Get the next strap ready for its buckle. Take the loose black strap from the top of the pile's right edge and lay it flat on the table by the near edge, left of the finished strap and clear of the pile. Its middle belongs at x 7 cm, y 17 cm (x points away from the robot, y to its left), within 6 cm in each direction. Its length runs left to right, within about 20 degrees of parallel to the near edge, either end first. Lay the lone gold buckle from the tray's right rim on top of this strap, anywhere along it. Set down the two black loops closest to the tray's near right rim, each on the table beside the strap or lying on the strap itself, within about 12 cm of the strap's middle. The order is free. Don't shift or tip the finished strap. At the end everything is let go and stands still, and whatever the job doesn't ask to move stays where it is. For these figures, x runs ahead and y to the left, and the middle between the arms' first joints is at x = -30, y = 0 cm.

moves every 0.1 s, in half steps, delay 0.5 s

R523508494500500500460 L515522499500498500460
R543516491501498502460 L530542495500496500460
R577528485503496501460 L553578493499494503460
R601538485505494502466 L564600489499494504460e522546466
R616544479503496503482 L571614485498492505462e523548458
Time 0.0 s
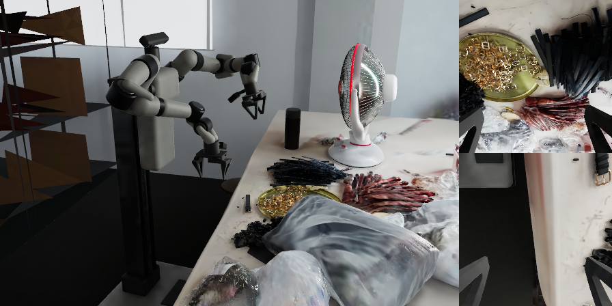C520 R485664646503600498594497466089e416578614 L532624716526596489537500593090e490587801

R619546482503494503495 L576606485498492501478
R620546486505494502500 L582600479496492501500
R622544483504494501500 L571616478496492506500
R595560493503494501500 L568616477496492506500
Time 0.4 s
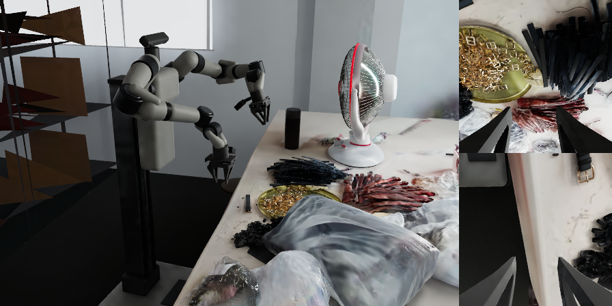C520 R499669639502600498594498465025e424584615 L543640717526596493532499595024e493595797

R568576505503496503500 L570610477495492504500
R530576517504496505500 L551608477496494501500
R505564519 L529608475495498504500
R504530516 L511586477495500504500
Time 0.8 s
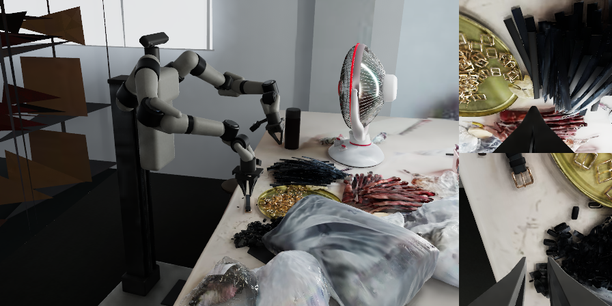C520 R524678631501600499594499467019e440595620 L560663717526596496526497597000e497607786

R506506506 L503562484
R508496505 L501526485
R508494505 L501506491
R506496506 L502494489
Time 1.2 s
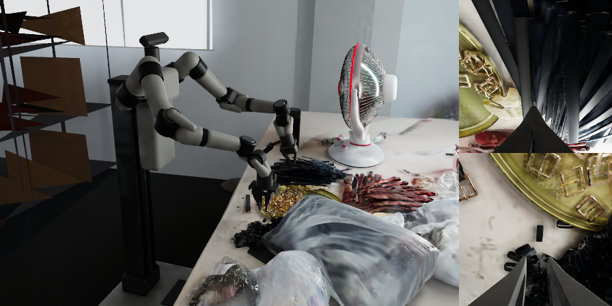C520 R532692631499600500595501468019e450604627 L572686716526596498521497598000e499618772

R506496506 L502494489
R504496505 L502496489
R501498504 L502494489
R501498502 L502496493
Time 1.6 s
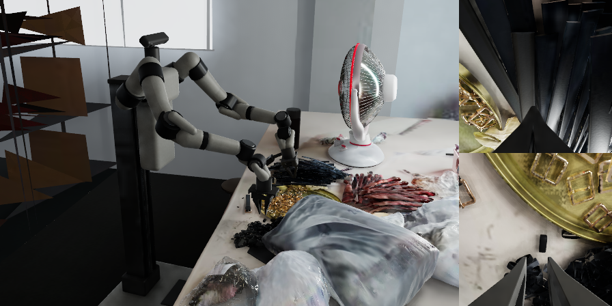C520 R532694631499600500595501468019e450606627 L572694716525597498521497598000e499622766

hold
hold
hold
hold
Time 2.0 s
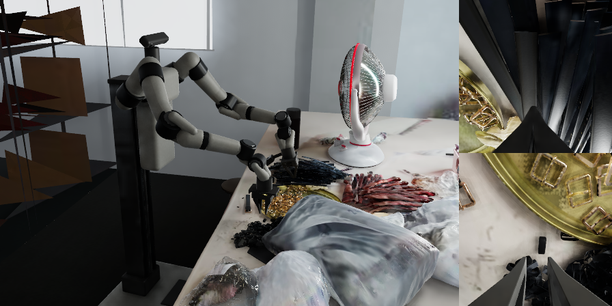C520 R532694631499600500595501468019e450606628 L572694715525597497521497598000e499622766

L501506502
L503510501
L503512503
L501508502
L501510502
L503512503
L504514505
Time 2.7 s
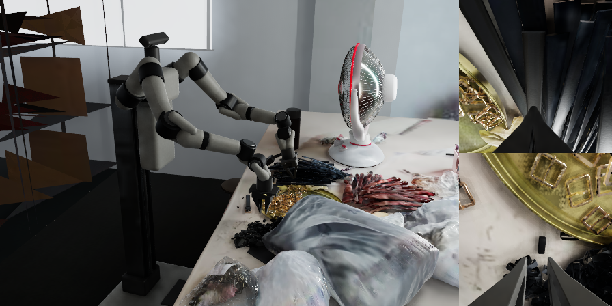C520 R532693631499600500595501468019e450606628 L572695714525597496521499598000e499622766

L503508503
L501506502
L498508501
L496510501
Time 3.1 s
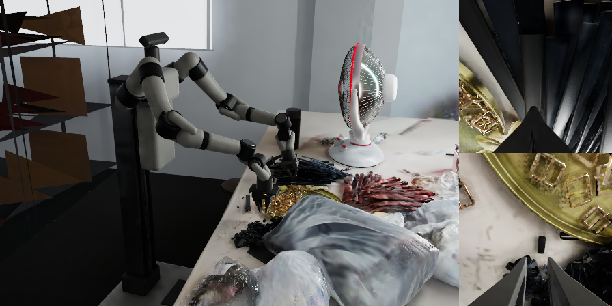C520 R532693631499600500595501468019e450606628 L573697715525597496521499598000e499622765

L494510502
L491514505
L491512505
L492510503501502502500
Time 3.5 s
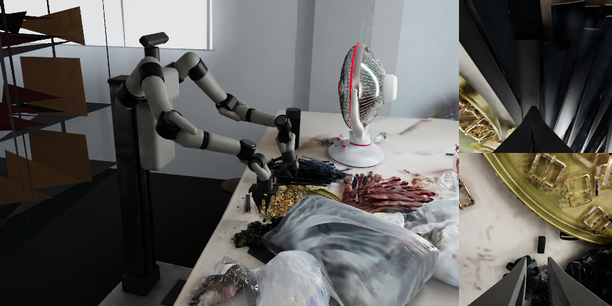C520 R532693631499600500595501468019e450606628 L573698715525597495521499598000e498623764

L491512503
L491512503
L500500500500500500500
hold
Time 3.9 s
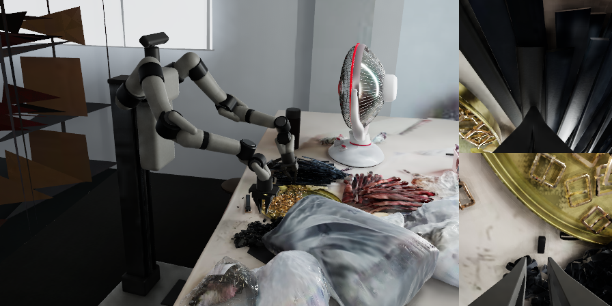C520 R532693631499600500595501468019e450606628 L572700715525597495520499598000e498623764

hold
L499502504
L499502504
L500502500
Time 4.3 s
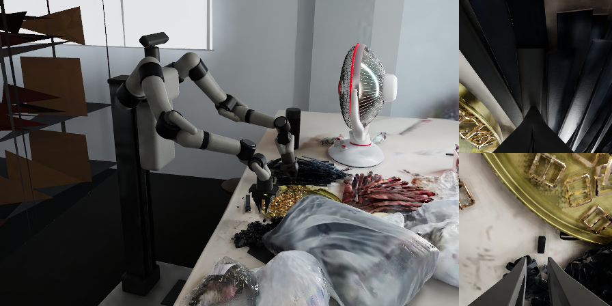C520 R532693631499600500595501468019e450606628 L572700714525597495521500598000e498623765

L499502496
L499502496
L496502495502498499500
L495502491
L495504491
L493506488500498500500
L492506484
L491506482
L491506480499498503500
L487506477
L488504479
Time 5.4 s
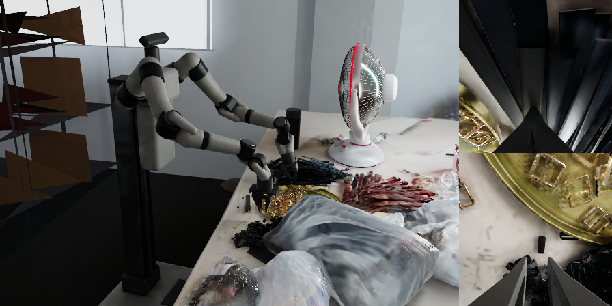C520 R532693631499600500595501468019e450606628 L572700714526597496519499598000e498624764

L492504490
L494504496
L495506498
L494508500
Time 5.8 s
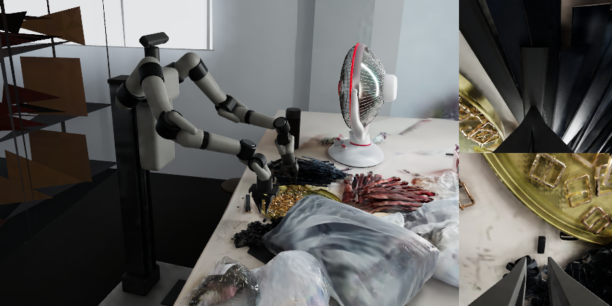C520 R532693631499600500595501468019e450606628 L572700711526597496518500598000e498624763

L494508500
L500500500
hold
hold
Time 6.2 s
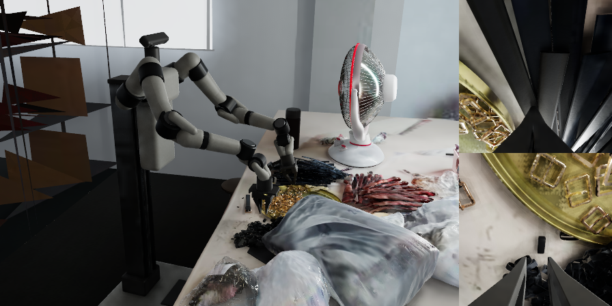C520 R532693631499600500595501468019e450606628 L571700710525597495518500598000e498625763

hold
hold
hold
hold
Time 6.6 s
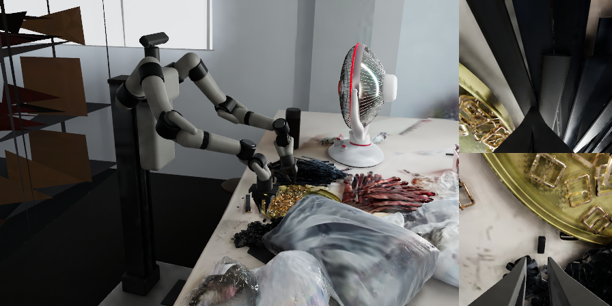C520 R532693631499600500595501468019e450606628 L571701710525597495517500598000e498625762

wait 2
L504494499499500498500
L509486497
L516486513499504496500
L519488529501506497500
L516490526
L510494516
L504494501
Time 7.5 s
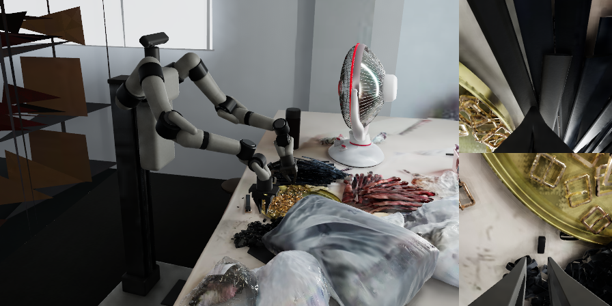C520 R532693631499600500595501468019e450606628 L571700710525597496517500598000e498624762

L504496501
L504496501
L504496501
L504496499
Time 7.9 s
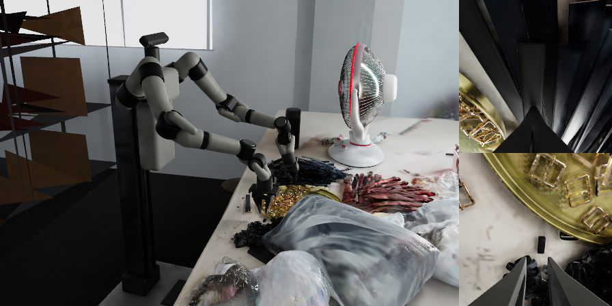C520 R532693631499600500595501468019e450606628 L573699713526597496520499598000e499623763

L502496499
hold
hold
L497504499
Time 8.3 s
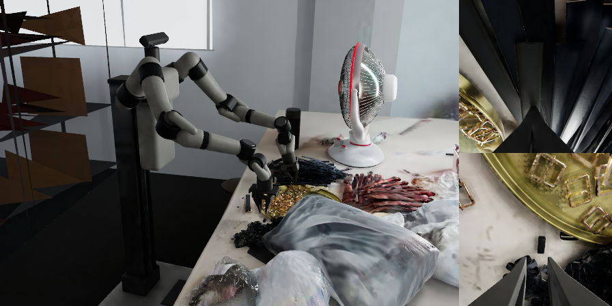C520 R532693631499600500595501468019e450606628 L573699713526597496520499598000e499623763

L494508500
L492512501
L490514502501500502500
L489516504
L492512503
L489516504499500504500
L487520505
L500500500500500500500
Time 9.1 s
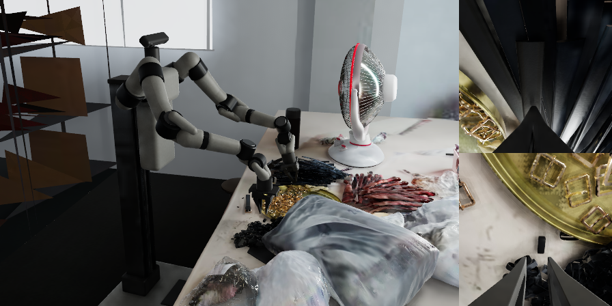C520 R532693631499600500595501468019e450606628 L572700713526597495521499598000e498623763

L500500500
L498500501
L496500501
hold
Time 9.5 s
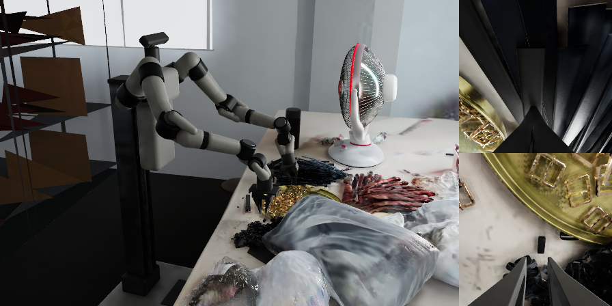C520 R532693631499600500595501468019e450606628 L572700713525597495521500598000e498623763

hold
L497502503
L497502503
L498504501
L496506499
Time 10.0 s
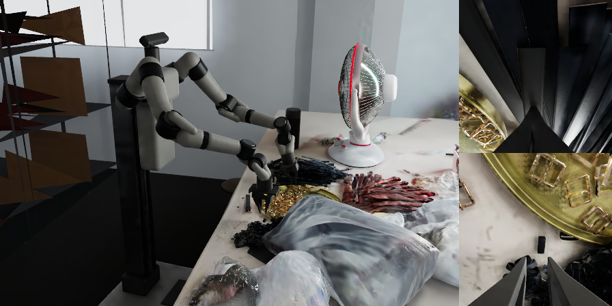C520 R532693631499600500595501468019e450606628 L572699713525597494521500598000e498623764

L495506498
L492508495
L493508492
L491508488
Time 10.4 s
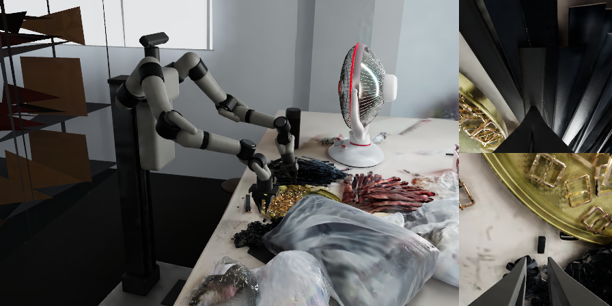C520 R532693631499600500595501468019e450606628 L572699713526597495521500598000e498623764

L491508488
L491508488
L490508484
L491508480
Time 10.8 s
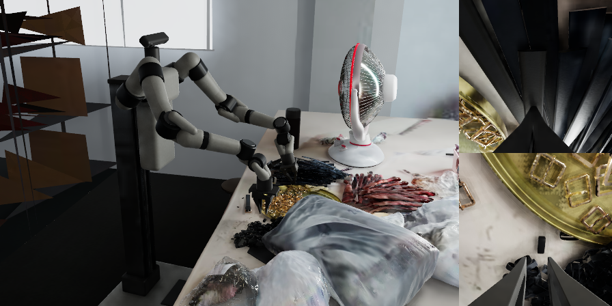C520 R532693631499600500595501468019e450606628 L572700713526596496521499598000e498624764

L489508476
L489506474
L489508474
L488508479
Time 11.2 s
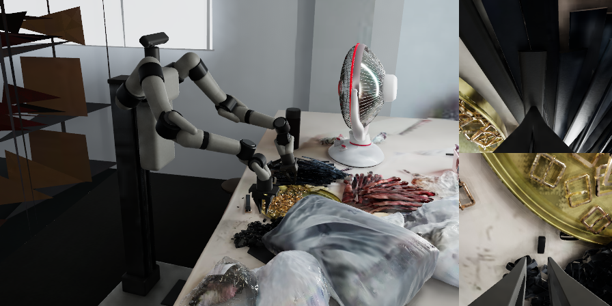C520 R532693631499600500595501468019e450606628 L572700713526596497520498598000e498624764

L493506488
L499502496
L499504498
L497506499
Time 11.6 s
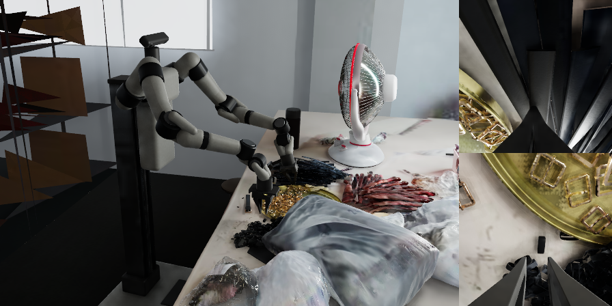C520 R532693631499600500595501468019e450606628 L571700710526596496521498598000e498624763

L500500500
hold
hold
L499500496
L499500496
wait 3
L506494498499500498500
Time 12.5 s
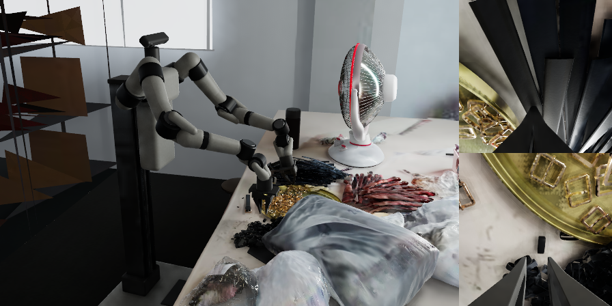C520 R532693631499600500595501468019e450606628 L570701709526597496521499598000e498624762

L511486496
L520486514
L525488533501498497500
L520490527
L511494517
L504496505
L504494501
L504494501
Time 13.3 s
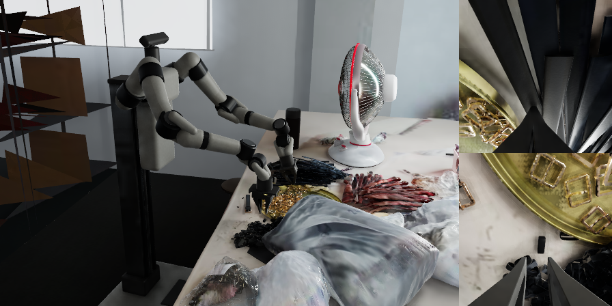C520 R532693631499600500595501468019e450606628 L572700710526597495520500598000e498624762

L503494501
L503496501
L503498501
L503496501
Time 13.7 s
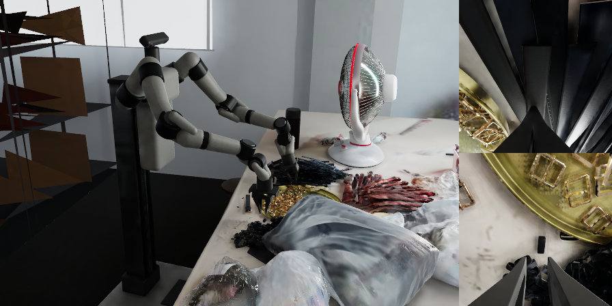C520 R532693631499600500595501468019e450606628 L573700712526596496519499598000e498623763

hold
hold
hold
L497506503
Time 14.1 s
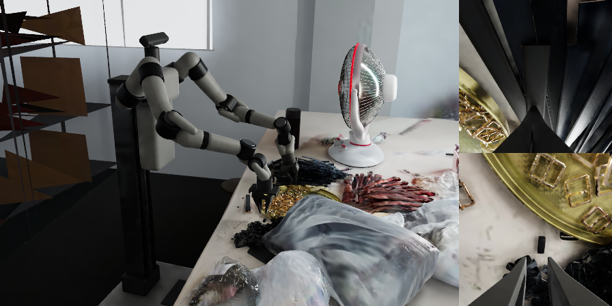C520 R532693631499600500595501468019e450606628 L573699712526596496520499598000e499623763

L495510504501500502500
L492512503
L494508500
L491510499
L487516500499500504500
L489514500
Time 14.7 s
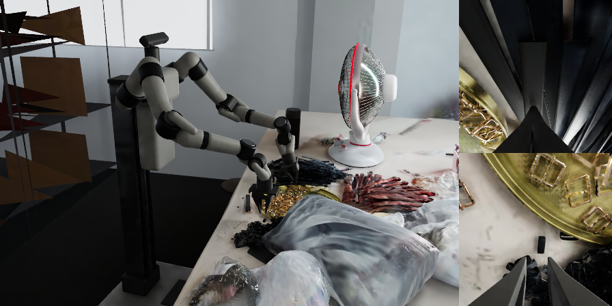C520 R532693631499600500595501468019e450606628 L573699712526596496520498598000e499623763

L487516500
L500500500500500500500
L500500500
hold
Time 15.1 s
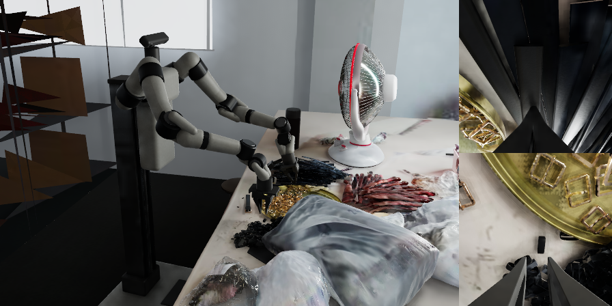C520 R532693631499600500595501468019e450606628 L573700713526596496520499598000e499623763

L497504497
L497502497
L496504495
L495504493
L497502492
L495504491
L496504489
L493504486
L491504482
L493506481
L492506479
L490506478
L491506482
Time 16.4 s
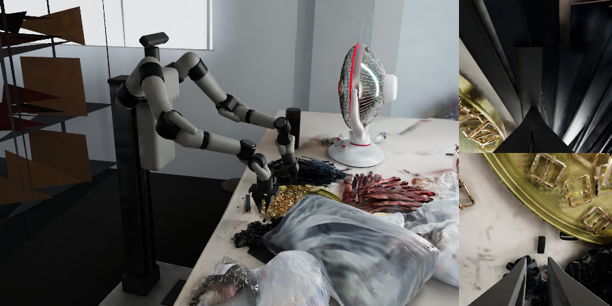C520 R532693631499600500595501468019e450606628 L573700713526596496520499598000e499623763

L491508488
L491510488
L494510494
L494508496
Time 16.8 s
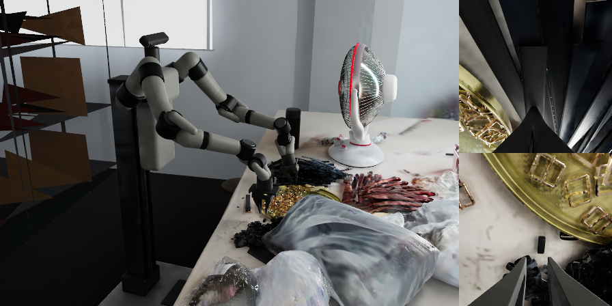C520 R532693631499600500595501468019e450606628 L572700710526596496520499598000e498623762

L496506499
L494510500
L500500500
L500500500
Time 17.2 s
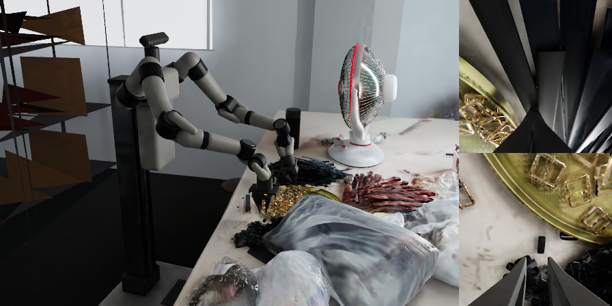C520 R532693631499600500595501468019e450606628 L571701708526597495521499598000e498624761

hold
L499504503
hold
L499504503
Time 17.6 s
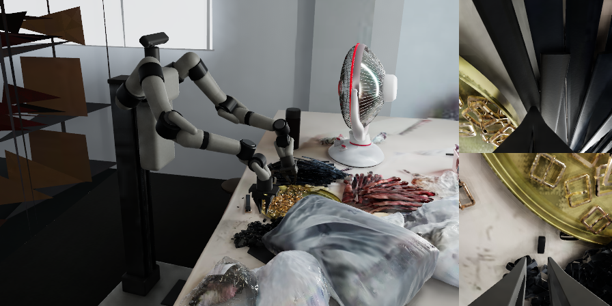C520 R532693631499600500595501468019e450606628 L571701708526596495520499598000e498624761

L499504503
L499504503
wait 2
L504494501499500498500
L508488499
L515482505499500496500
L521478516499498496500
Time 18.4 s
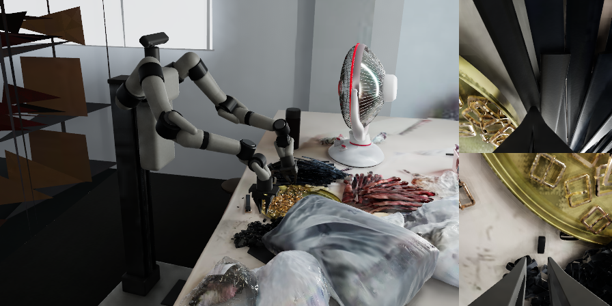C520 R532693631499600500595501468019e450606628 L571701708526596495520499598000e498624761

L516484515499498498528
L510488505499498498528
L502494495498500501521
L501496496
L501494497
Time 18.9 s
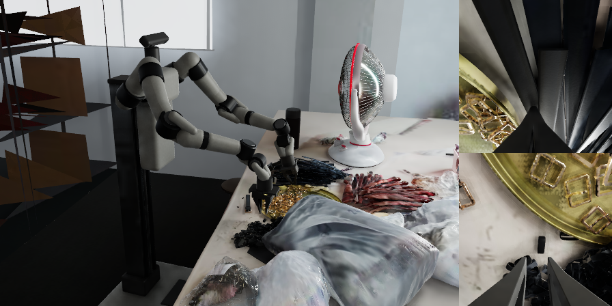C520 R532693631499600500595501468019e450606628 L572700710527596496519498598000e499623761

L502492493
L502494495
L503494497
L501496497
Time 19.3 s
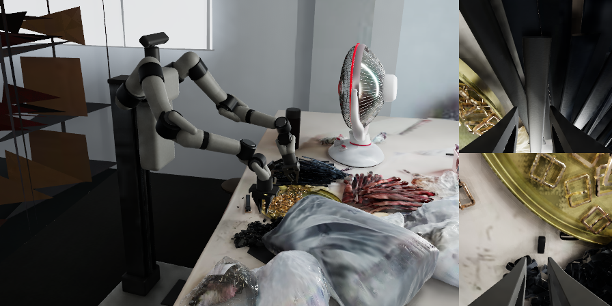C520 R532693631499600500595501468019e450606628 L574699712527596497518498598028e499623762

hold
hold
hold
hold
L496504499
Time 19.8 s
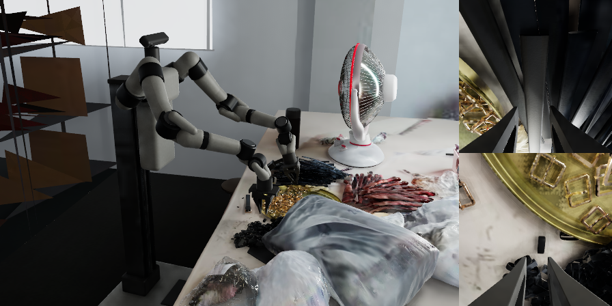C520 R532693631499600500595501468019e450606628 L574698712527596497518498598028e499622762

L494508500500496500500
L494510502
L492518507503498501500
L493518511503498503500
L493516511
L491516512
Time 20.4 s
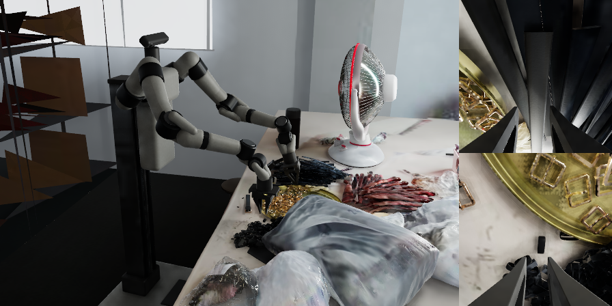C520 R532693631499600500595501468019e450606628 L574697710527596495519500598028e499623762

L491516510
L495514508503498501494
L495514508503498503494
L494512506503500503488
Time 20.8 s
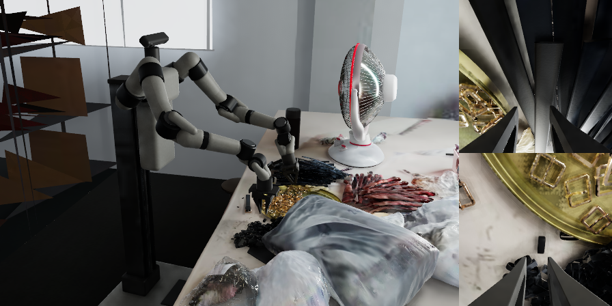C520 R532693631499600500595501468019e450606628 L572700710526596495518500598028e498624762

L496510506503500501488
L495510504503498501490
L492512503503498501493
L493512505503500501494
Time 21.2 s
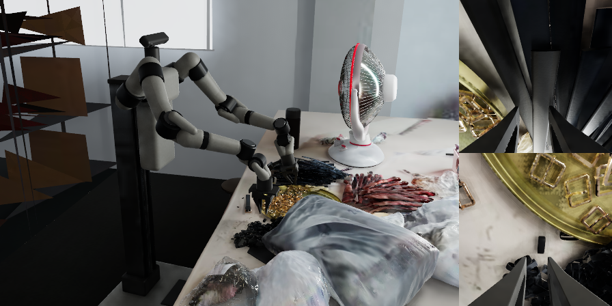C520 R532693631499600500595501468019e450606628 L572700711526596496517500598022e498624763

L494514506
L493514505
L492512503
L492512503
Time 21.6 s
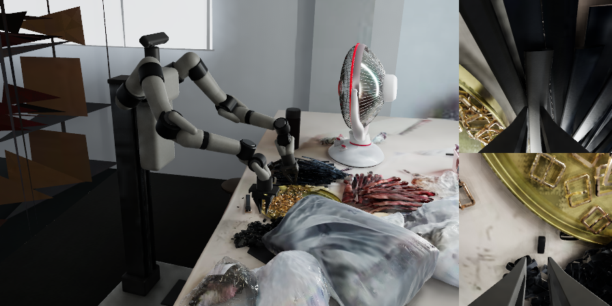C520 R532693631499600500595501468019e450606628 L572700711526596496517499598004e498624762

L492512503
L493512505
L493512505
L492512503
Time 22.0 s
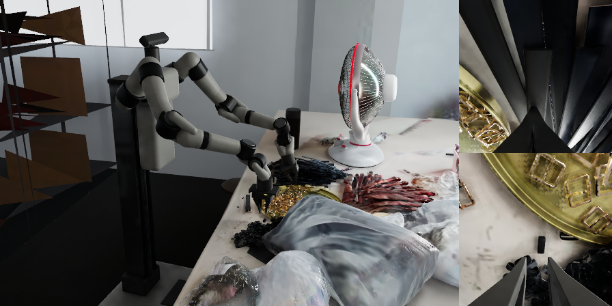C520 R532693631499600500595501468019e450606628 L572700711526596497517499598000e498624762

L492512503
L493512505
L492512503
L492512503
L499504503
L503498501500498500500
L508490499499498498500
L514484497
L484480502500500500526
L450480503500502506526
L461494510501502504518
L485514523
L499508515
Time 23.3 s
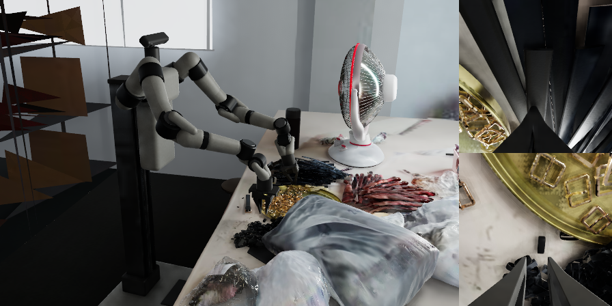C520 R532693631499600500595501468019e450606628 L572700711526597497517499599000e498624764

L506494504
L510492503
L510494505
L510494505
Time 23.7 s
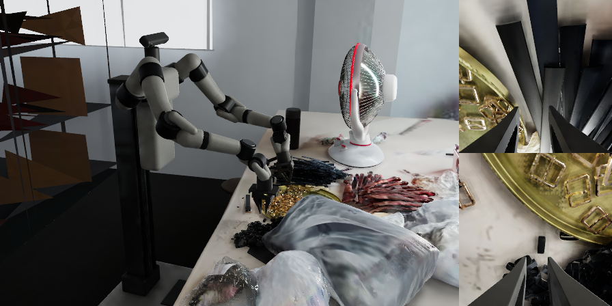C520 R532693631499600500595501468019e450606628 L565698710522597495518501598026e496626768

L508494504
L505496502
L506496504
L505496502
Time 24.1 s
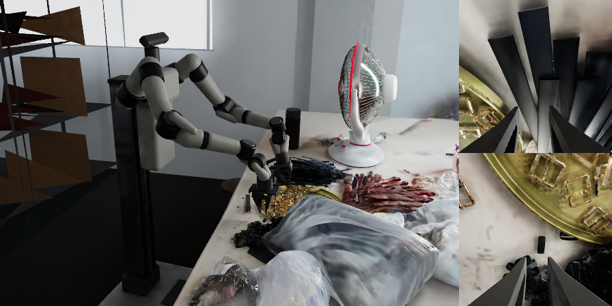C520 R532693631499600500595501468019e450606628 L565698710522597495518501598026e496626768

hold
L505500507
L507500512501498502500
L500504511
L496508506
L488512502499502504500
L485514499
L485516499
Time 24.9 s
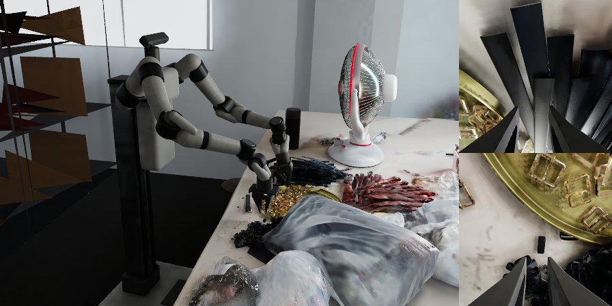C520 R532693631499600500595501468019e450606628 L566698712523597497518499598026e496626769

L481520501500502506500
L481520501500502506500
L485516499
L487514498
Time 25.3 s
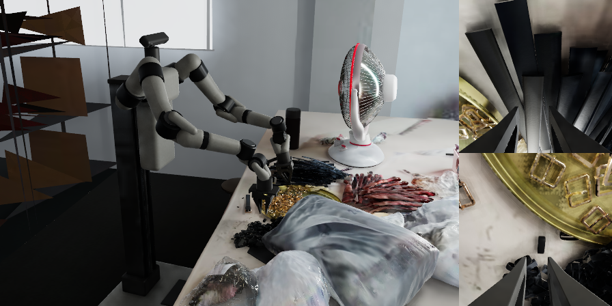C520 R532693631499600500595501468019e450606628 L566699713523597497517498599026e496626769

L488512496
L488510496
L488510496
L488510496
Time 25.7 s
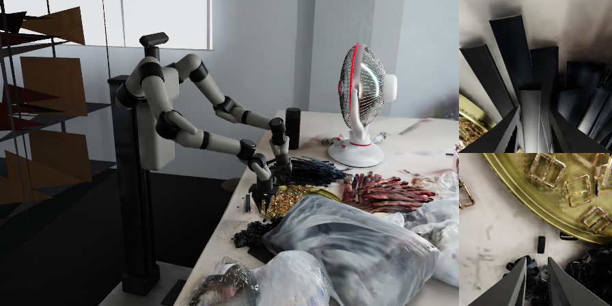C520 R532693631499600500595501468019e450606628 L565701714522598498517498599026e495626769

L489512498
L489512498
L488510496
L489510498
L488510496
L489510498499500504494
L489510498499500504494
L489510498499500503488
L490510497499500503489
L489510498499500503490
L489510498499500504491
L490510497499500504494
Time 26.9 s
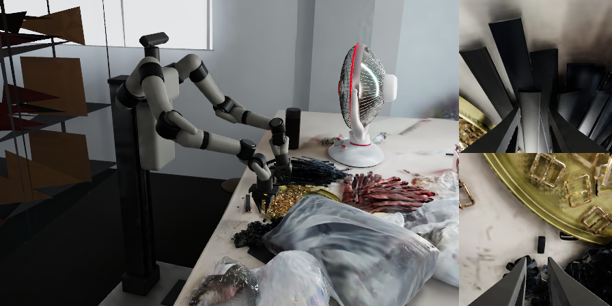C520 R532693631499600500595501468019e450606628 L565701715522598498517498598021e495626769

L489510498499500503494
L490510497499500503504
L488510496
L488510496
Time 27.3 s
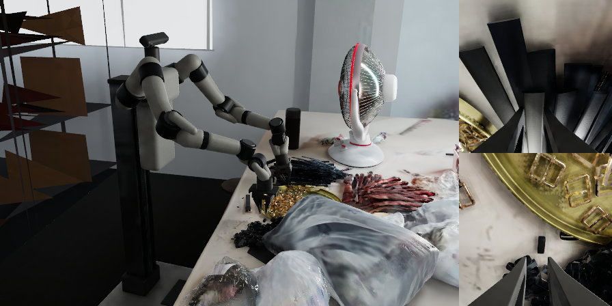C520 R532693631499600500595501468019e450606628 L565701715522598498517498598016e495626769

L489512498
L489512498
L488510496
L488510496
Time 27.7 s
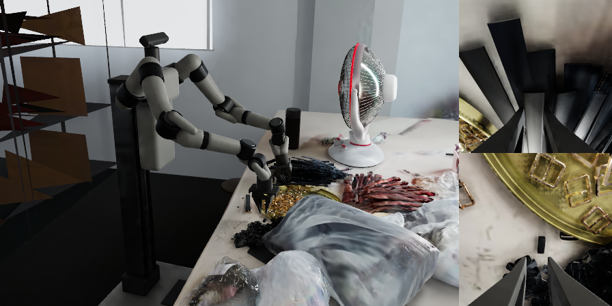C520 R532693631499600500595501468019e450606628 L565701715522598498517498598016e495626770

L489512498
L496500495
L504486492498500501500
L500458494
L495434498
L496426501500502500500
L497432510
L498460505
L503484501
hold
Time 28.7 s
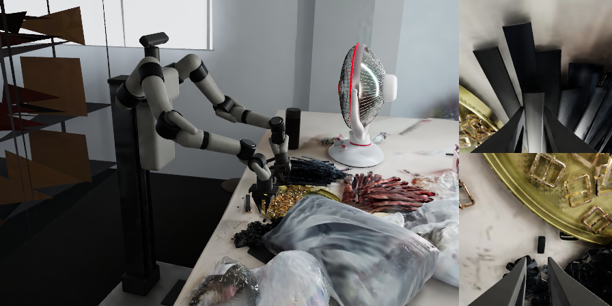C520 R532693631499600500595501468019e450606628 L563695713520598497517500599016e495625771

hold
hold
L486498497501490502500
L475498496501478502500
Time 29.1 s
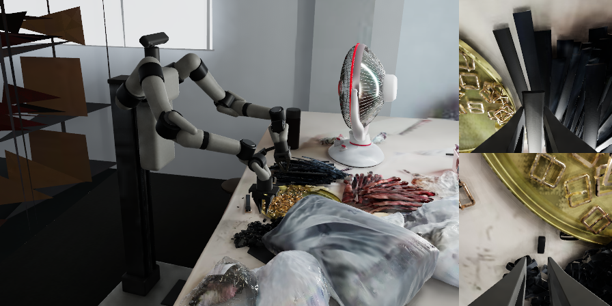C520 R532693631499600500595501468019e450606628 L563686714520598497517499598016e496622775

L460502495499468503500
L451508501499460503500
L448510502499458504500
L447510500499460504500e477508530
L448508498499460503500e484498527
L454502502501460502500
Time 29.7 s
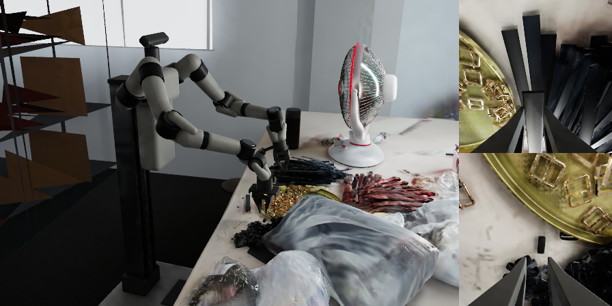C520 R532693631499600500595501468019e450606628 L560685713521598500503499600016e494624778

L458500502501458502500
L454504502501458502500
L447508496499460503500e494496506
L449506495498460501500e502486506
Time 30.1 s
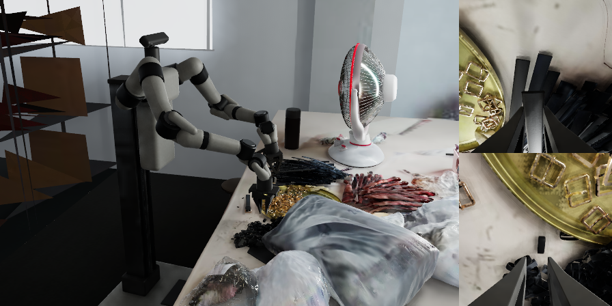C520 R532693631499600500595501468019e450606628 L549687711519598505473500596016e488628783

L462494501501460497500
L470488498501458497500
L457498492498460501500e528464490
L454498491498460501500
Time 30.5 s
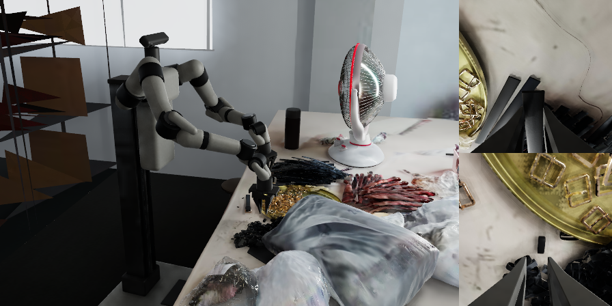C520 R532693631499600500595501468019e450606628 L539688711514598511445499583016e485630785

L473490497499458496500
L472490493499458496500
L474510492499468498500e526474467
L485526493499476498500
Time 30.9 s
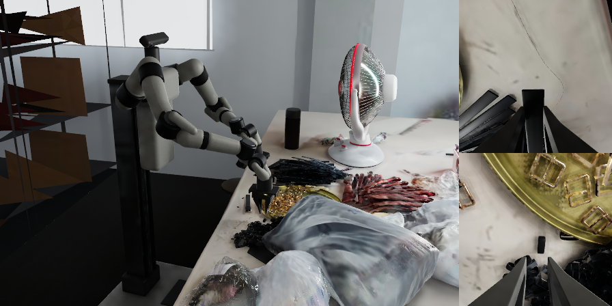C520 R532693631499600500595501468019e450606628 L528689711510598515423498564016e486627784

R504516501 L498540494499488498500
R509530501500502500500 L500546494
R508536505 L501538497e502502489
R502538510 L501528497e509488490
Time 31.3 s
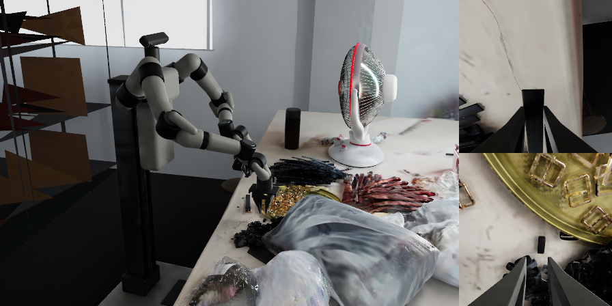C520 R532693631499600500595501468019e451606628 L520689711506598518408498540016e491622780

R501532508 L508514497
R501524504 L513508495
R499514504502500499494 L506506498499498498514
R499508504502500499494 L505502496499500498511e505492496
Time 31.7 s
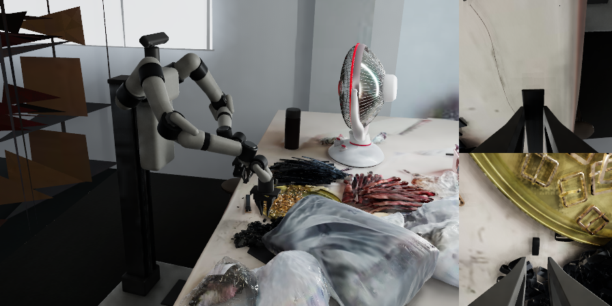C520 R534697631499600499594500467019e452608629 L519698711505598518406498535016e491623777

R499506504502500499491 L502502495497500499507e505492496
R499506504500500500493 L506498498
R499506504500500500495 L508496499
R499506504500500500495 L506498500
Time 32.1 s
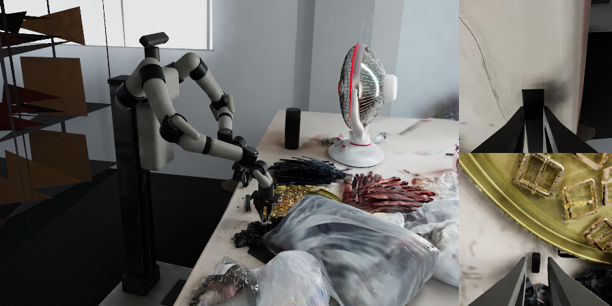C520 R534701631499600500594501467017e453610631 L520700711506598518406499535019e492623775

R497506503500500500495 L504498499
R498504501500500500495 L504498499
R498504501500500500504
R498504501
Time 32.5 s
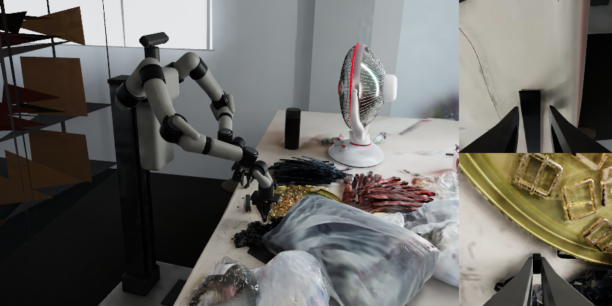C520 R534701631500600500594500467007e453610631 L519701710505598517406499535026e492622775

R499504503
hold
R498480501 L500474500
R498458501 L500450500
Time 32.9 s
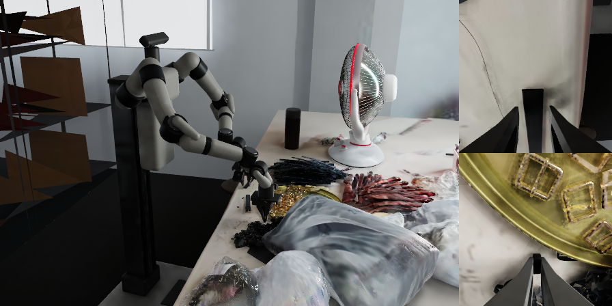C520 R534701631500600500594500467007e453611631 L520701710506598517406500535026e492622775

R500428511 L505416513500504500500
R504404505 L506402534501506502500e521406539
R508426552 L526420582501514502500e497402584
R507462600 L546444615499520498500
R501490638 L546470643500520500500
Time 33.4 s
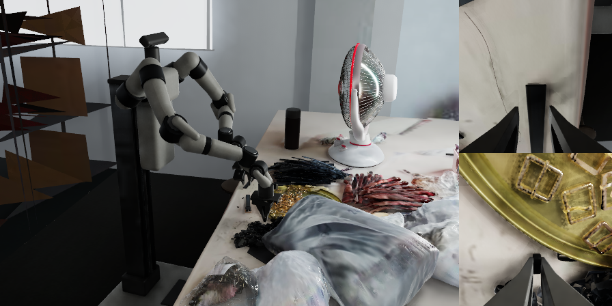C520 R533699634500600501595501468007e452609630 L521696710507598516406501535026e494618777

R506490651 L532484646500522506500
R508486644 L531484642500524506500
R506488640 L533480643501522504500
R511486641 L532478640501522504500
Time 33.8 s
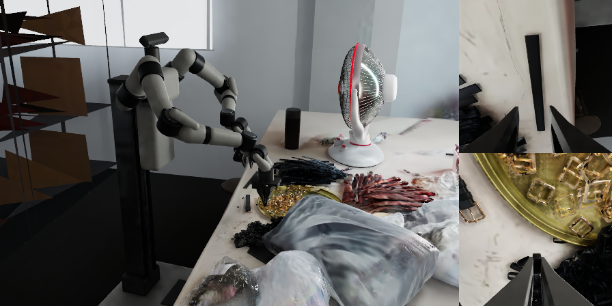C520 R534687642500600498594499466007e453605630 L526678721509599513410502544026e493602789

R509488641 L537478642499522504500
R506490638 L537476638499520503500
R504494639 L535476626501518502500
R504506628 L524482589501514504500
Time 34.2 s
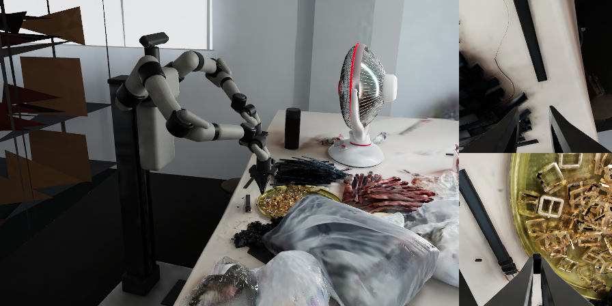C520 R534687671499600500594501466007e461608639 L533673748508599509420501559026e481584806

R504518616 L516488562501510502500
R501542566 L503498526499508503500
R500556528 L497502510
R500552500 L497502503
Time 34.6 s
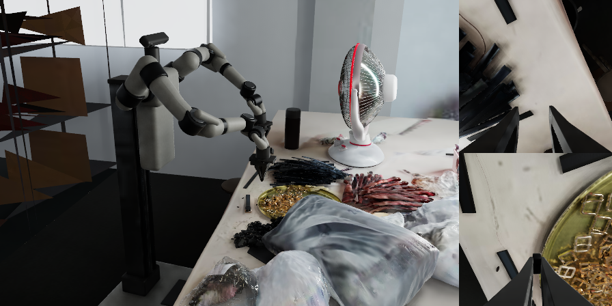C520 R535686699500600500594500467007e469611655 L541669774507600507430500571026e473571811

R499542496 L496504501
R504522499 L495504504
R505512502 L495502504
R504504501502498499514 L497504503
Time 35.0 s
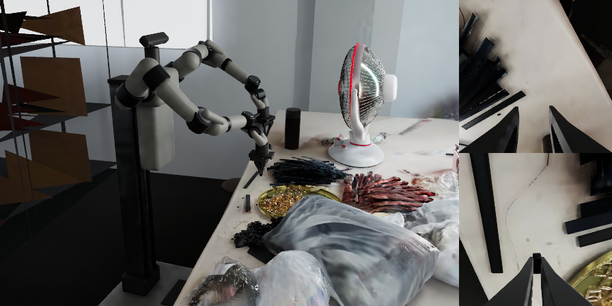C520 R536693715500600500595500468007e472615669 L544666781507600506433500574026e472568811

R506500498500500500514 L497502503
R504498499499500498510
R504498499
R503498497
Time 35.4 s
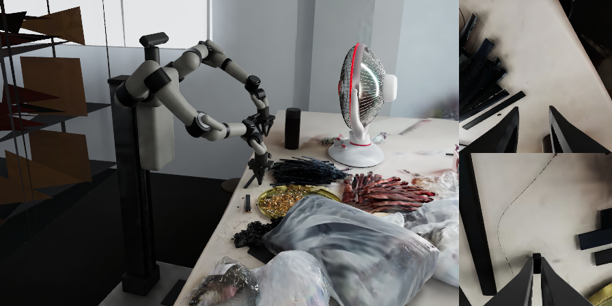C520 R535700714499600500594501467007e471619671 L543666781506600506434500575026e472568811

R502498495
R503498497
R504496499
hold
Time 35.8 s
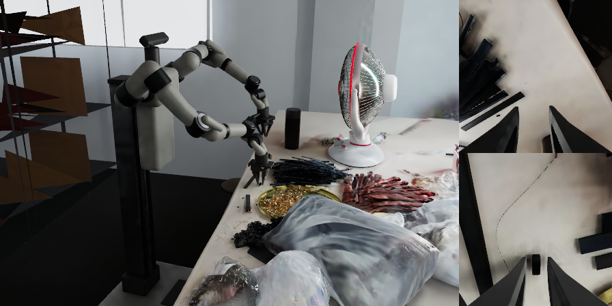C520 R535701714499600500594501467019e471619671 L543667781506600506434499575026e472568811

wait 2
R502474499
R502450499
R502428470503504501510
R499424439505508502510
R502456384504516501505
R506488357506520498500
R498510348506522500500
R496514350509520501500
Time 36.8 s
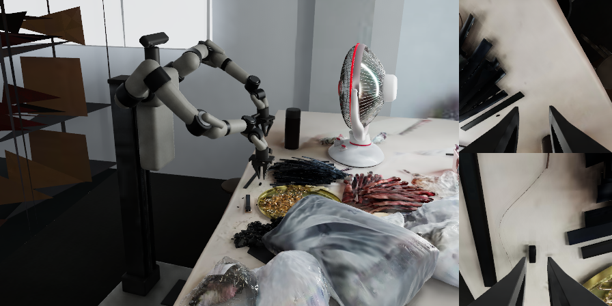C520 R536691715501600502595500468023e471616666 L543667781506600506434499575026e472568811

R499512362510518498500
R499512362510518498500
R495512363510518498500
R495512363510518498500
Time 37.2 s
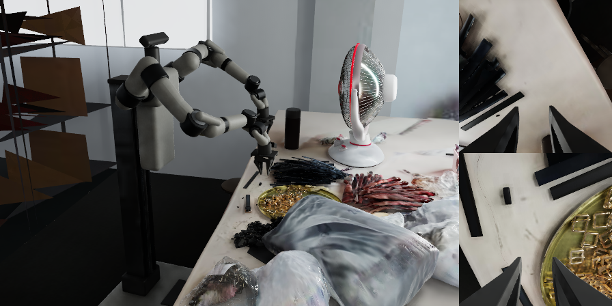C520 R538683691505600506590499457028e466612650 L543667781506600506434499575026e472568811

R496512365509518497500
R496512365509518497500
R492536384508516499500
R490554408506514500500
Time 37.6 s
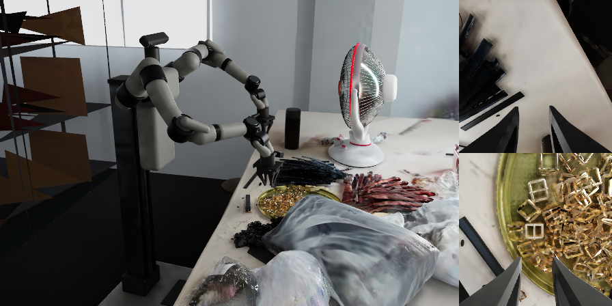C520 R541683663509599513584499446028e457613636 L543667781506600506434499575026e472568811

R488566462507506502500
R490566497505502502500
R498538513
R500514513
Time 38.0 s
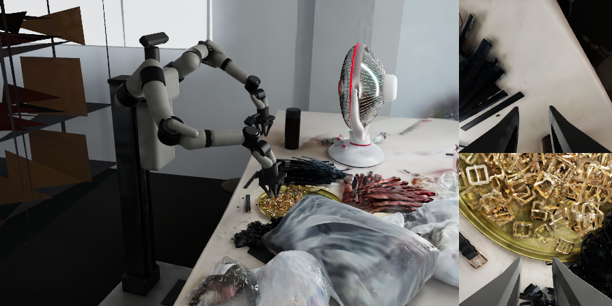C520 R543683636516597516577498436028e450613629 L543667781506600506434499575026e472568811

R501504502
hold
hold
hold
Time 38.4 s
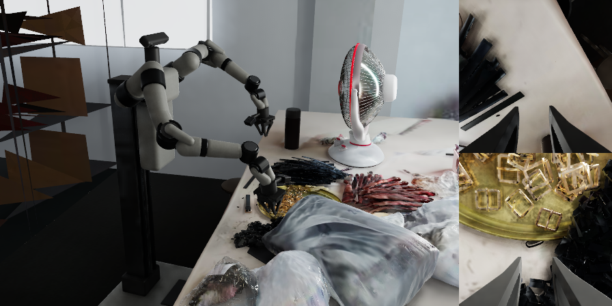C520 R541694631516597518575500434028e449616629 L543667781506600506434499575026e472568811

hold
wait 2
R500504500
R500510500
R498514501
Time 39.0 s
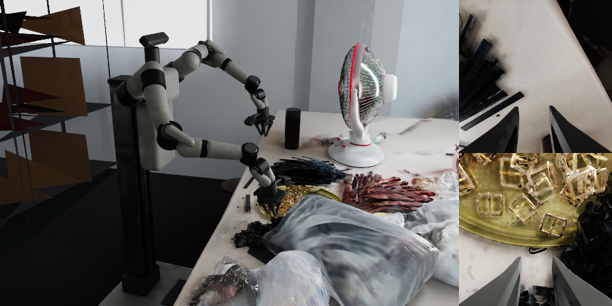C520 R541694631516597518575500434028e449617630 L543667781506600506434499575026e472568811

R496512501
R494512502
R496514501
R498516501
R497514503
R497512503
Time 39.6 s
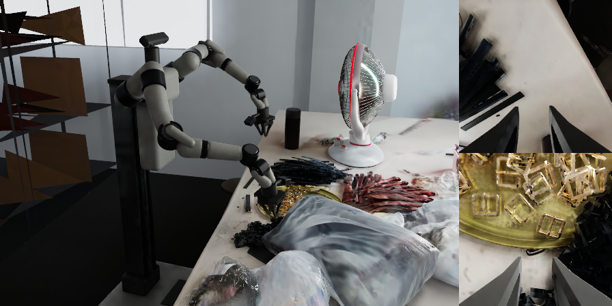C520 R541695631516597518575500434028e450617630 L543667781506600506434499575026e472568811

R498512501
R496516501
R496512501
R496510501
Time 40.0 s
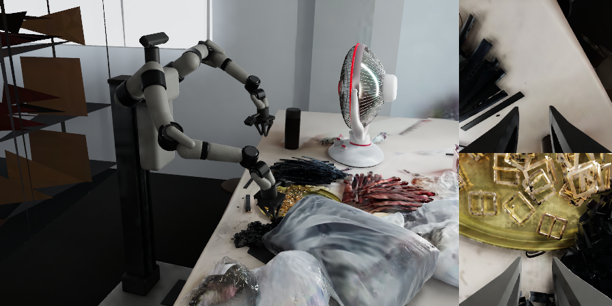C520 R541697630516597518575500434028e450618631 L543667781506600506434499575026e472568811

R498506501
R498504501
R498504501
hold
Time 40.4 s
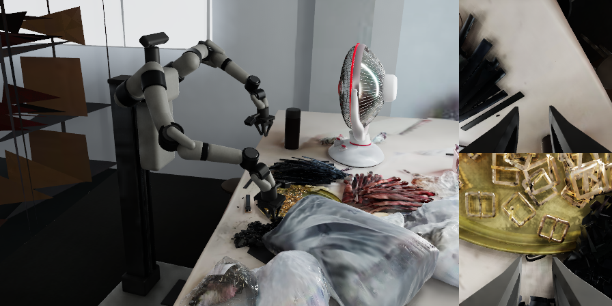C520 R541699631516597518575500434028e450619632 L543667781506600506434499575026e472568811

R500500500
hold
hold
hold
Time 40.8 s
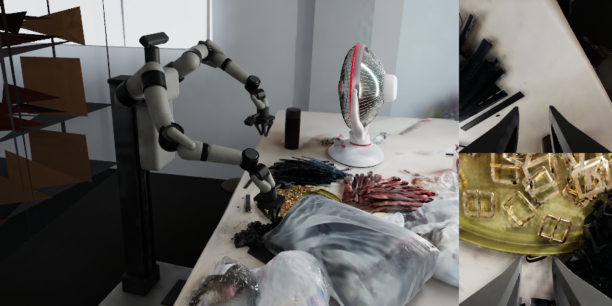C520 R541699630516597518575500434028e450619632 L543667781506600506434499575026e472568811

R501502502
R501504504
R500506506
R500508506
R499510504
R499512504
R499512504
R498510505
R498508505
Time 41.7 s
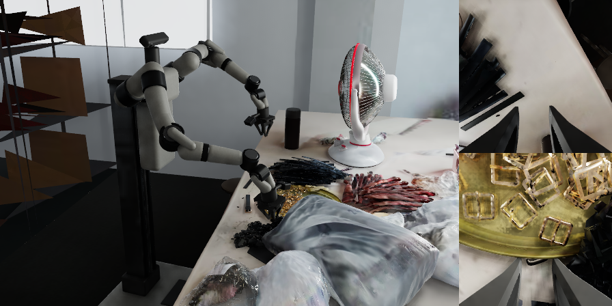C520 R541700631516597518575500434028e451619632 L543667781506600506434499575026e472568811

R498508505
R498508505
R498508505
R498508505
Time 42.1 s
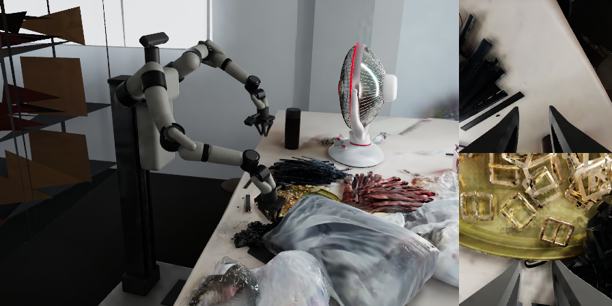C520 R541701631516597518575500434028e451620633 L543667781506600506434499575026e472568811

R498508505
R498508505
R498510505
R498510505
R498508505
R496508506
R498504505
R499502504
R499502504
R499502504
R499502504
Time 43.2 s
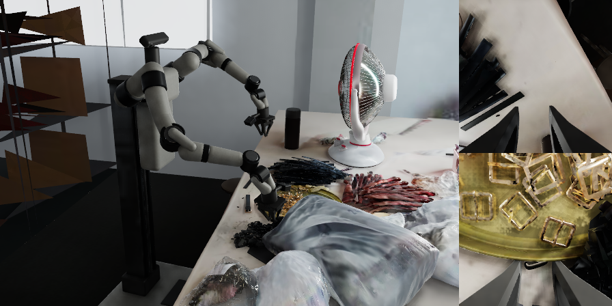C520 R541701631516597518575500434028e451620633 L543667781506600506434499575026e472568811

R499502504
R499502504
R499502504500500500495
R499502504500500500495
R499502504500500500492
R498502505500500500492
R497502503500500500492
R496504501501500502492
R496504501501500502495
R497502503502500499495
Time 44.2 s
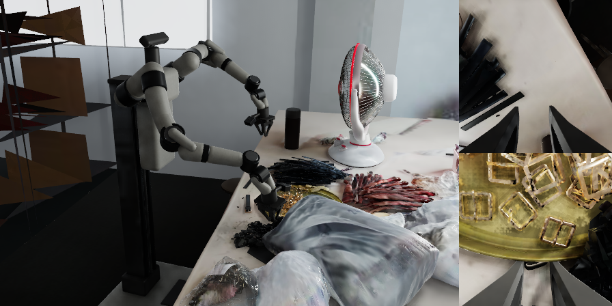C520 R541701631516597518575500434022e451620633 L543667781506600506434499575026e472568811

R498502505502500499506
R496504501
R496504501
R496504501
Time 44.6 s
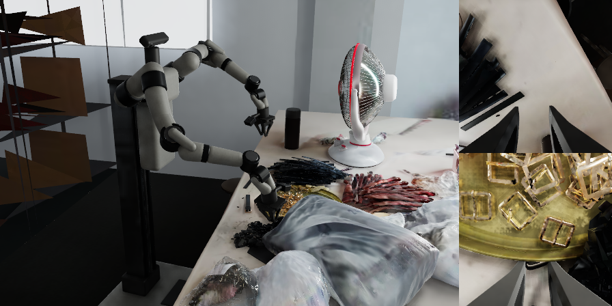C520 R541701631516597518575499434020e451620633 L543667781506600506434499575026e472568811

R496504501
R496504501
R496504501
R496504501
R491500499
R484496497
R482492502
R479486495
R480464492
R480444492
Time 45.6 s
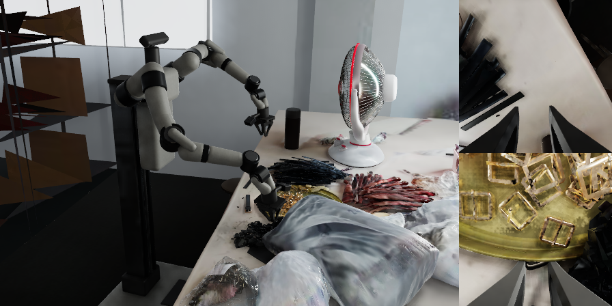C520 R541701631517597518575499434020e450620632 L543667781506600506434499575026e472568811

R484426510498500501500
R488410526
R494436572498492501500
R495470608498486501500
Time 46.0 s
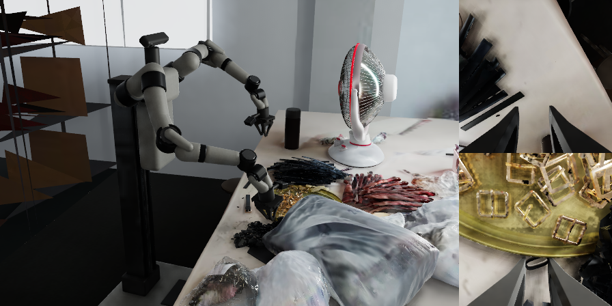C520 R538699632517597519575500434020e447619629 L543667781506600506434499575026e472568811

R494494636501484502500
R501492644500484500500
R505488637499484498500
R508484638499484496500
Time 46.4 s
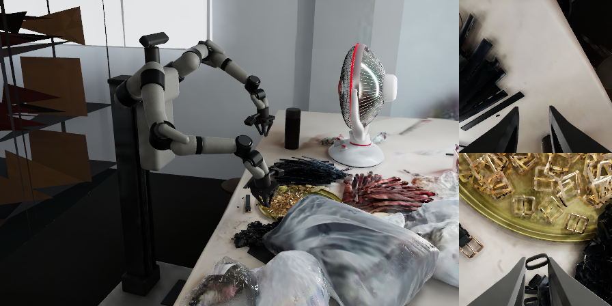C520 R535685639516597518576499435020e445616626 L543667781506600506434499575026e472568811

R508484638499486496500
R505486641499484496500
R506498628499486496500
R506512611497488499500
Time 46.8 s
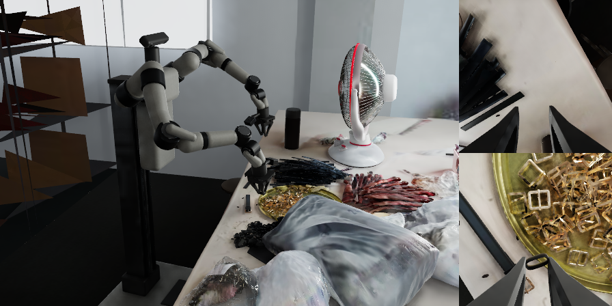C520 R532687668511597521583502445020e450617632 L543667781506600506434499575026e472568811

R506536564497494499500
R500556530
R500556500
R499544496
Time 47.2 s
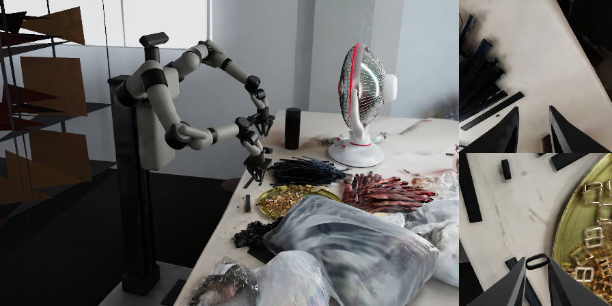C520 R532687696510597521589501455020e458621643 L543667781506600506434499575026e472568811

R504522501
R506512504
R504506501500498500514
R503502497500500500511
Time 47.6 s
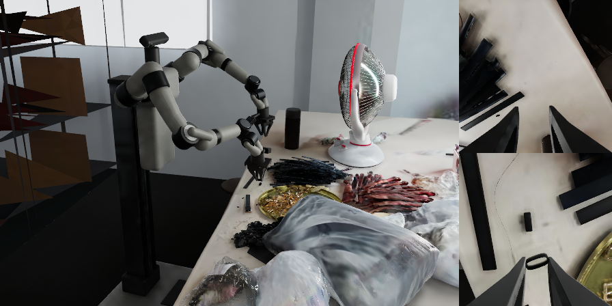C520 R532697705509597520590501457020e461625651 L543667781506600506434499575026e472568811

R503496497499500498506
R504496499
R502498495
R502498495
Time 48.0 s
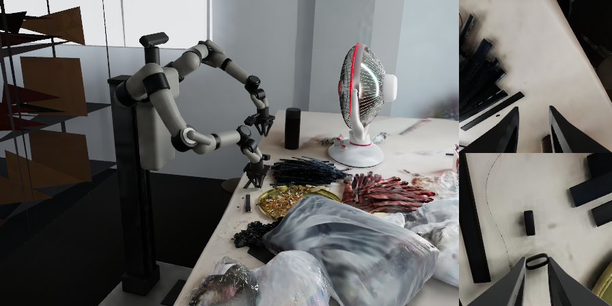C520 R532701705509597521590501457024e460627653 L543667781506600506434499575026e472568811

R503498497
R503498497
R503498497
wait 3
R500474500
R500450500
R507426472495490504495
R507422442490480508495
R519448395479464506492
R527478369472450506492
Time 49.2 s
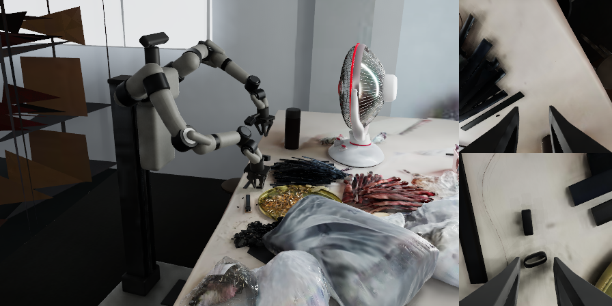C520 R533699705510597521591500458031e461625651 L543667781506600506434499575026e472568811

R524500351466450506492
R525502346465452504492
R526496356468450501493
R527494358468450499494
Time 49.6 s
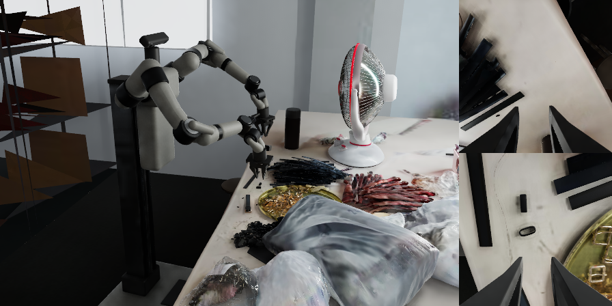C520 R535685697505598517596499473023e463614646 L543667781506600506434499575026e472568811

R526498354468452495495
R524498355469450492495
R520520380476462494500
R518540404483476495500
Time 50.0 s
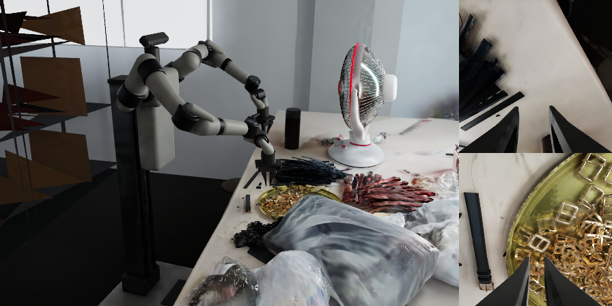C520 R541685670502600496599499512010e463601639 L543667781506600506434499575026e472568811

R510552452495488498500
R505556496
R503536514
R500514513
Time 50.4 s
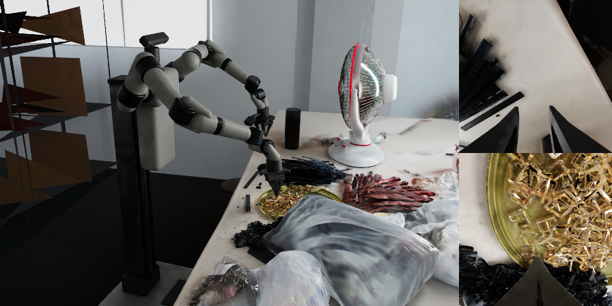C520 R547686642512597477589500545000e462597637 L543667781506600506434499575026e472568811

R499504503
hold
hold
R501506497
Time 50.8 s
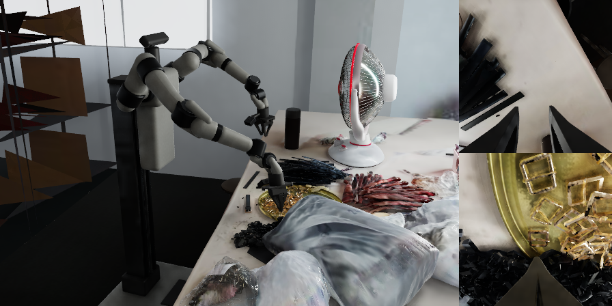C520 R548694635514596475587500550000e463600639 L543667781506600506434499575026e472568811

R501510497
R502512499
R501516502
R501512502
R499512504
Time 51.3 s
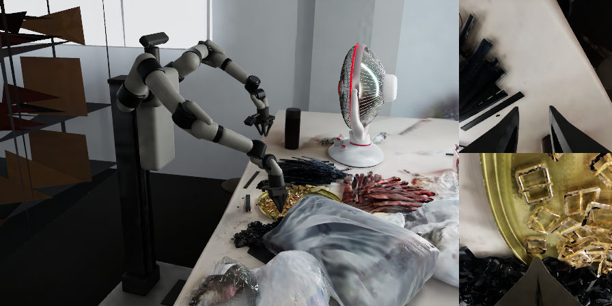C520 R549694634514596475587500550000e464601640 L543667781506600506434499575026e472568811

R499514503
R498516501
R498516501
R497514503
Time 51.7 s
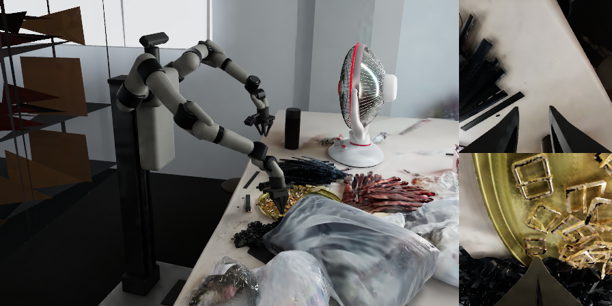C520 R549696634514596475587500549000e465602641 L543667781506600506434499575026e472568811

R494512506
R490514508
R489514504
R491514503501502502500
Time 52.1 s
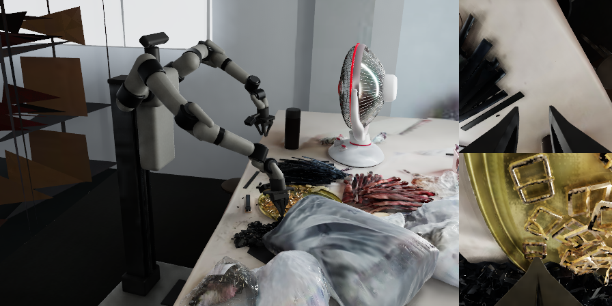C520 R550698633515596475587500549000e465603642 L543667781506600506434499575026e472568811

R489514500
R486518503501502504500
R484520502
R500500500500500500500
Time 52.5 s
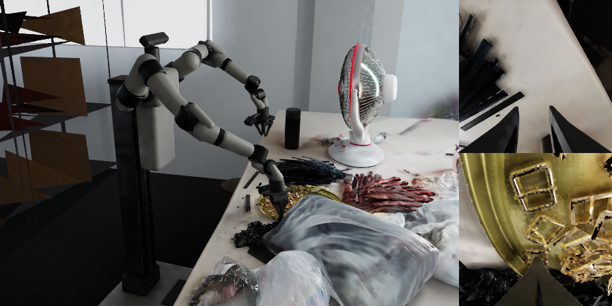C520 R549700635515596475586500551000e466604643 L543667781506600506434499575026e472568811

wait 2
R497502497
R496506499
R494508502
R496508508
R498508511
R498508513
R497508514
R502502512
R505496507
R509490495500500500500
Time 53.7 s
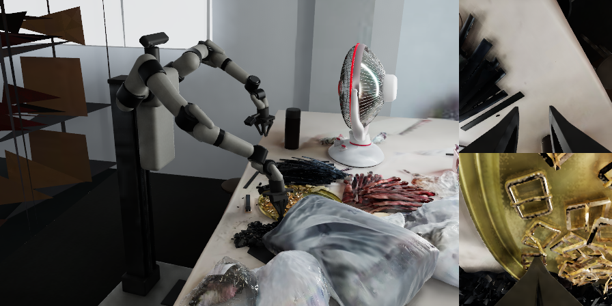C520 R549700635515596475587499550000e466604643 L543667781506600506434499575026e472568811

R509486478497502499500
R506490481497502499531
R504492494497500499531
R505494502499498498521
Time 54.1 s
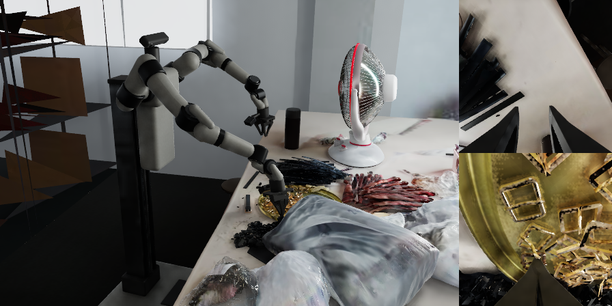C520 R551699636515596476587499550000e466604643 L543667781506600506434499575026e472568811

R504494501
R504494501
R504494501
R502496499
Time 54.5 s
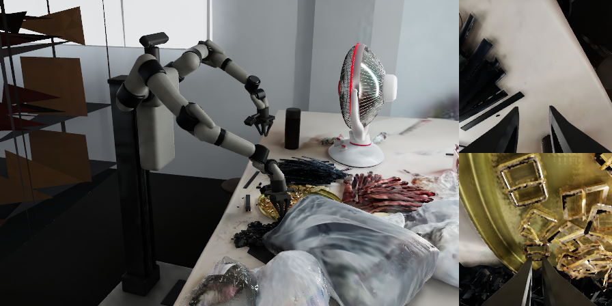C520 R551699633515595474587499549027e466604644 L543667781506600506434499575026e472568811

hold
hold
hold
hold
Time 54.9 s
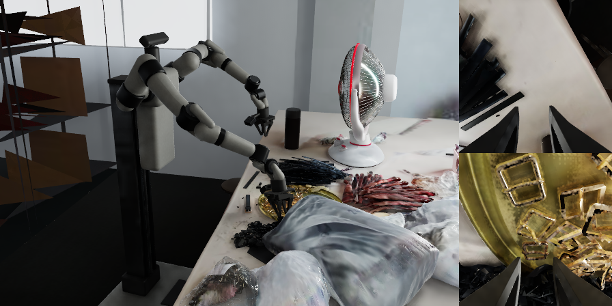C520 R551698634516595474587499549029e466604644 L543667781506600506434499575026e472568811

R498502501
R496506501
R494510502501502502500
R489514500
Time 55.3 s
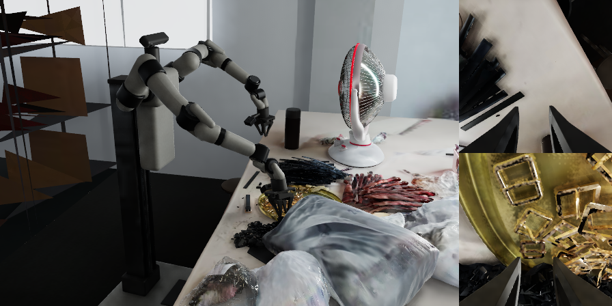C520 R551698634516595474587499550029e466604644 L543667781506600506434499575026e472568811

R488516502501502504500
R485520501
R486520503
R485518501501502504500
R490514502
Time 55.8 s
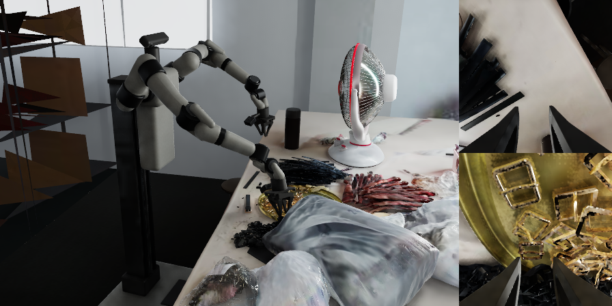C520 R552698635516595474587499550029e466604644 L543667781506600506434499575026e472568811

R492510501
R490510497
R493510498
R493508498
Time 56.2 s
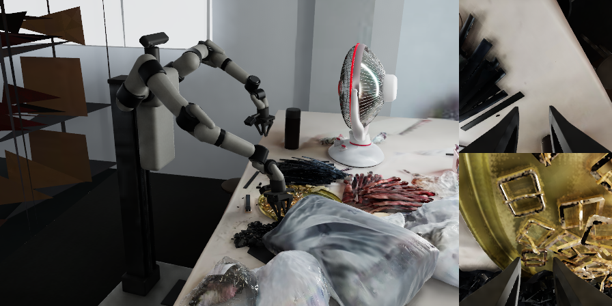C520 R550700635515596475587499550029e466604644 L543667781506600506434499575026e472568811

R491510499
R494506500
R496504499
R498504501
R496504501
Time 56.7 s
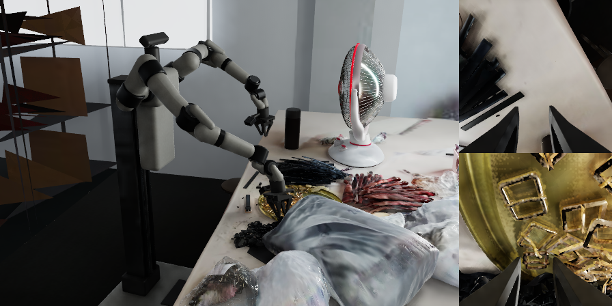C520 R550700635515596475587500549029e466605644 L543667781506600506434499575026e472568811

R496504499
R497504499
R499504503
R498504501
R496504499501498502495
R496504499501498502495
R498502501500498500491
R500502500500498500491
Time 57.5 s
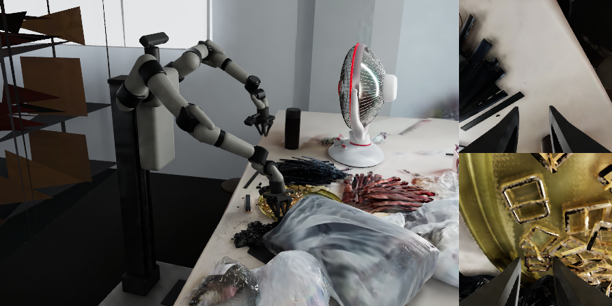C520 R550701635514596475587500549029e466605644 L543667781506600506434499575026e472568811

R501502502500498500491
R500502500500498500495
R501502502500498500495
R501502502500498500495
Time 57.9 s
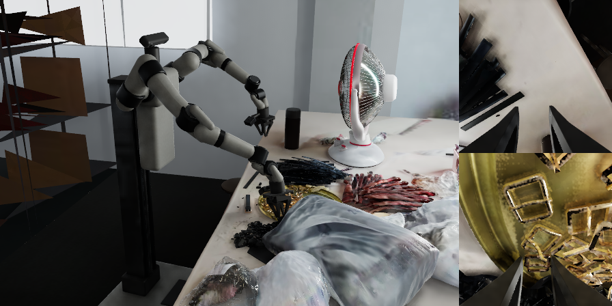C520 R549701634513596475587501549024e466605644 L543667781506600506434499575026e472568811

R501502502500498500505
R501502502
hold
hold
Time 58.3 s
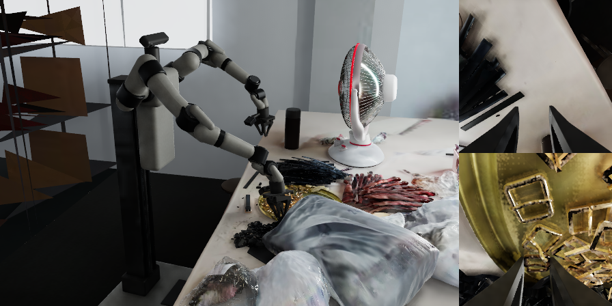C520 R549701634513596475587501549023e466605644 L543667781506600506434499575026e472568811

R506494500501498497500
R512486498
R508478499
R506470500
R502440506
R503412501497502497500
R491420539497514497500
R477442578497524497500
R460474617499526498500
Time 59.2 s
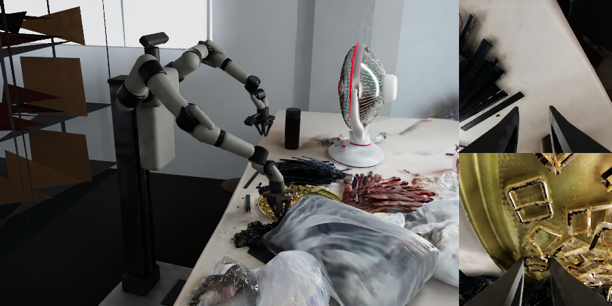C520 R549700636513596476587501550023e465603642 L543667781506600506434499575026e472568811

R461484627499528498500
R464486628499528498500
R465486638501526497500
R459492645504524499500
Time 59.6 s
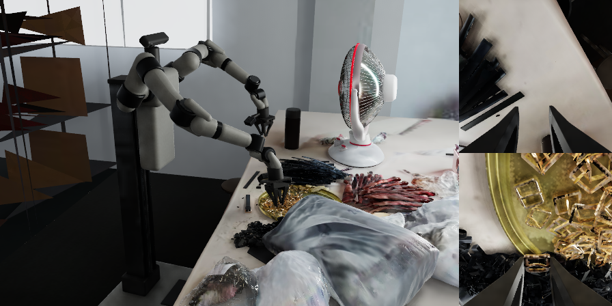C520 R545688644510596473592501540023e462598638 L543667781506600506434499575026e472568811

R460492642503526497500
R462492642501526497500
R464490645501524497500
R468496635501524496500
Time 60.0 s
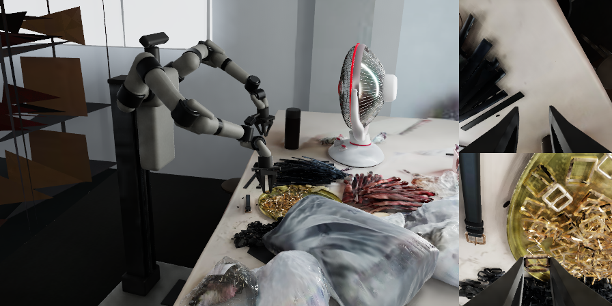C520 R535687669504595470598501518023e464600643 L543667781506600506434499575026e472568811

R469504624501524496500e528504613
R481530583501514497500e514514584
R501546544
R503548509
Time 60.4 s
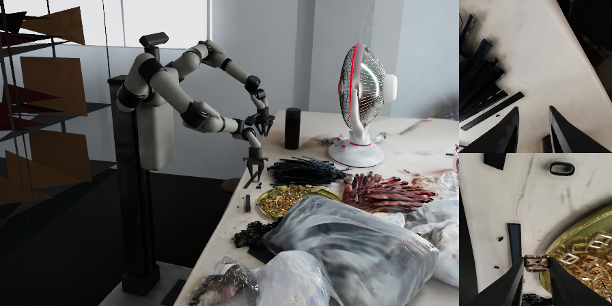C520 R525687696497596471600502497023e471605658 L543667781506600506434499575026e472568811

R504538499
R511522500
R512512504
R511502507
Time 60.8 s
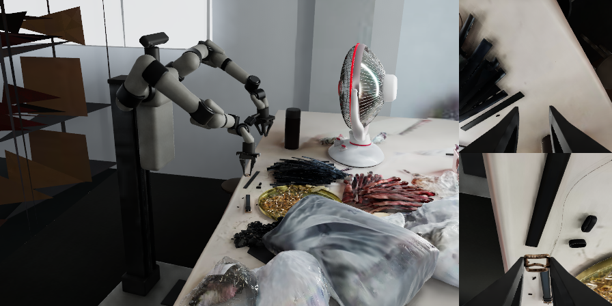C520 R520693714494596473599502485023e474609674 L543667781506600506434499575026e472568811

R512496504
R515494501
R513494502
R513494502
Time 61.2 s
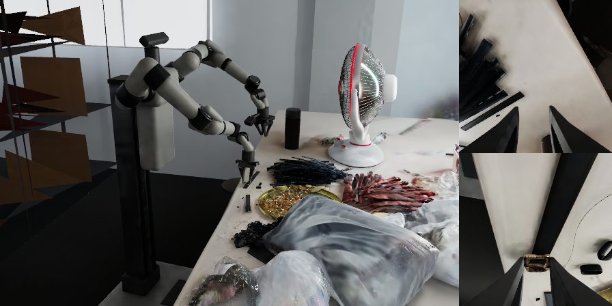C520 R519700713493596472599503484023e473614676 L543667781506600506434499575026e472568811

R509494501
R508496499
R504498499
R504496499
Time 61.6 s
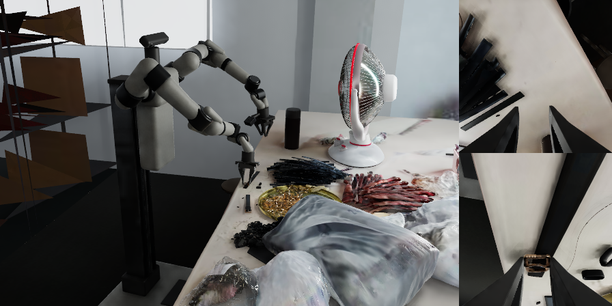C520 R519701713493596472599502484023e473614676 L543667781506600506434499575026e472568811

R502498499
hold
hold
hold
R500500500500500500514
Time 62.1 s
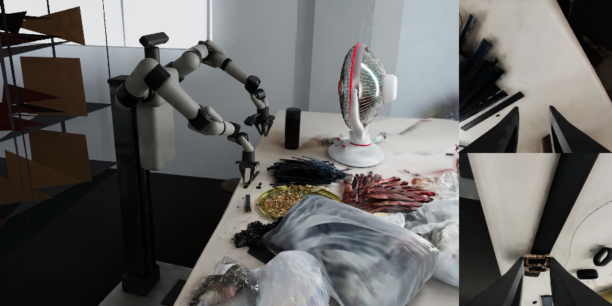C520 R520700714495596472599501485023e473614676 L543667781506600506434499575026e472568811

R502500499500500500513
R500500500500500500509
hold
hold
hold
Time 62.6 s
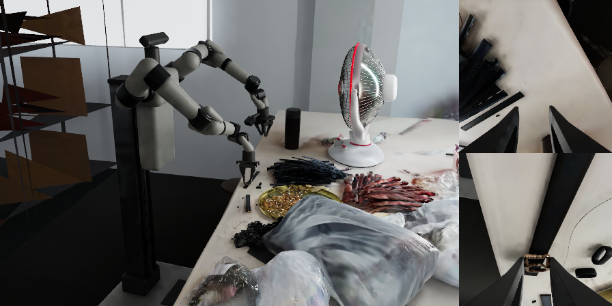C520 R520700713495596472599501485027e473614676 L543667781506600506434499575026e472568811

R500476500
R500454500
R492428479500498500500
R483414459503492501500
R468438401505482502500
R458464362507474502500
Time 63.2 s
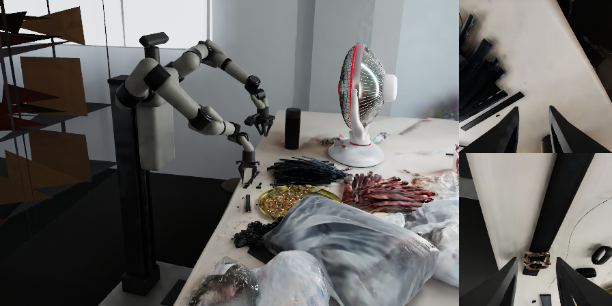C520 R521699714496596472599500486035e473612675 L543667781506600506434499575026e472568811

R451486343508472504500e423448336
R452488349508476504500e410442358
R467486386505482502500
R474490422503488503500
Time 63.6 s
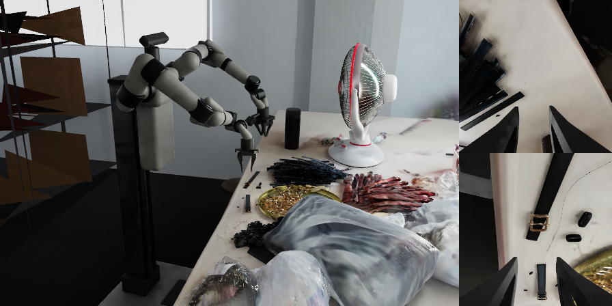C520 R519682710500597476600499497035e471602662 L543667781506600506434499575026e472568811

R485496465503494501500
R491496488
R496500499
R496500501
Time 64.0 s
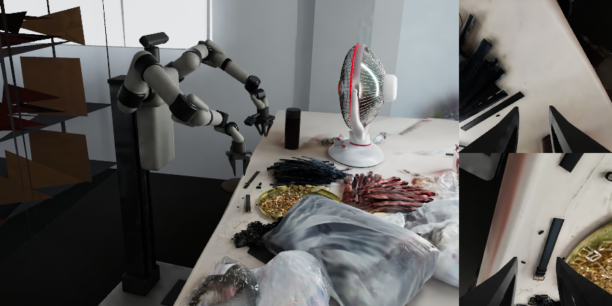C520 R509679683503598482598500517035e460593637 L543667781506600506434499575026e472568811

R496500501
R496500501
hold
hold
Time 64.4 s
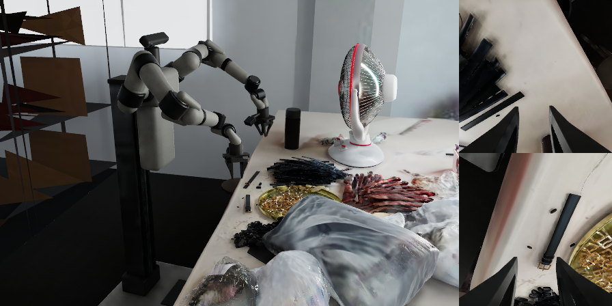C520 R508679679504598483598500520035e454590631 L543667781506600506434499575026e472568811

hold
hold
hold
hold
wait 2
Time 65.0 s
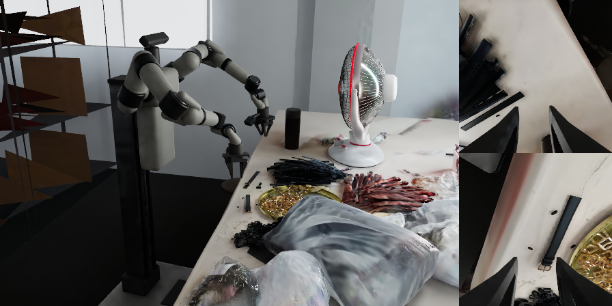C520 R508679679503599483598500520035e454590631 L543667781506600506434499575026e472568811

hold
hold
hold
hold
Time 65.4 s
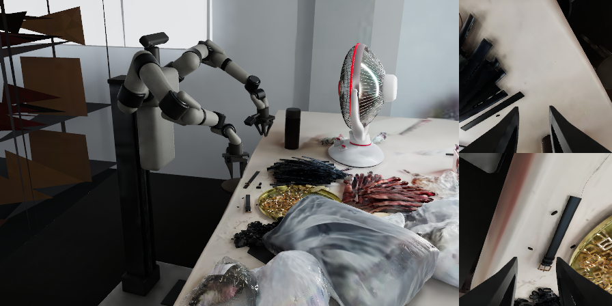C520 R508679679503599483598500520035e454590631 L543667781506600506434499575026e472568811

hold
hold
hold
hold
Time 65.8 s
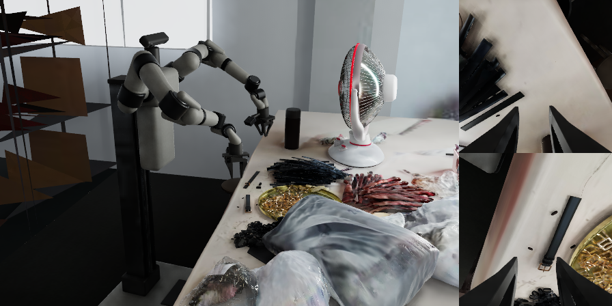C520 R508679679503599483598500520035e454590631 L543667781506600506434499575026e472568811

done
